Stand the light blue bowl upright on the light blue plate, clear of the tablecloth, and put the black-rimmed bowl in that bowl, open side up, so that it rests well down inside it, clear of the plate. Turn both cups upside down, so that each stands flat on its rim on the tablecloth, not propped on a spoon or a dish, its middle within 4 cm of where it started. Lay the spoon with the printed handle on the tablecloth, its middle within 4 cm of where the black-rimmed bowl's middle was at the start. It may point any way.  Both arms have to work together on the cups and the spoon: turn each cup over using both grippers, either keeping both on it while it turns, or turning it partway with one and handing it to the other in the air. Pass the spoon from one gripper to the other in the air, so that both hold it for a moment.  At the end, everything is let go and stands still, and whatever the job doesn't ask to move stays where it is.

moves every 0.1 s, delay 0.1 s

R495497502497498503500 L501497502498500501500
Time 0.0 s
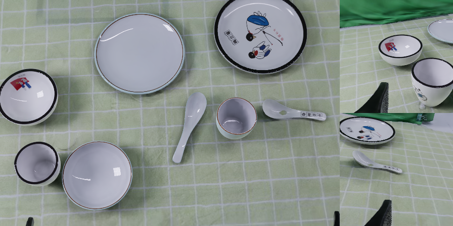C571 R575694273507529595598480499099 L430694273513527596599507485099

R490495505493496506500 L501495504495501503500
R481490510488493510500 L502491509492501504500
R475486513485492514500 L503488512490502505500
R470485517483492515500 L504488515490502505500
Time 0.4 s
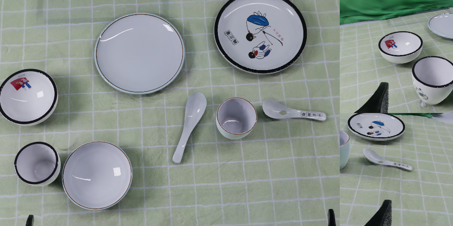C571 R572693275500538592599486505099 L430693275513533594598510483099

R467487520482492514500 L504489517489502506500
R465489522482493512500 L504491519489503506500
R464491522483494511500 L505492520489503507500
R465492522485496508500 L506495521489504507500
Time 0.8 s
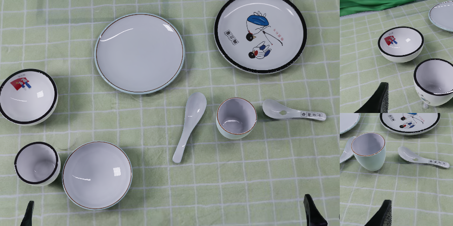C571 R560689281484555582599505516099 L431689280512545589597513480099

R465493522486496507500 L506496522489504506500
R464496521487497505460 L506497522490504506460
R463498520487497504460 L505496522491503505460
R462502518487497504460 L505498522491503504460
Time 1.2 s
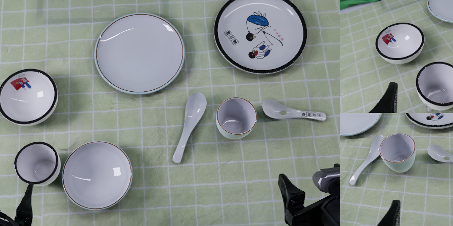C571 R548687288475566571597515520075 L432688287512555582595518474075

R463503518488497503471 L505501522490502503471
R461506516489497502484 L506504522490503504483
R459507514489498503500 L506505522490502503495
R460509512489499502500 L506506522490502503500
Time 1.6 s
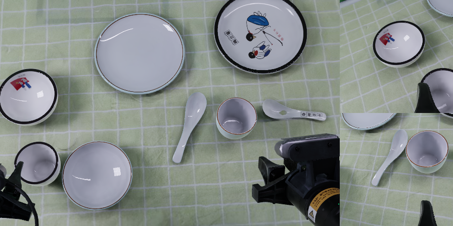C571 R535689294470574560595521521037 L434688294511564576593519470036

R461509512490499501500 L505506522490502504500
R460510510491499501500 L506508521491503504500
R460512508491498501500 L506509520491503504500
R460513506491498500500 L506510520491504504500
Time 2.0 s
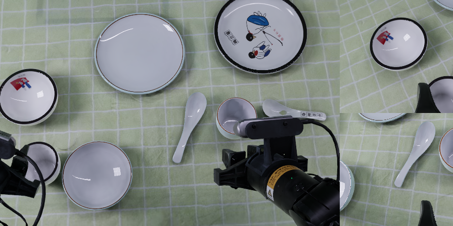C571 R522692297468580551595525520037 L435691301510573568592518467036

R461514505491499500500 L506511519491504504500
R460515503492499500500 L506511519491504504500
R461516502492499500500 L506512519491503503500
R461517500492499499500 L507513518491503503500
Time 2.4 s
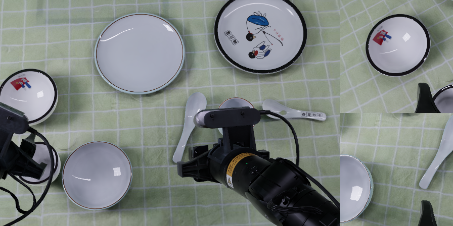C571 R509697299467584543594527519037 L436694307509580560590519461036

R461518498492500499500 L507514518491503503500
R463519497493500499500 L507515517491503503500
R466519496494500499500 L506515516491503503500
R478512497496500499500 L505511510494503502500
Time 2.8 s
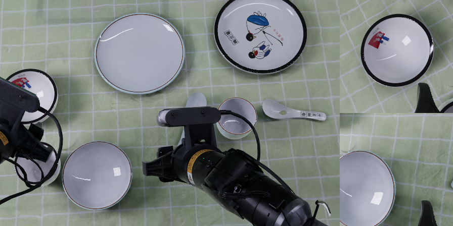C571 R496704298467588536594528518037 L437699313508585552589518457036

R481511497497500499500 L505511510494503502500
R481510497497500499500 L506512511494503502500
R484509498497500499500 L505510509494502501500
R486508497 L506511508494502501500
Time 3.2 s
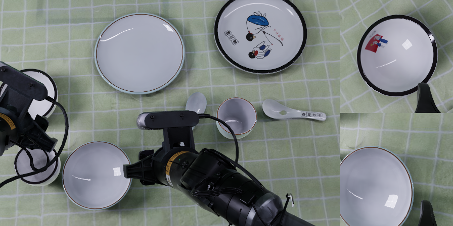C571 R489708297468589532594528517037 L438702317507589546587517454036

R488507497498500499500 L505510508494502501500
R488507497 L506510508495502501500
R492505498498500499500 L505508505496502500500
R493504498 L505507504496502500500
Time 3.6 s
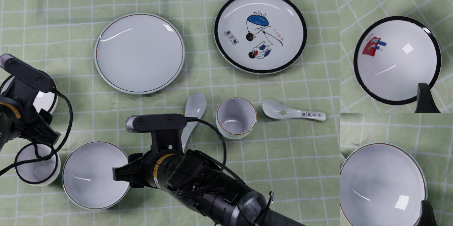C571 R486710296468590530595528516037 L438705319506591541586516452036

R493504498 L505507505496502500500
R492505497498499499500 L505508505496501500500
R494504498 L504507504497501500500
R495503499 L504506503497501500500
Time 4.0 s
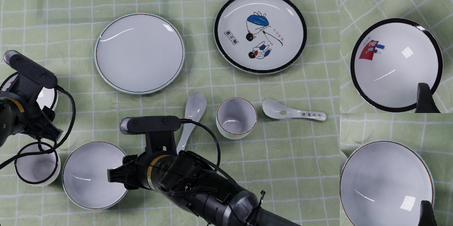C571 R484711296468590529595528516037 L439707321506592538585516450036

R495503498 L504505503497501500500
R496502498 L504504502
R497501499 L504503501
L504502500
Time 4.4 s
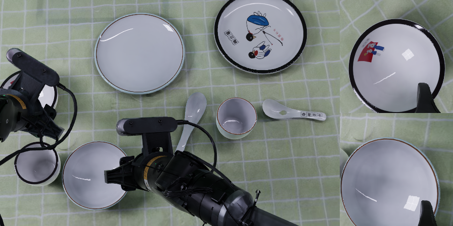C571 R482712295468591528595528516037 L439709321505593537585515449036

L504501500
L504501500
L503501500
L502501500
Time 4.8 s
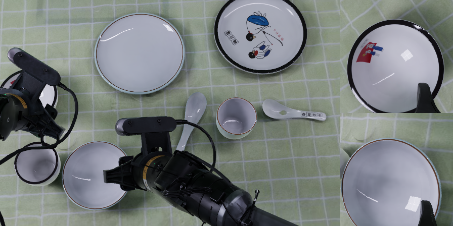C571 R482712296468590528595528516037 L439709321506593536585515449036

hold
hold
hold
hold
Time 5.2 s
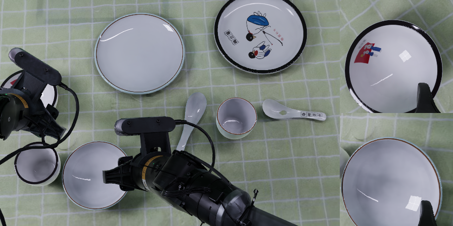C571 R482712295469591528595528516037 L440709321506593535585514449036

R497508501 L502508502
R494517501 L504516504
R491525504 L505525508
R488529507 L504530511
R490522507 L502527509
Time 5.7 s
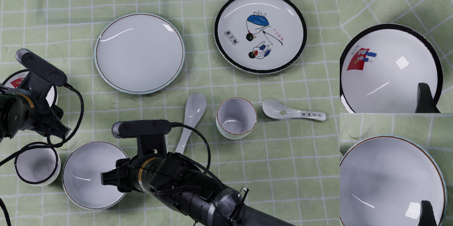C571 R481718296470591527595527516037 L441714323506594535584514448036

R493514506 L501521507
R495504505 L500512504
R496500504 L500506502
R497498503 L499503500
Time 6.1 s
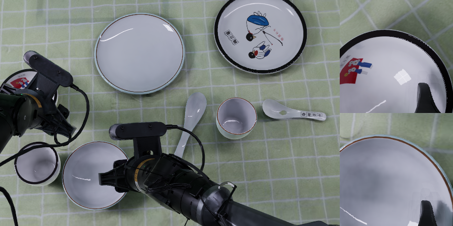C571 R479724297470592527595526516037 L442720325506594535584514448036

R497498503 L499503500
R498498502501499501464 L498503500500499500463
R498498502501499501464 L498503500500499500463
R502490502500501501479 L498502499500500500479
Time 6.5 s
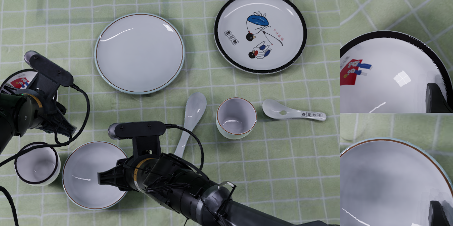C571 R478723297469591528595527517013 L442720325507593535584514448014

R506482502 L498500499500500500493
R512476511500505500500 L498496499500500500493
R517470521500509501500 L499491499500500500493
R517469532501511503497 L499487500
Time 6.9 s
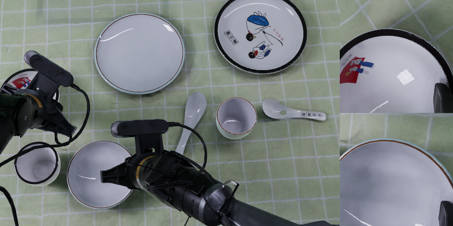C571 R481722298472592527596525515004 L442720326507593535584514448007

R516471538502512503497 L499483500
R515476541501512503497 L502480501501501500493
R514481541501513503497 L504479503501502500494
R514487541500513502497 L507476506503503499494
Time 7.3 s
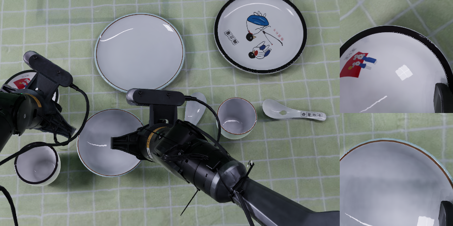C571 R486715310474591532596526503004 L442719324506594532584513448007

R514490540500513502497 L509474509504503499494
R513491541500512501497 L511475509504504499494
R512491542501512501497 L513476509504504499494
R511492543501513501497 L514477509503504499494
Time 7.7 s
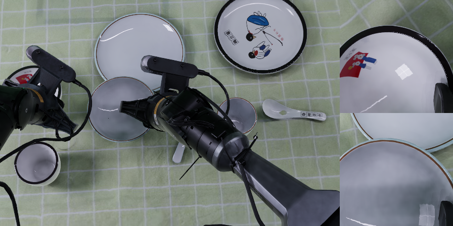C571 R490714323478591534596526490004 L444716325507594532583513446007

R511492542501513501497 L514478508503504499494
R510493541501513501497 L514480508503504499494
R510493539501513501497 L513483508503504499494
R507493526501509501497 L510486507502503499494
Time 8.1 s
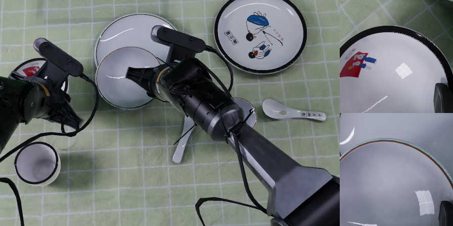C571 R492715337483591537594526477004 L447712327508594533582513444007

R506494523501509502497 L510486507502503499494
R505494521501509502497 L511486507502504500494
R504493519501509502497 L510486506502504500494
R505494517501509501497 L510486506502504499494
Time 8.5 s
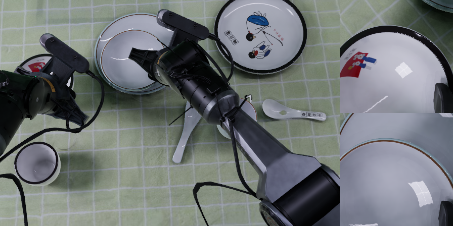C571 R494716344487591538591527468004 L450711328509594533580513442007

R504495515501509501497 L509486506502504499494
R503495514502508501497 L509486506502504499494
R503494510502506501497 L508487506503504499494
R503494507502504501497 L508487505503504499494
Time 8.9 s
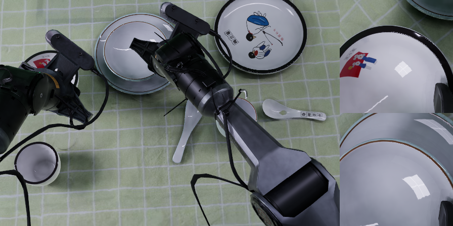C571 R494718348490591539588526461004 L452710329510594532579513440007

R503495506502503501497 L509486506502505499494
R502497505502503502497 L510485507502505499494
R501495505502503502497 L509486506502504499494
R501495505502502502497 L508487504502504499494
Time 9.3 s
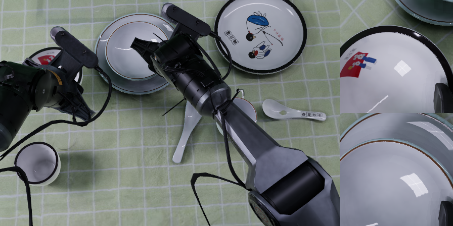C571 R494720349492592539587526459004 L453709330511594532577513437007

R501495505 L507487504502505499494
R501494505 L506488504503504499494
R501492505503501502497 L505488504503503499494
R501491505 L504489504503502499494
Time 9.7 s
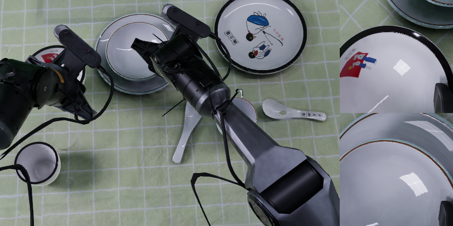C571 R494721349492592539587526458004 L454708330511594531575513435007

R501491504 L504489504503502499494
R502491503 L504489504503502499494
R501492503 L504489504503502499494
R501492503 L503490504
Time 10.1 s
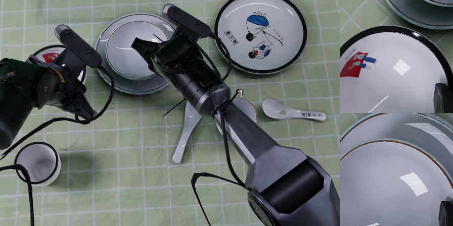C571 R495721350491591540587527458004 L455708330512594532574513434007

R500493502 L502492502
R499494501 L501494501
R499496501 L500496500
R499498500 L500496500
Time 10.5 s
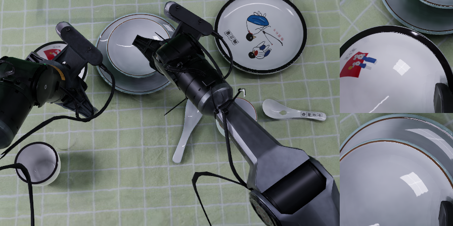C571 R495719350491591541586528458004 L455706331513594533573514434007

L500498500
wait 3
R500503502
R499506503
R499507504
R499508505
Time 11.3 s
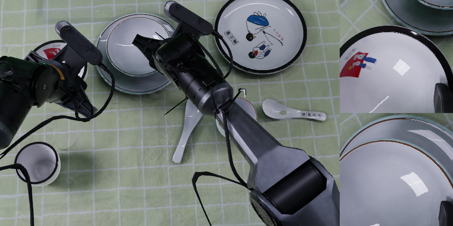C571 R495719351491591541586528458004 L456706331513593534573514434007

R500508504
R500507503
R500502500 L503500502
R501498498 L507500503500502500494
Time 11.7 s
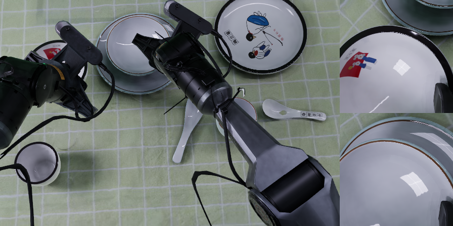C571 R495720351491590542586529458004 L456706331513593534573514434007

R507490493498502500523 L512499506500504500494
R513481488497505501523 L515501507499505500494
R525483486494509503515 L517504507498506501494
R536494483490513503500 L518505507498506501494
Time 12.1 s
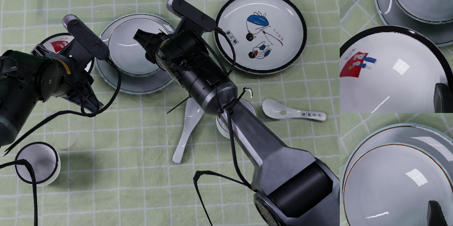C571 R496713351489589544584532456025 L459703333515593535571515431007

R543507481487514503500 L517505507498506501494
R544513480486515503500 L517504507498506501494
R543514479487515504509 L517503507498506501494
R542513480488514504509 L517503506498506501494
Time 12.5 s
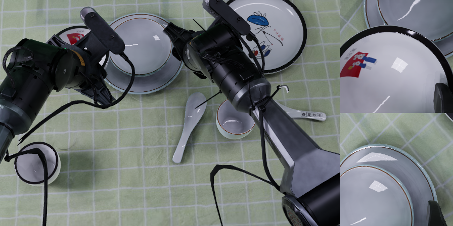C571 R509709347491592538574532441027 L465702336517593533566515426007

R541513481488514505505 L517503506498506501494
R540513482489514505500 L517503507498506501494
R540515481489515505500 L517503507498506501494
R540515481489515505500 L517504507498507500494
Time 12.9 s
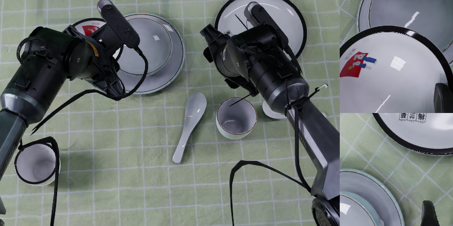C571 R523710342491595531562530427034 L471701339518593532561515422007

R539516480488515505500 L517504506499507500494
R539516480489514506500 L517505506499506501494
R538517480489514506500 L518505507499506501494
R538518479488514506500 L518505507498506501494
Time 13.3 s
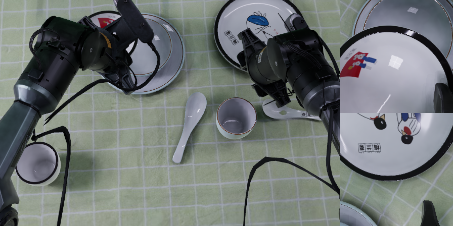C571 R536711338491596525547527416034 L477700341521593531556515418007

R537518480488514506500 L517508507498507501494
R537518479488514506500 L517509507498507501494
R536517478488514506500 L516513506498508501494
R534517477488514506500 L514516505498508501494
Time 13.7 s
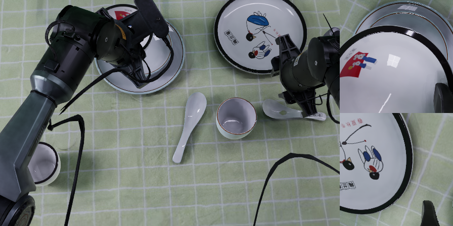C571 R550713334489597520530523407034 L483701344523593529549515414007

R521515481490509505500 L509514502499505501494
R518514481489509505500 L506517501499505501494
R516513482489509506500 L504518502499506500494
R514513482489508505500 L503518503499505500494
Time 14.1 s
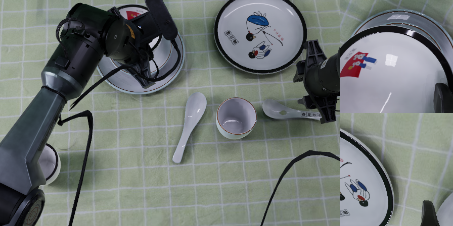C571 R559715332486598518517520403034 L486703345524593527543514411007

R512513483489509505500 L502520503499504500494
R509512483489509506500 L500520503
R508512483489509506500 L499519503
R505512485490506505500 L498517502
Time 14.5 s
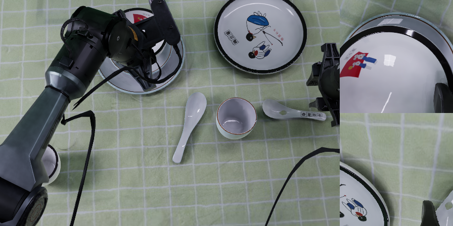C571 R564715330484598515506516401034 L487707345526593525539514409007

R503512485490506505500 L497516502
R503513485489507505500 L497516502
R504513485489509506500 L498516503
R502513486490507505500 L497515503
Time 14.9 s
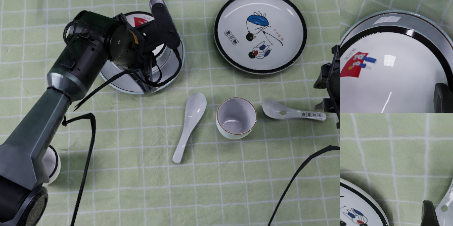C571 R566715329482598512498512401034 L487710345526593525539514409007

R501513488490506505500 L497514502
R500513488490506505500 L497514502
R499513488491504505500 L497513502
R498512490492503504500 L497511502
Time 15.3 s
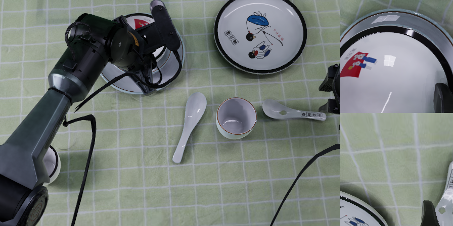C571 R568715328480598510491509401034 L487711345526593525539514409007

R496512491492501503500 L497510502
R496513491493500503500 L497509502
R496512491493500503500 L497509502
R496512491493500503500 L497509502
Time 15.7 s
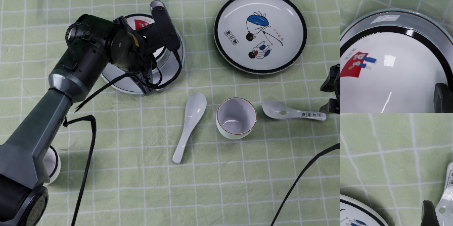C571 R569715327480597510489507401034 L487712345526593525539514409007

R496510492494500502500 L498508502
R497506495496500501500 L498505501
R499503497 L498502501
hold
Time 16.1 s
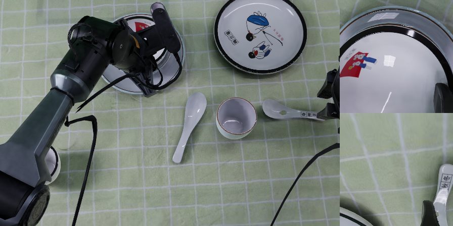C571 R568718325478597504489502401034 L487714345526594524539513409007

hold
hold
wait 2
R497508498 L500502500
R495517497 L500505501
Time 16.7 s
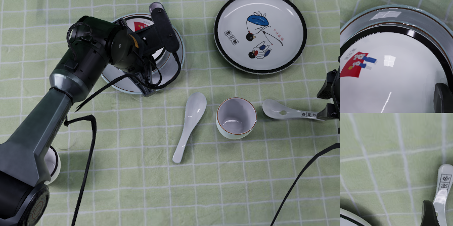C571 R568718325478597504489501401034 L487714345526593525539513409007

R493527497 L500506501
R491533500501501500500 L500506501
R492528502 L500504501
R494521503 L500503501
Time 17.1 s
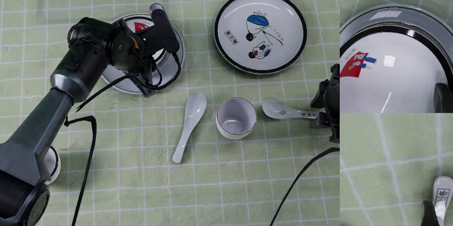C571 R566726323477597502488499401034 L487716346526593525539513409007

R497512504 L499500500
R498506503 L499498499
R499506501 L498494498501500500518
R500506501 L497490497501500500518
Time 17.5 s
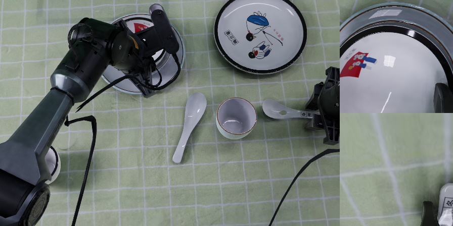C571 R565729324477597503487500401034 L487716346526593525539513409009

R499506501 L496487496501500500512
R499507501 L494488495
R499506501501499500466 L492492493498501501500
R499506501501499500466 L490494491497502501500
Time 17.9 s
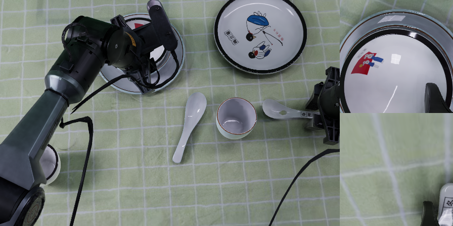C571 R565729324477597503487500401027 L486711346527592528539516409023

R501496502501499499481 L489496488497503501500
R502486502501498499486 L489496487497503501500
R501474505502497499486 L489497487497503501539
R501461510503497498486 L489497488498502501539
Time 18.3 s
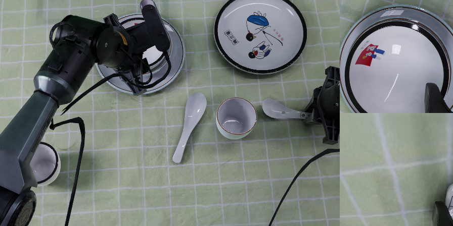C571 R564728324477597503487500401015 L483708344528592527536516408030

R494454512504496498490 L488498488498502500524
R488452513504496498490 L489498488498502500505
R478458512504496498490 L489497489499503500500
R472464511504496498490 L489497489
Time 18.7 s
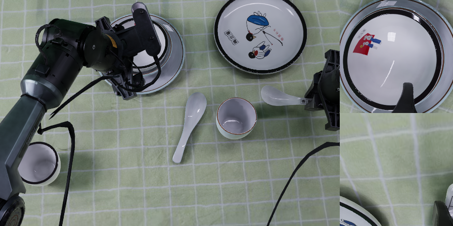C571 R562718328477597505492503400015 L480706342529592526534516407061

R467470510504496498490 L489498489499502500500
R465474510504496499490 L489498489499502500500
R464479510504496499490 L489499489
R463484510503497499490 L489499489499502500500
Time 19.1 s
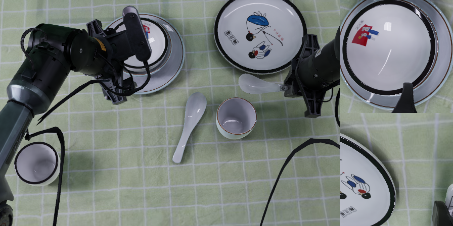C571 R550711332478597508497507400015 L477705339530592526532516407061

R462489509503497499490 L490499489499503500500
R462491508503497499490 L490499489499503499500
R462491507503497499490 L489499489
R462491507503497499490 L489499488499502500500
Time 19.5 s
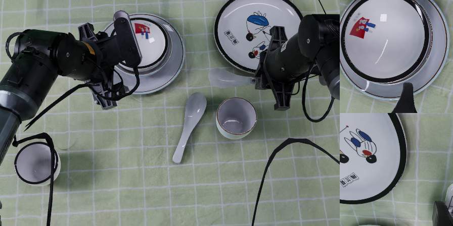C571 R536710335478597509502510401015 L473703337532591526529517406061

R462492506504497499490 L490499488499503500500
R462493505504497499490 L490499488500503500500
R462493504504498499490 L490500488500503499500
R461492504504498500490 L490500488
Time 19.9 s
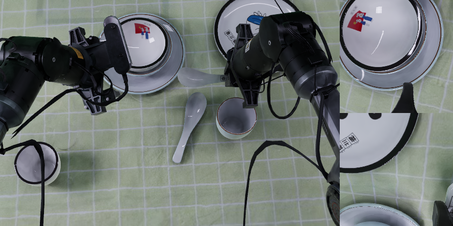C571 R524710336478597511506512401015 L470702334533591527527518405061

R461492503504498500490 L490500488500503499500
R461492503504497500490 L490500488500503500500
R461492502504498500490 L490500487500504500500
R461491500504498500490 L491501487500503499500
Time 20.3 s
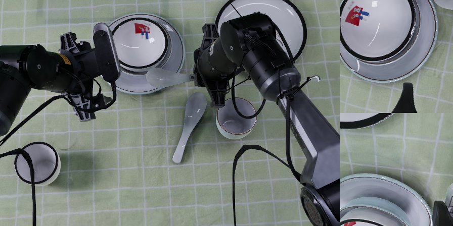C571 R509710337476596513509516402015 L467701331535590528524520405061

R463491498504498500490 L491501486501504499500
R465490496504497501490 L492502486501504499500
R478490498503498500490 L495502490500503499500
R481490497503499501490 L496503490500503499500
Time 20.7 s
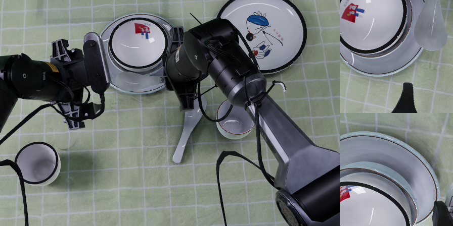C571 R495711336475596515513519403015 L464700328537588529520523405061

R483489496503499501490 L497503490500503499500
R486489497503499500490 L497504491
R487489496503499500490 L498503493500502500500
R489488496503499501490 L499503494
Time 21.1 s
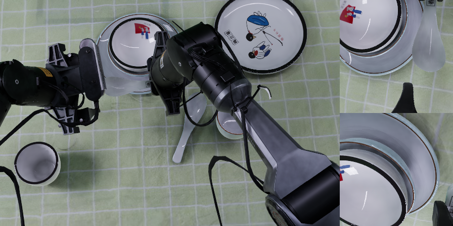C571 R490711334474595516515520403015 L463700327538587530518525405061

R490488496503499501490 L500503494
R494489498503499501490 L500504495
R494488499504499501490 L500504495
R495488498504500501490 L500504495
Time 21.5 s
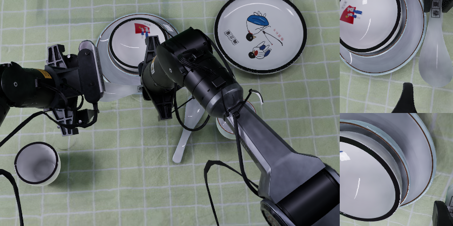C571 R487711332474595515517520403015 L463700326538587531517526405061

R494487497504500501490 L500503495
R496485498504500501490 L500502496
R496483500504500502490 L500501497
R497483500504500502490 L500501498
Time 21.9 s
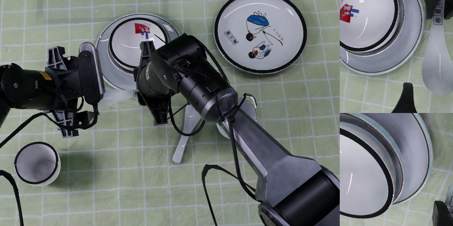C571 R484712330474595516518521404015 L463701326538587530517525405061

R498483501504500502490 L500501498
R499484501504500501490
R500484502504500501490
R501485502503500501490
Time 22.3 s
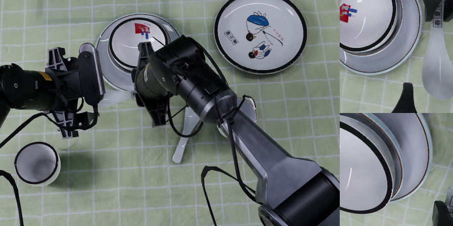C571 R484711329473595516518522404015 L463701325539588529517524405061

R501485503503501501490
R501484503503501501490
R501486503503501501490
R500490502
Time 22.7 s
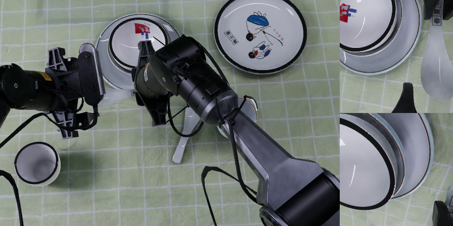C571 R484709330473595518518523404015 L463701325539588529517524404061

R500494501
R500498501
hold
hold
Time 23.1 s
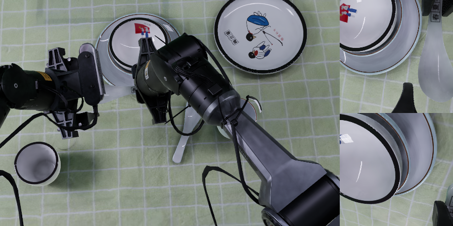C571 R484707330473594519517525405015 L463701325539588529517524404061

hold
L505505504499502501500
L509510508498503502500
L512518511498503502500
L514524511499503502500
L511521508500502502500
L507513507
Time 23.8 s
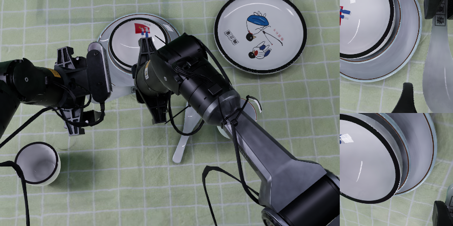C571 R484707330473594519517525405015 L465706327538589525515521403061

L505506506
L503505505
L503505504
L503505503
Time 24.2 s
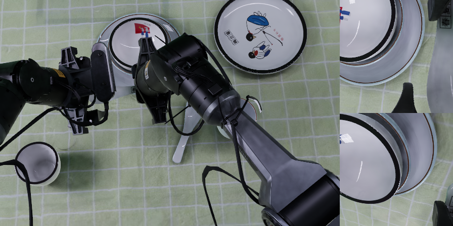C571 R484707330473594519517525405015 L466707328538589526515522404061

L503505503501501501460
L503504503500501501460
L502502502500501501460
L501501501500501501465
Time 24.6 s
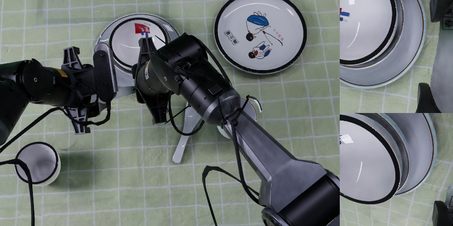C571 R484707330473594519517525405015 L466708328538589526515522404035

L500501500500501501465
L500501500500501501465
hold
R499500498
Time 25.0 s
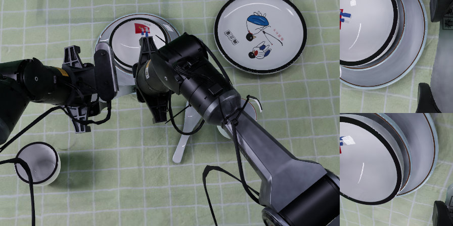C571 R484707331473594520517525405015 L467708329538589527514523404035

R500496497 L500500499
R501493497 L500499499
R499486492502494498526 L491498501498498500490
R497480487504489496526 L482497504498496499490
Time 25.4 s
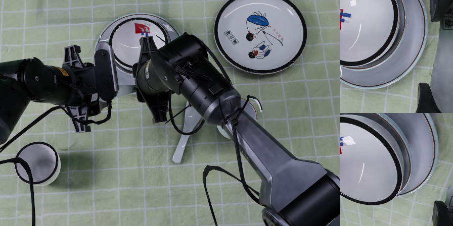C571 R484707330473594520517525405017 L467708329537589526514523404035

R490481482507483493520 L470502506496493499490
R486489480509480490500 L461506509496491498490
R483498480510479489500 L457510509496490497490
R482502481510478489500 L457512507496489497490
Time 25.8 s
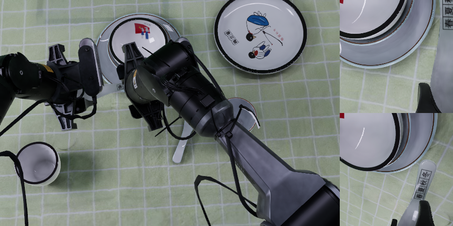C571 R479702325474594522534531411040 L458710331535590525519519404035

R482503482510478489540 L458513503495489496490
R482504484510478489540 L459515500495489496490
R481505484511478489540 L459515498495489495490
R480506485511478489525 L459515497495489495490
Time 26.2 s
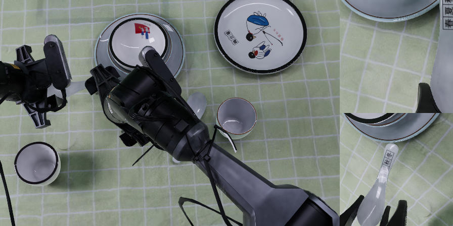C571 R472701317477594526558535426080 L444715332534591525529515406035

R479507486511478489512 L461515496495488495490
R479509486511478488500 L463514495495488495490
R479510486511478488500 L467513493495488495490
R479510486511478488500 L470512492496488495490
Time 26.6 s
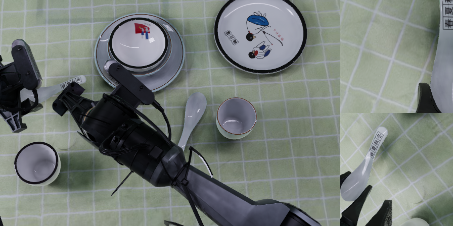C571 R465702311479593532577535447098 L431720331534591524540509409035

R479509486511478489500 L476512491496488495490
R479509487511478489500 L479511491496488495490
R479509487511478489500 L486511493497489495490
R478508487512478489500 L490510495498490496490
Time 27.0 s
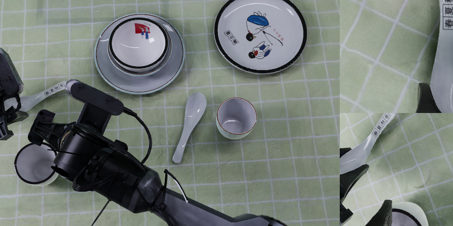C571 R457703305480591537591531471098 L424725328535591522549503413035

R478508486512478489500 L494508498500493497490
R478508486512478489500 L496506499500495497490
R486507493508485492500 L497502500501496498490
R488507494508486492500 L497500500501496498490
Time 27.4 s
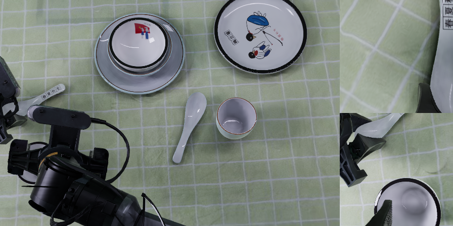C571 R449704299479588542597524497098 L423728327535591523553501415035

R488506495508486492500 L497499500501497498490
R490506497508487492500 L497498500501497498490
R490506495508486492500 L497498500500497498490
R492506496507487492500 L497498500500496498490
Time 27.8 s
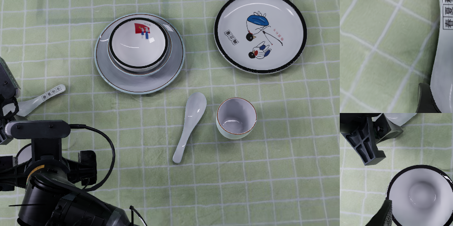C571 R446705297478586545598519511098 L423728327536591523553501415035

R493506497507487492500 L497498500500497499490
R495505499506490494500 L498498501
R495505500507489494500 L499498501
R494505499508487493500
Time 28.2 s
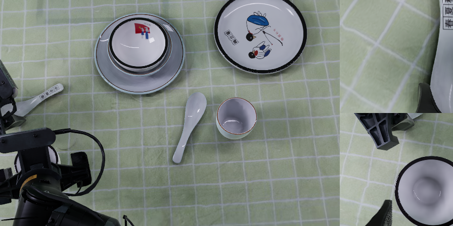C571 R443705294477585548596512526098 L422728327536590524554500416035

R495506499507487492500
R497507499506489493500
R499507501505491494500
R500507502504494496500
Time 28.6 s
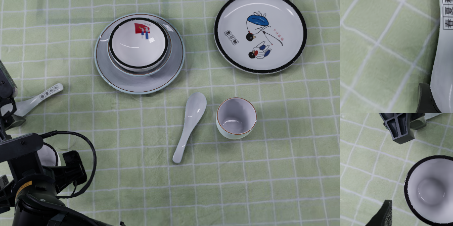C571 R441705293475583549592505538098 L422728327536590524555500416035

R501506502502497497500
R501504503502498498500
R501502503
R501502503
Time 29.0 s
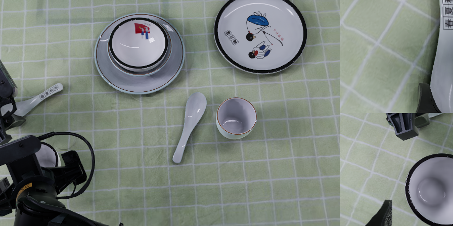C571 R441706293475583550591503541098 L422728327536590524555500417035

R502502502
R501502502
hold
hold
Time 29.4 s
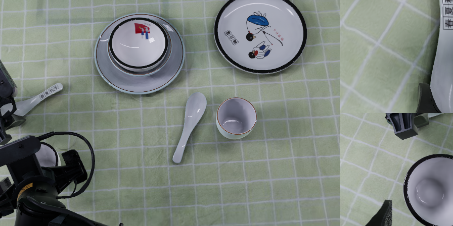C571 R441707294475583551591501542098 L422728327536590524555500417035

hold
R497507504 L500503500
R495514508 L500507500
R492522513 L500508500
R492529517 L501509499
R494524515 L501509497
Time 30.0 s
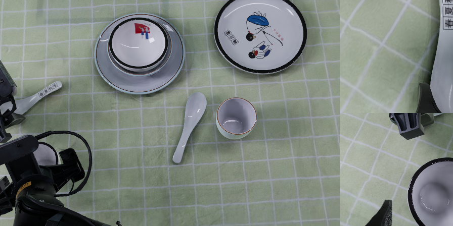C571 R439710295475582551590501543098 L422728328535590526556502417035

R496517511 L502509496
R497509505 L502510495
R498504502 L502510495
R499503501 L500503493498501499519
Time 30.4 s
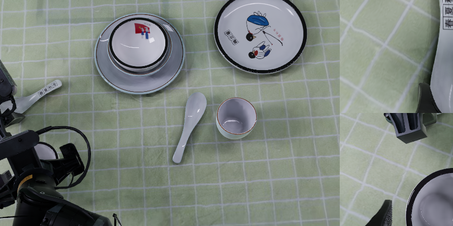C571 R438715299475582551590500543098 L422728328535590526556502417035

R499503501 L497495492498501499519
R499503501499501500460 L493481491499500497516
R500502501499501500460 L492469488500500495500
R504496502497501501460 L496461485500500493500
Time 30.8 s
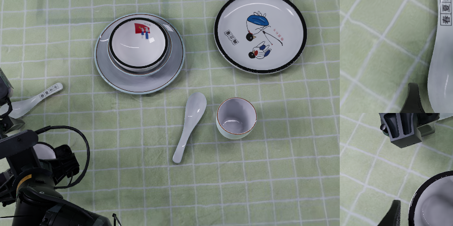C571 R437715299475582551590501543080 L420727326537590525557500418053

R508490503495502502460 L501458485500499491500
R518487508489503507460 L509459483500498489500
R527485512485505511460 L514461482501498488500
R530482515483506515490 L518464480500498488540
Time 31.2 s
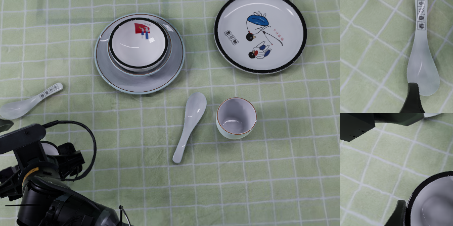C571 R441715300474585545591507541076 L420714322544586527558496419053

R529480516483507517490 L522466478499498487540
R528478513483506518490 L525469477499498487531
R527478511483506519490 L526470476499497487511
R527478510482506519490 L528472476499497487500
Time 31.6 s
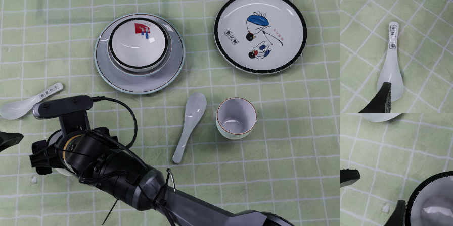C571 R453712305465589529592528528076 L426704316554579529559490420096

R527478510482507519490 L529474476500497487500
R528477508483507518490 L530476475500498487500
R528476507483506518490 L532477475500498487500
R528474504483506518490 L533478475499498488500
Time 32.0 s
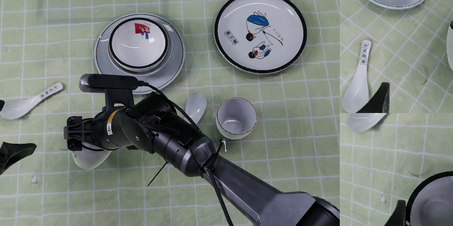C571 R463709309453587515588545514076 L433697310561572532561484422097

R528473502482506518490 L534478475499498488500
R527471494481506518490 L535479474499499487500
R525469489481506518490 L535481473500499487500
R518466481481505518490 L535481473500499487500
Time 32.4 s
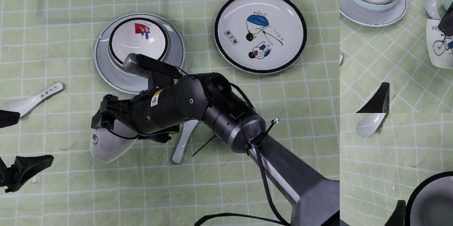C571 R475703311437578502578563492076 L444690302568563536562476425097

R512464475481505518490 L535481473500499487500
R503464469481505518490 L534482474500498487500
R498464465480505518490 L533482474500498487500
R493467466480505518490 L529483477500498487500
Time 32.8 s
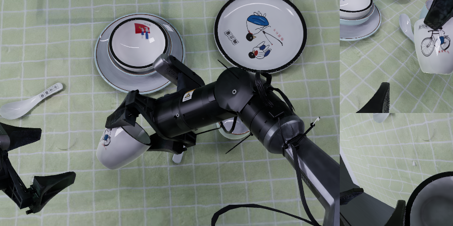C571 R479694304425565493564571472076 L454685294575553538560469426097

R492470470481505517490 L524485481500498488500
R494476478486503513490 L517489487500498491500
R495477481487503513490 L514491489500498491500
R496478483487503512490 L512491491500498492500
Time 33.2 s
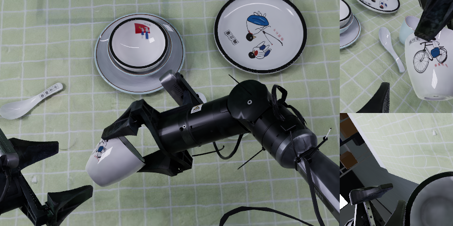C571 R478688297416552488552573455076 L461681288580544541558462428097

R496479484488503512490 L512491491500499492500
R497482487491502510490 L509493493500499494500
R498482489491502510490 L508494493500499494500
R499482489490502511490 L507494493500499494500
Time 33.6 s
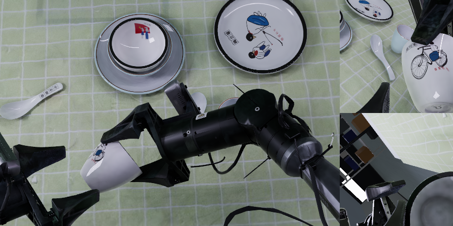C571 R477686293411543486543571444076 L464679286582538543557458429097

R499481489489502512490 L508494493500499493500
R499482489490501511490 L507494494500500494500
R500482491490502512490 L506494494500500494500
R501481492489502513490 L506494494501500494500
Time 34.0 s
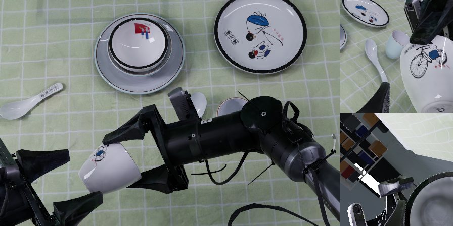C571 R477684291407535486535567435076 L466677285583533545556454431097

R501483493492501510490 L506495494501501496500
R500484494496500508490 L505496495501501497500
R500486495499499505490 L504497496
R500487495499499505490 L503498496
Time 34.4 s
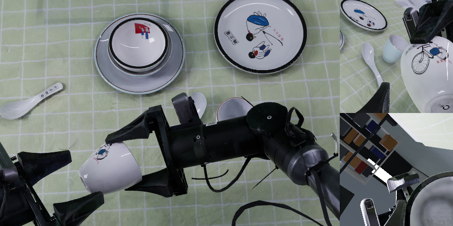C571 R477683291405528487529564429076 L466677285583530546555452432097

R500487495499499504490 L503498496
R499488495499498504490 L503498496
R499490496499498504490 L503498496
R499493497 L503499497
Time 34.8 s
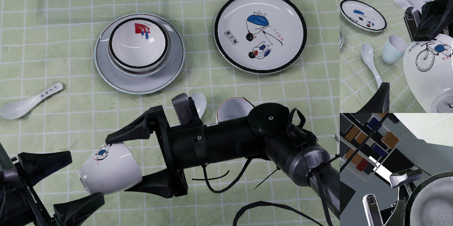C571 R477681290405526486528565429076 L466677285584530546555452432097

R500496499 L502499498
R500498500
hold
hold
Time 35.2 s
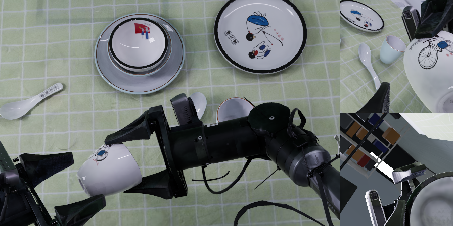C571 R477680289404524485527565429076 L467676284584529545554452431097

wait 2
L508501502500498500500
L517502503500495500500
L523506510500494500500
L523509516500494500500
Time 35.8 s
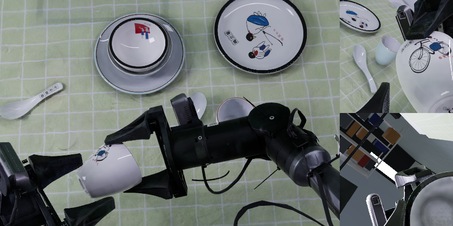C571 R477680289404524485527565429076 L470676283585528545553452430097

L517508516500495500500
L510509513499496501500
L504508510498497501500
L501505507
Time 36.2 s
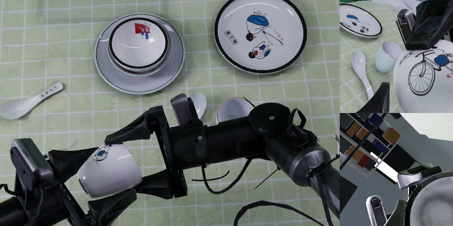C571 R477680289404524485527565429076 L477678286583528548555452432097

L500503506
L500502506
L500502506500498501460
L500502506500498501460
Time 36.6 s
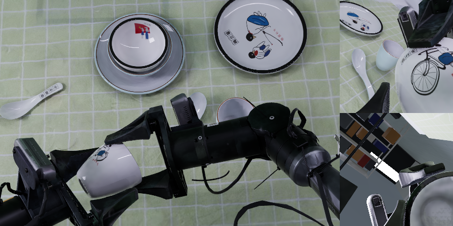C571 R477680289404524485527565429076 L478679287583528548556452432090

L499501506500498500460
L501499502500500499460
L501499501500500499460
L500499501500499499460
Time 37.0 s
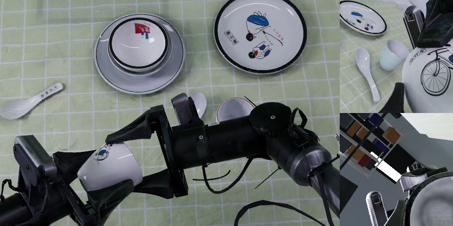C571 R477679289404523485527565429076 L477679288582530549557453433074

R503500501 L500498500
R507499502 L499497500
R518499504502500496524 L490500499498500503490
R529498506503499493524 L482503497496501508490
R537506512506497487519 L473513499493502516490
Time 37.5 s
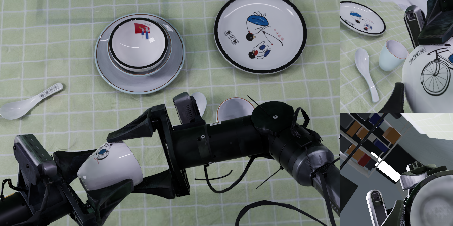C571 R479678290404524485527565430088 L476679288582531549558452434074

R537516514507496481500 L471519499491504521490
R535523515508495478500 L471524500490505523490
R534526516508495476500 L471529502489505524490
R534528517508495476500 L470532504488505524490
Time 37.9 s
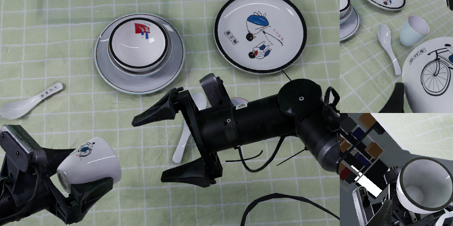C571 R490680295410541485541566438098 L468684289575551542565458436074

R534530518507495476500 L469532506488504525490
R534533519506495476500 L469532507488503525490
R534534520506496476500 L469532508489503525490
R534533521507496476500 L469531508489503525490
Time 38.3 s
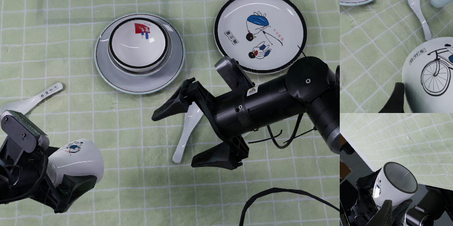C571 R500685301423562485560561448098 L459694292561573531571467438074

R534533521507496476500 L470531507489504525490
R534532521507496476500 L470531507489504525490
R534532521507496476500 L470531508489504525490
R533530520508496476500 L470531508490504525490
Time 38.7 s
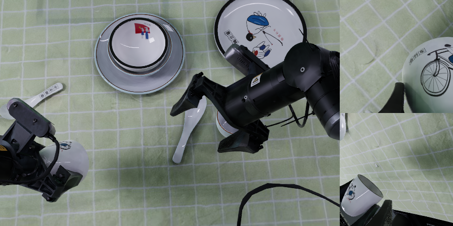C571 R509692307441580489576550458098 L451704295542589517575477438074

R531528519508496477500 L471530508490504525490
R522522513505498483500 L479519505494503518490
R519520513505498484500 L480517505494502518490
R518519512506498483500 L481516505494503518490
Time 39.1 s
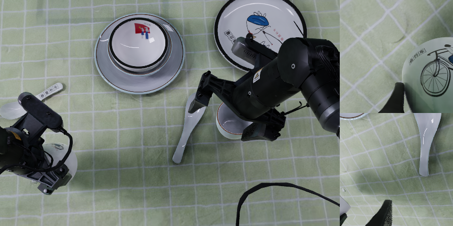C571 R518698312459591493586537466098 L444713297522597505577486437074

R516517511505498485500 L483514505495502516490
R515516511506498484500 L484513503495503516490
R514515512506498485500 L486511503495503515490
R513514511506499486500 L487510503495503515490
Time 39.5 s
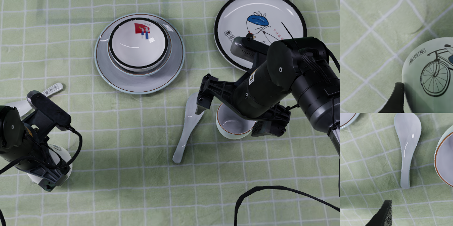C571 R521701314472596497592526472098 L441718298508600496577492436074

R511513510505499489500 L488506502497502512490
R510512510505499488500 L490505502499501509490
R509512510506499487500 L491505502500501507490
R510512510507498485500 L492506502500501506490
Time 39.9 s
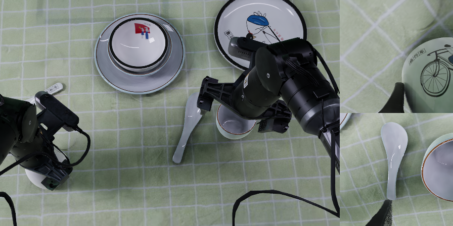C571 R524702315484599501596516475098 L440721298498600491576495436074

R509511509506499488500 L493504503501501505490
R508510509505499489500 L493503503502501504490
R508509509505499489500 L493503504503502504490
R506509508504499491500 L493502504503502503490
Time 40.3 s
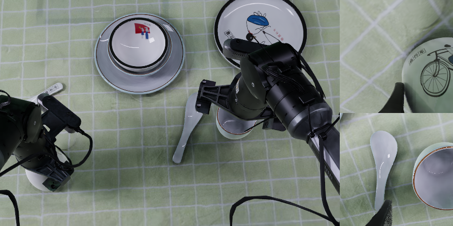C571 R526703316495600506597506479098 L440723297496599489577496436074

R505508507503499494500 L493502503502502503490
R504507506502500496500 L493501502502501503490
R503507506502500497500 L493501501502501503490
R503507506502501498500 L493500502502501503490
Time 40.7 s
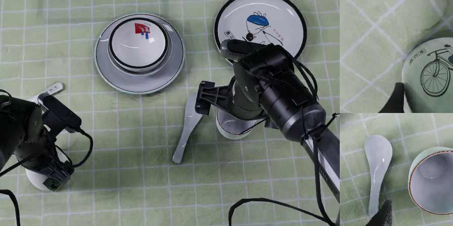C571 R526703317499600508598503480098 L440723297496599489576496436074

R503507506 L493500502502501503490
R503506504 L494500501502501503490
R502505502 L496500500
R502504500
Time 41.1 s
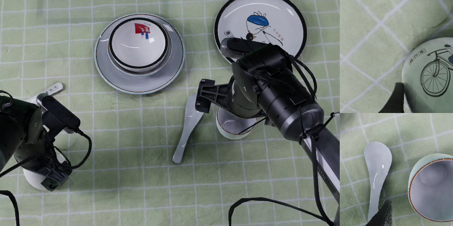C571 R527704318500600510598502479098 L438724298493599490576499435074

R501503499 L500498501
L501497501
L501498501
L501498501
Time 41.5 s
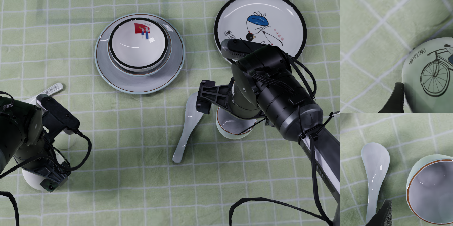C571 R527705318501600509598501479098 L438724298493599491576500435074

hold
hold
R500508501 L500502500
R500517502 L500506501
R500526503 L500507500
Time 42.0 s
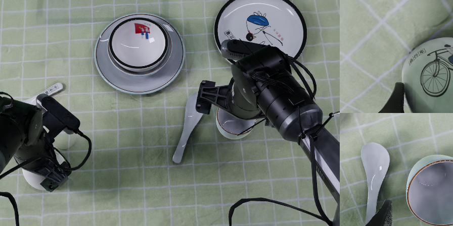C571 R527706318501600510598501479098 L438724298493599491576500435074

R500531504 L500508499
R500525503 L499507498
R500516503 L499505498
R500507502 L500501499
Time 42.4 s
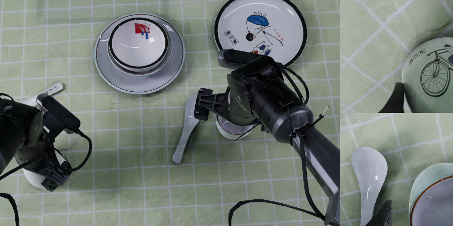C571 R527716318501600509598501480098 L438724298493599493576501435074

R501502502 L500497499
L498489496498498499525
L497481494498497498525
R501500501500500499460 L490485483497492494520
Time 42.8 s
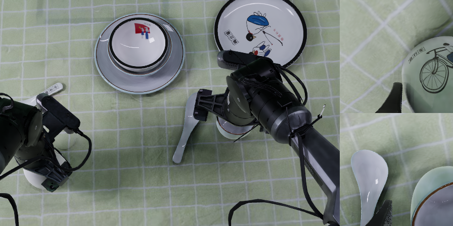C571 R526717319501600509598501480098 L438723298493599493576501435086

R501500501500500499460 L485495473496487491500
R501500501500500500460 L484502463494484488500
R500500500500500500460 L486505459493483487500
R500500500500500500460 L496499460494483486500
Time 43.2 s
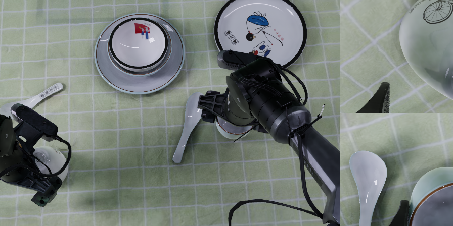C571 R527717319501600509598501479071 L433719289502599489584492446097

R500500500500500500460 L505493463495483486500
L519488471494483486500
L529485477493483486500
L537484484492482486500
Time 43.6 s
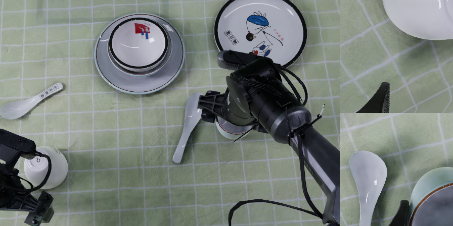C571 R527717319501600509598501479071 L435716280518598488590479463097

L541484489491481487500
R500496500 L543484493490482487500
R500491500 L543484497490483486500
R499482499502499506490 L543482502491483486500
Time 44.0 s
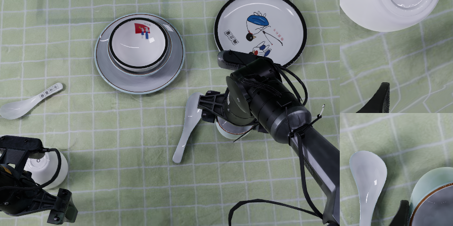C571 R527717319501600509598501479071 L447712277533594486592465483097

R497473498504498511490 L544481504491483486500
R494466494507498517490 L543481506490484486500
R489464492509497522490 L543482507489484486500
R486465491510497524490 L542482508488484486500
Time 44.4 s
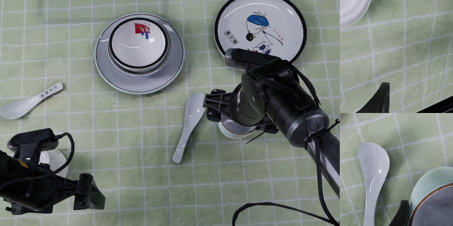C571 R527712318494599511598508480071 L458706278546588488589454500097

R485465491510497524490 L542482509487484486500
R485465490510497524490 L541481510487485486500
R485465489511497524490 L540480511487485486500
R485465489511497524490 L539480512487486486500
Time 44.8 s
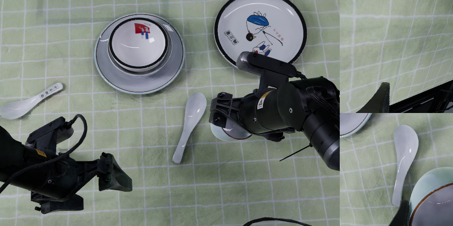C571 R524703313467592518592536485071 L472699282561578489579442522097

R485465489511498524490 L539479514487486486500
R486464489511498524490 L538479516487486486500
R486464489511498525490 L537478517486485486500
R486464489511498524490 L535477518486485486500
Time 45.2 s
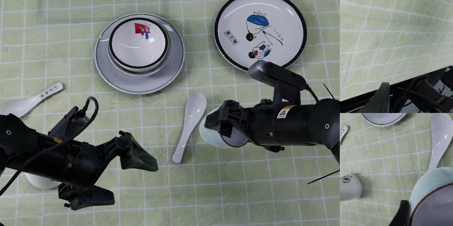C571 R520695308444579524580559491071 L484692286573568490565436541097

R486463489511497524490 L535476519486485486500
R486463488511498524490 L532476519485485485500
R487464487511497525490 L529476519484486484500
R487466487511497525490 L524477519484486484500
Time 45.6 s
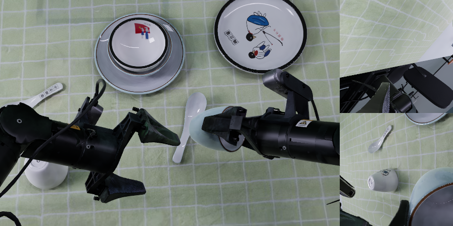C571 R516687305427561530563577498071 L494684291583555494548435559097

R488467488511496525490 L520477519484486484500
R490468490511496525490 L514478518484487484500
R491470490511496526490 L510479517483487483500
R493474493510497522490 L505484515486490486500
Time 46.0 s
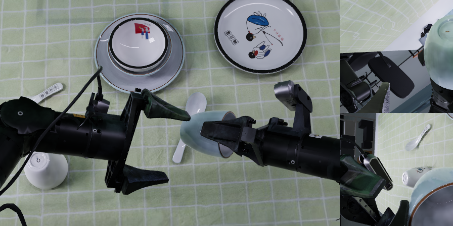C571 R513681301414539532543590506071 L500676296592540499527439575097

R495478496508498517490 L502489512488492489500
R497482498507499514490 L500494509490494491500
R498486499505499510490 L499498506492496493500
R499488499504499507490 L499500504494498495500
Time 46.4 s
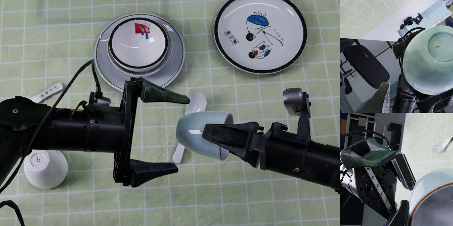C571 R512677300408523533528595513071 L501672299595530504514444582097

R499490499503499505490 L499502503496499497500
R499490499502499505490 L500503503496500498500
R498491499502499505490 L500503502497500498500
R498490499502499504490 L500503502497500498500
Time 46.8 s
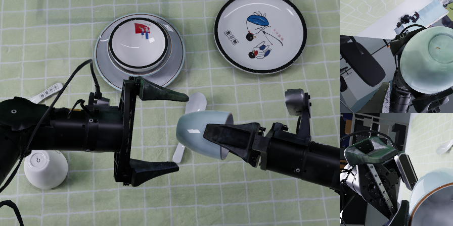C571 R512676300408520533526596514071 L501671299596529505512445583097

R499492499502499503490 L499502502497500498500
R499495499 L499501501
R500496499
R500498500
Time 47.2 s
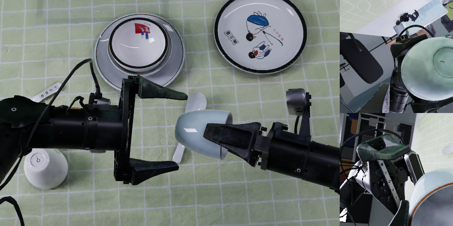C571 R512675300407517532523596515071 L501672300596527504511447584097

hold
hold
L508504501
L516507502
L525509503
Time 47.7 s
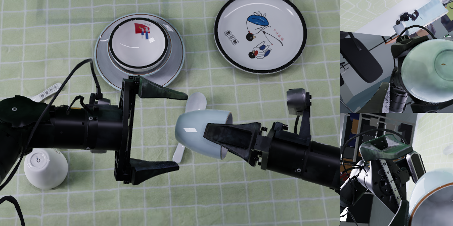C571 R512675300407517532523596516071 L502673300596527504511449585097

L532509503
L528505504503499500500
L522502504504499500500
L513499504504499500500
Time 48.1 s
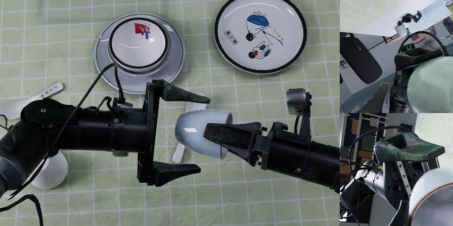C571 R512675300407517532523596516071 L510676300596527503511451586097

L508497503504499500500
L505497503504500500500
L504497502503500500500
L504497502503500500460
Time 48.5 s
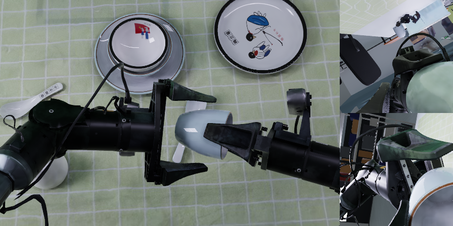C571 R512675300407517532523596516071 L512677300596527504511450586097

L503496501503500500460
L503497501503500500460
L502499500502500500460
L501499500502500500460
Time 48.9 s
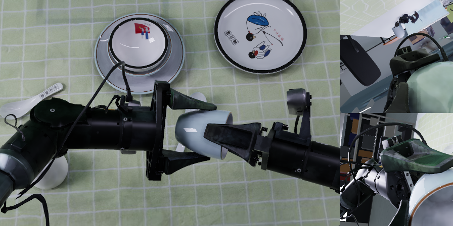C571 R512675300407517532523596516071 L512676301596527505510449585068

L501499499501500500460
R501499499 L500498499
R503499499 L500498499
R509498497499501500529 L496501501504502504490
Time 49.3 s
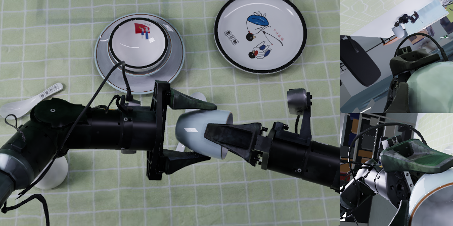C571 R512674300407517532523596517071 L512676301596527505510448585068

R514498495499501500529 L492504503506503508490
R517498494499500500524 L493511506510505514490
R516503491499499498505 L496516509511505517490
R516504492499499496500 L500519511512504518490
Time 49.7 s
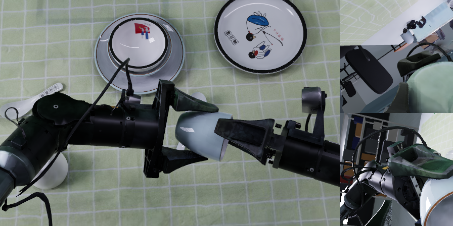C571 R516672300407515535522596517098 L512678301594535503519442579068

R515501493500499496500 L502524512512504520490
R515501497500499495500 L503524511512504520490
R515499500500500495500 L504521512512504520490
R514498502501500494500 L504520512512504519490
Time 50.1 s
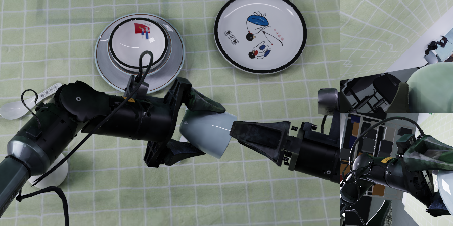C571 R522670299408517535524595518098 L514685305584554503538437568068

R514497503501500494500 L504520513512504519490
R514497504501500494500 L504520513513503519490
R514497505500501494500 L504519514513503519490
R514498505501501493500 L504518514514503519490
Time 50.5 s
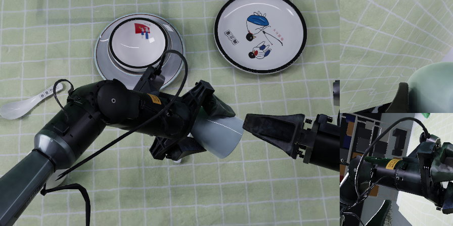C571 R526667301409520536528594520098 L516692307572570505556438555068

R514498505501502493500 L504518514514503519490
R515498505501502492500 L504518515514503519490
R515498505501503492500 L504517516514503518490
R515499504501503491500 L504516516515503518490
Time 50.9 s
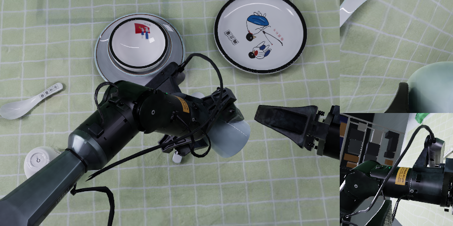C571 R530665303411524538533592522098 L519698309558581510571444543068

R516501504501504490500 L503516515515503518490
R515502503501505489500 L503516514514503519490
R514504503500506489500 L502516514514503519490
R511505503500505492500 L502516514515503519490
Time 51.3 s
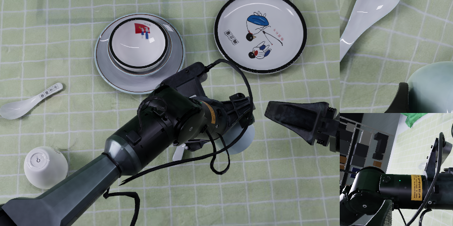C571 R534663304414531541542588523098 L522706313540589521585456527068

R508506503499504494500 L501515514515503519490
R506506503499503496500 L502515515515503519490
R505506503500503497500 L501514515515503519490
R505506503500502497500 L501514515515503518490
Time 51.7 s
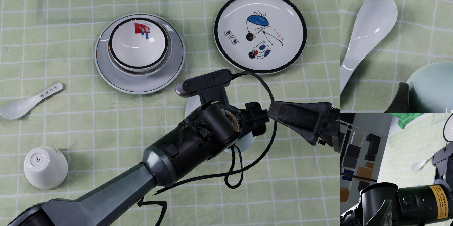C571 R536662304416534543546586522098 L525713315522592532595472514068

R504506503500502497500 L500513515515502518490
R503506502 L498507513512500512490
R502504502 L497505511511500511490
R501503501 L496503511510500510490
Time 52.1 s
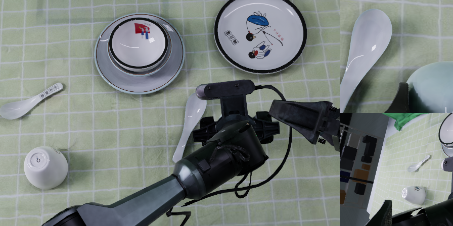C571 R537663305418536545548585522098 L527719317508590543599489505068

L496503511510500510490
L496501510508499507490
L495500509506498504490
L495500508505498502490
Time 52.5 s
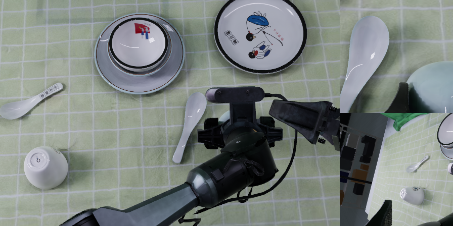C571 R537663305418536545549584522098 L527722318501587549600498501068

L495500508504497502490
L495500507504497501490
L495501507503498501490
L495500507503498500490
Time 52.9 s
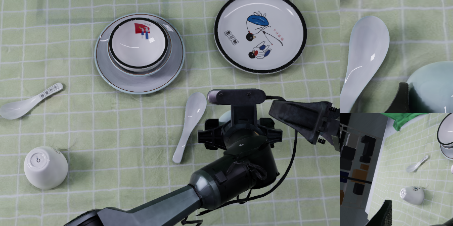C571 R537664305418536545549584522098 L527724318499586551600500501068

L495499507503498500490
L495499507503498500490
L495499506502497500490
L495499506502497500490
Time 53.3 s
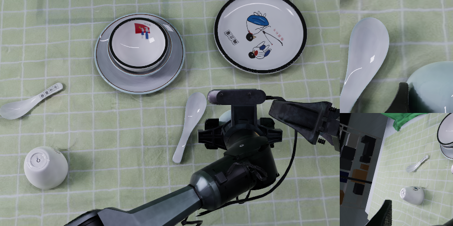C571 R537664305418536545549584522098 L527724319499586551600500501068

L495499506502497500490
L495498506502497500490
L496499505
L496499504
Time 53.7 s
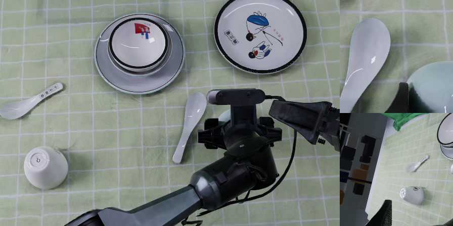C571 R537664305418536545549584522098 L527724319499585552600500502068

L497499503
L497499502
L498499501
L499499501
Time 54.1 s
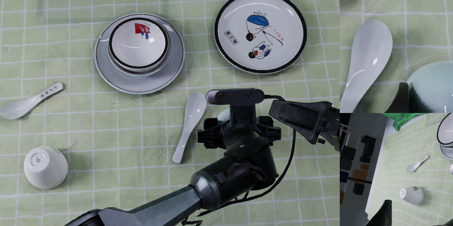C571 R537664305418536545549584522098 L526724319498585553600500503068

hold
L500502500
L500505500
L500506500
L500507500
L500507500
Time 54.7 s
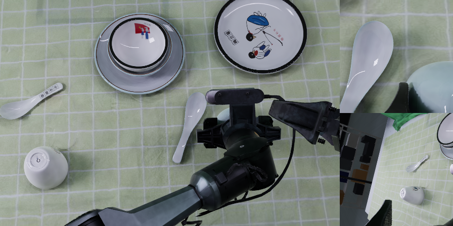C571 R537664305418536545549584522098 L526724320498585553600500503068

L500507499
L500503497
L500500494
L500490488499501500531
L499480482499500500531
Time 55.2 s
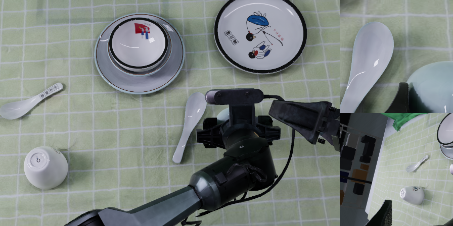C571 R537664305418536545549584522098 L526724320498584554600500503070

L499470477499500500526
L500466474499501500506
L495468473
L492470473
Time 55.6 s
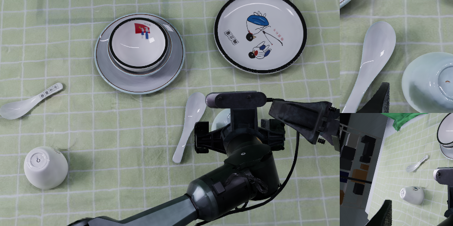C571 R537664305418536545549584522098 L525714315499584555600500503097

L485474475
L480476477
L478482480
L480486484
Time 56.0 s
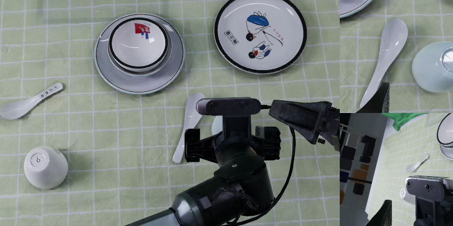C571 R537664305418536545549584522098 L520705309498584555600500502097

L485490487
L489493489
L493496492
L492494491
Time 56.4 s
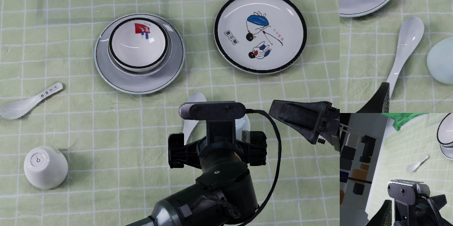C571 R537664305418536545549584522098 L514701306497584554600501503097

L489490489
L492491491
L497495493
L500500495
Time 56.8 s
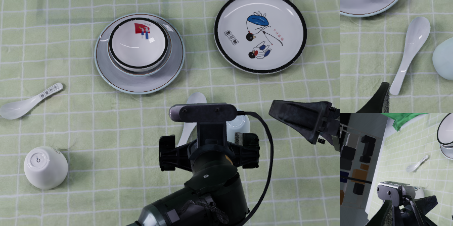C571 R537664305418536545549584522098 L511697304498584554600501503097

L501502495
L501502495
L501502495
L501501495
L501501496
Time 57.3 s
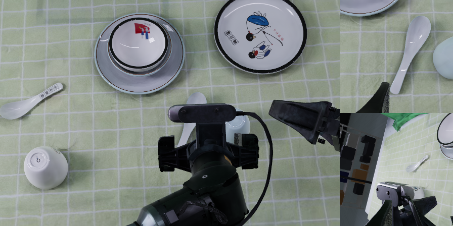C571 R537664305418536545549584522098 L511698304498584554600501503097

L501500497
hold
hold
hold
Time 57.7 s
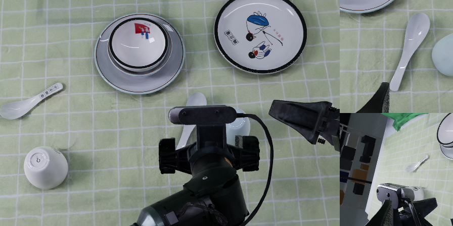C571 R537664305418536545549584522098 L511698303498585553600500503097

hold
hold
hold
hold
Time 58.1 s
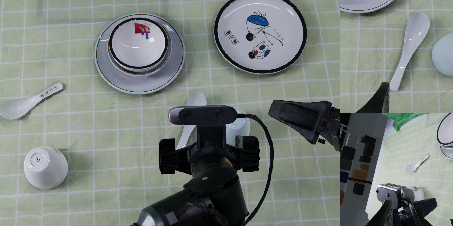C571 R537664305418536545549584522098 L511698303498585553600500503097

hold
hold
hold
hold
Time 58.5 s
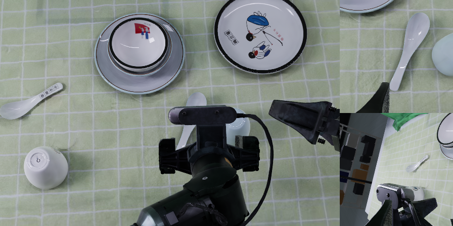C571 R537664305418536545549584522098 L511698303498585553600500503097

hold
hold
hold
hold
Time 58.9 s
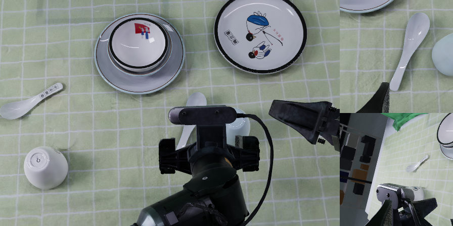C571 R537664305418536545549584522098 L511698303498585553600500503097

done
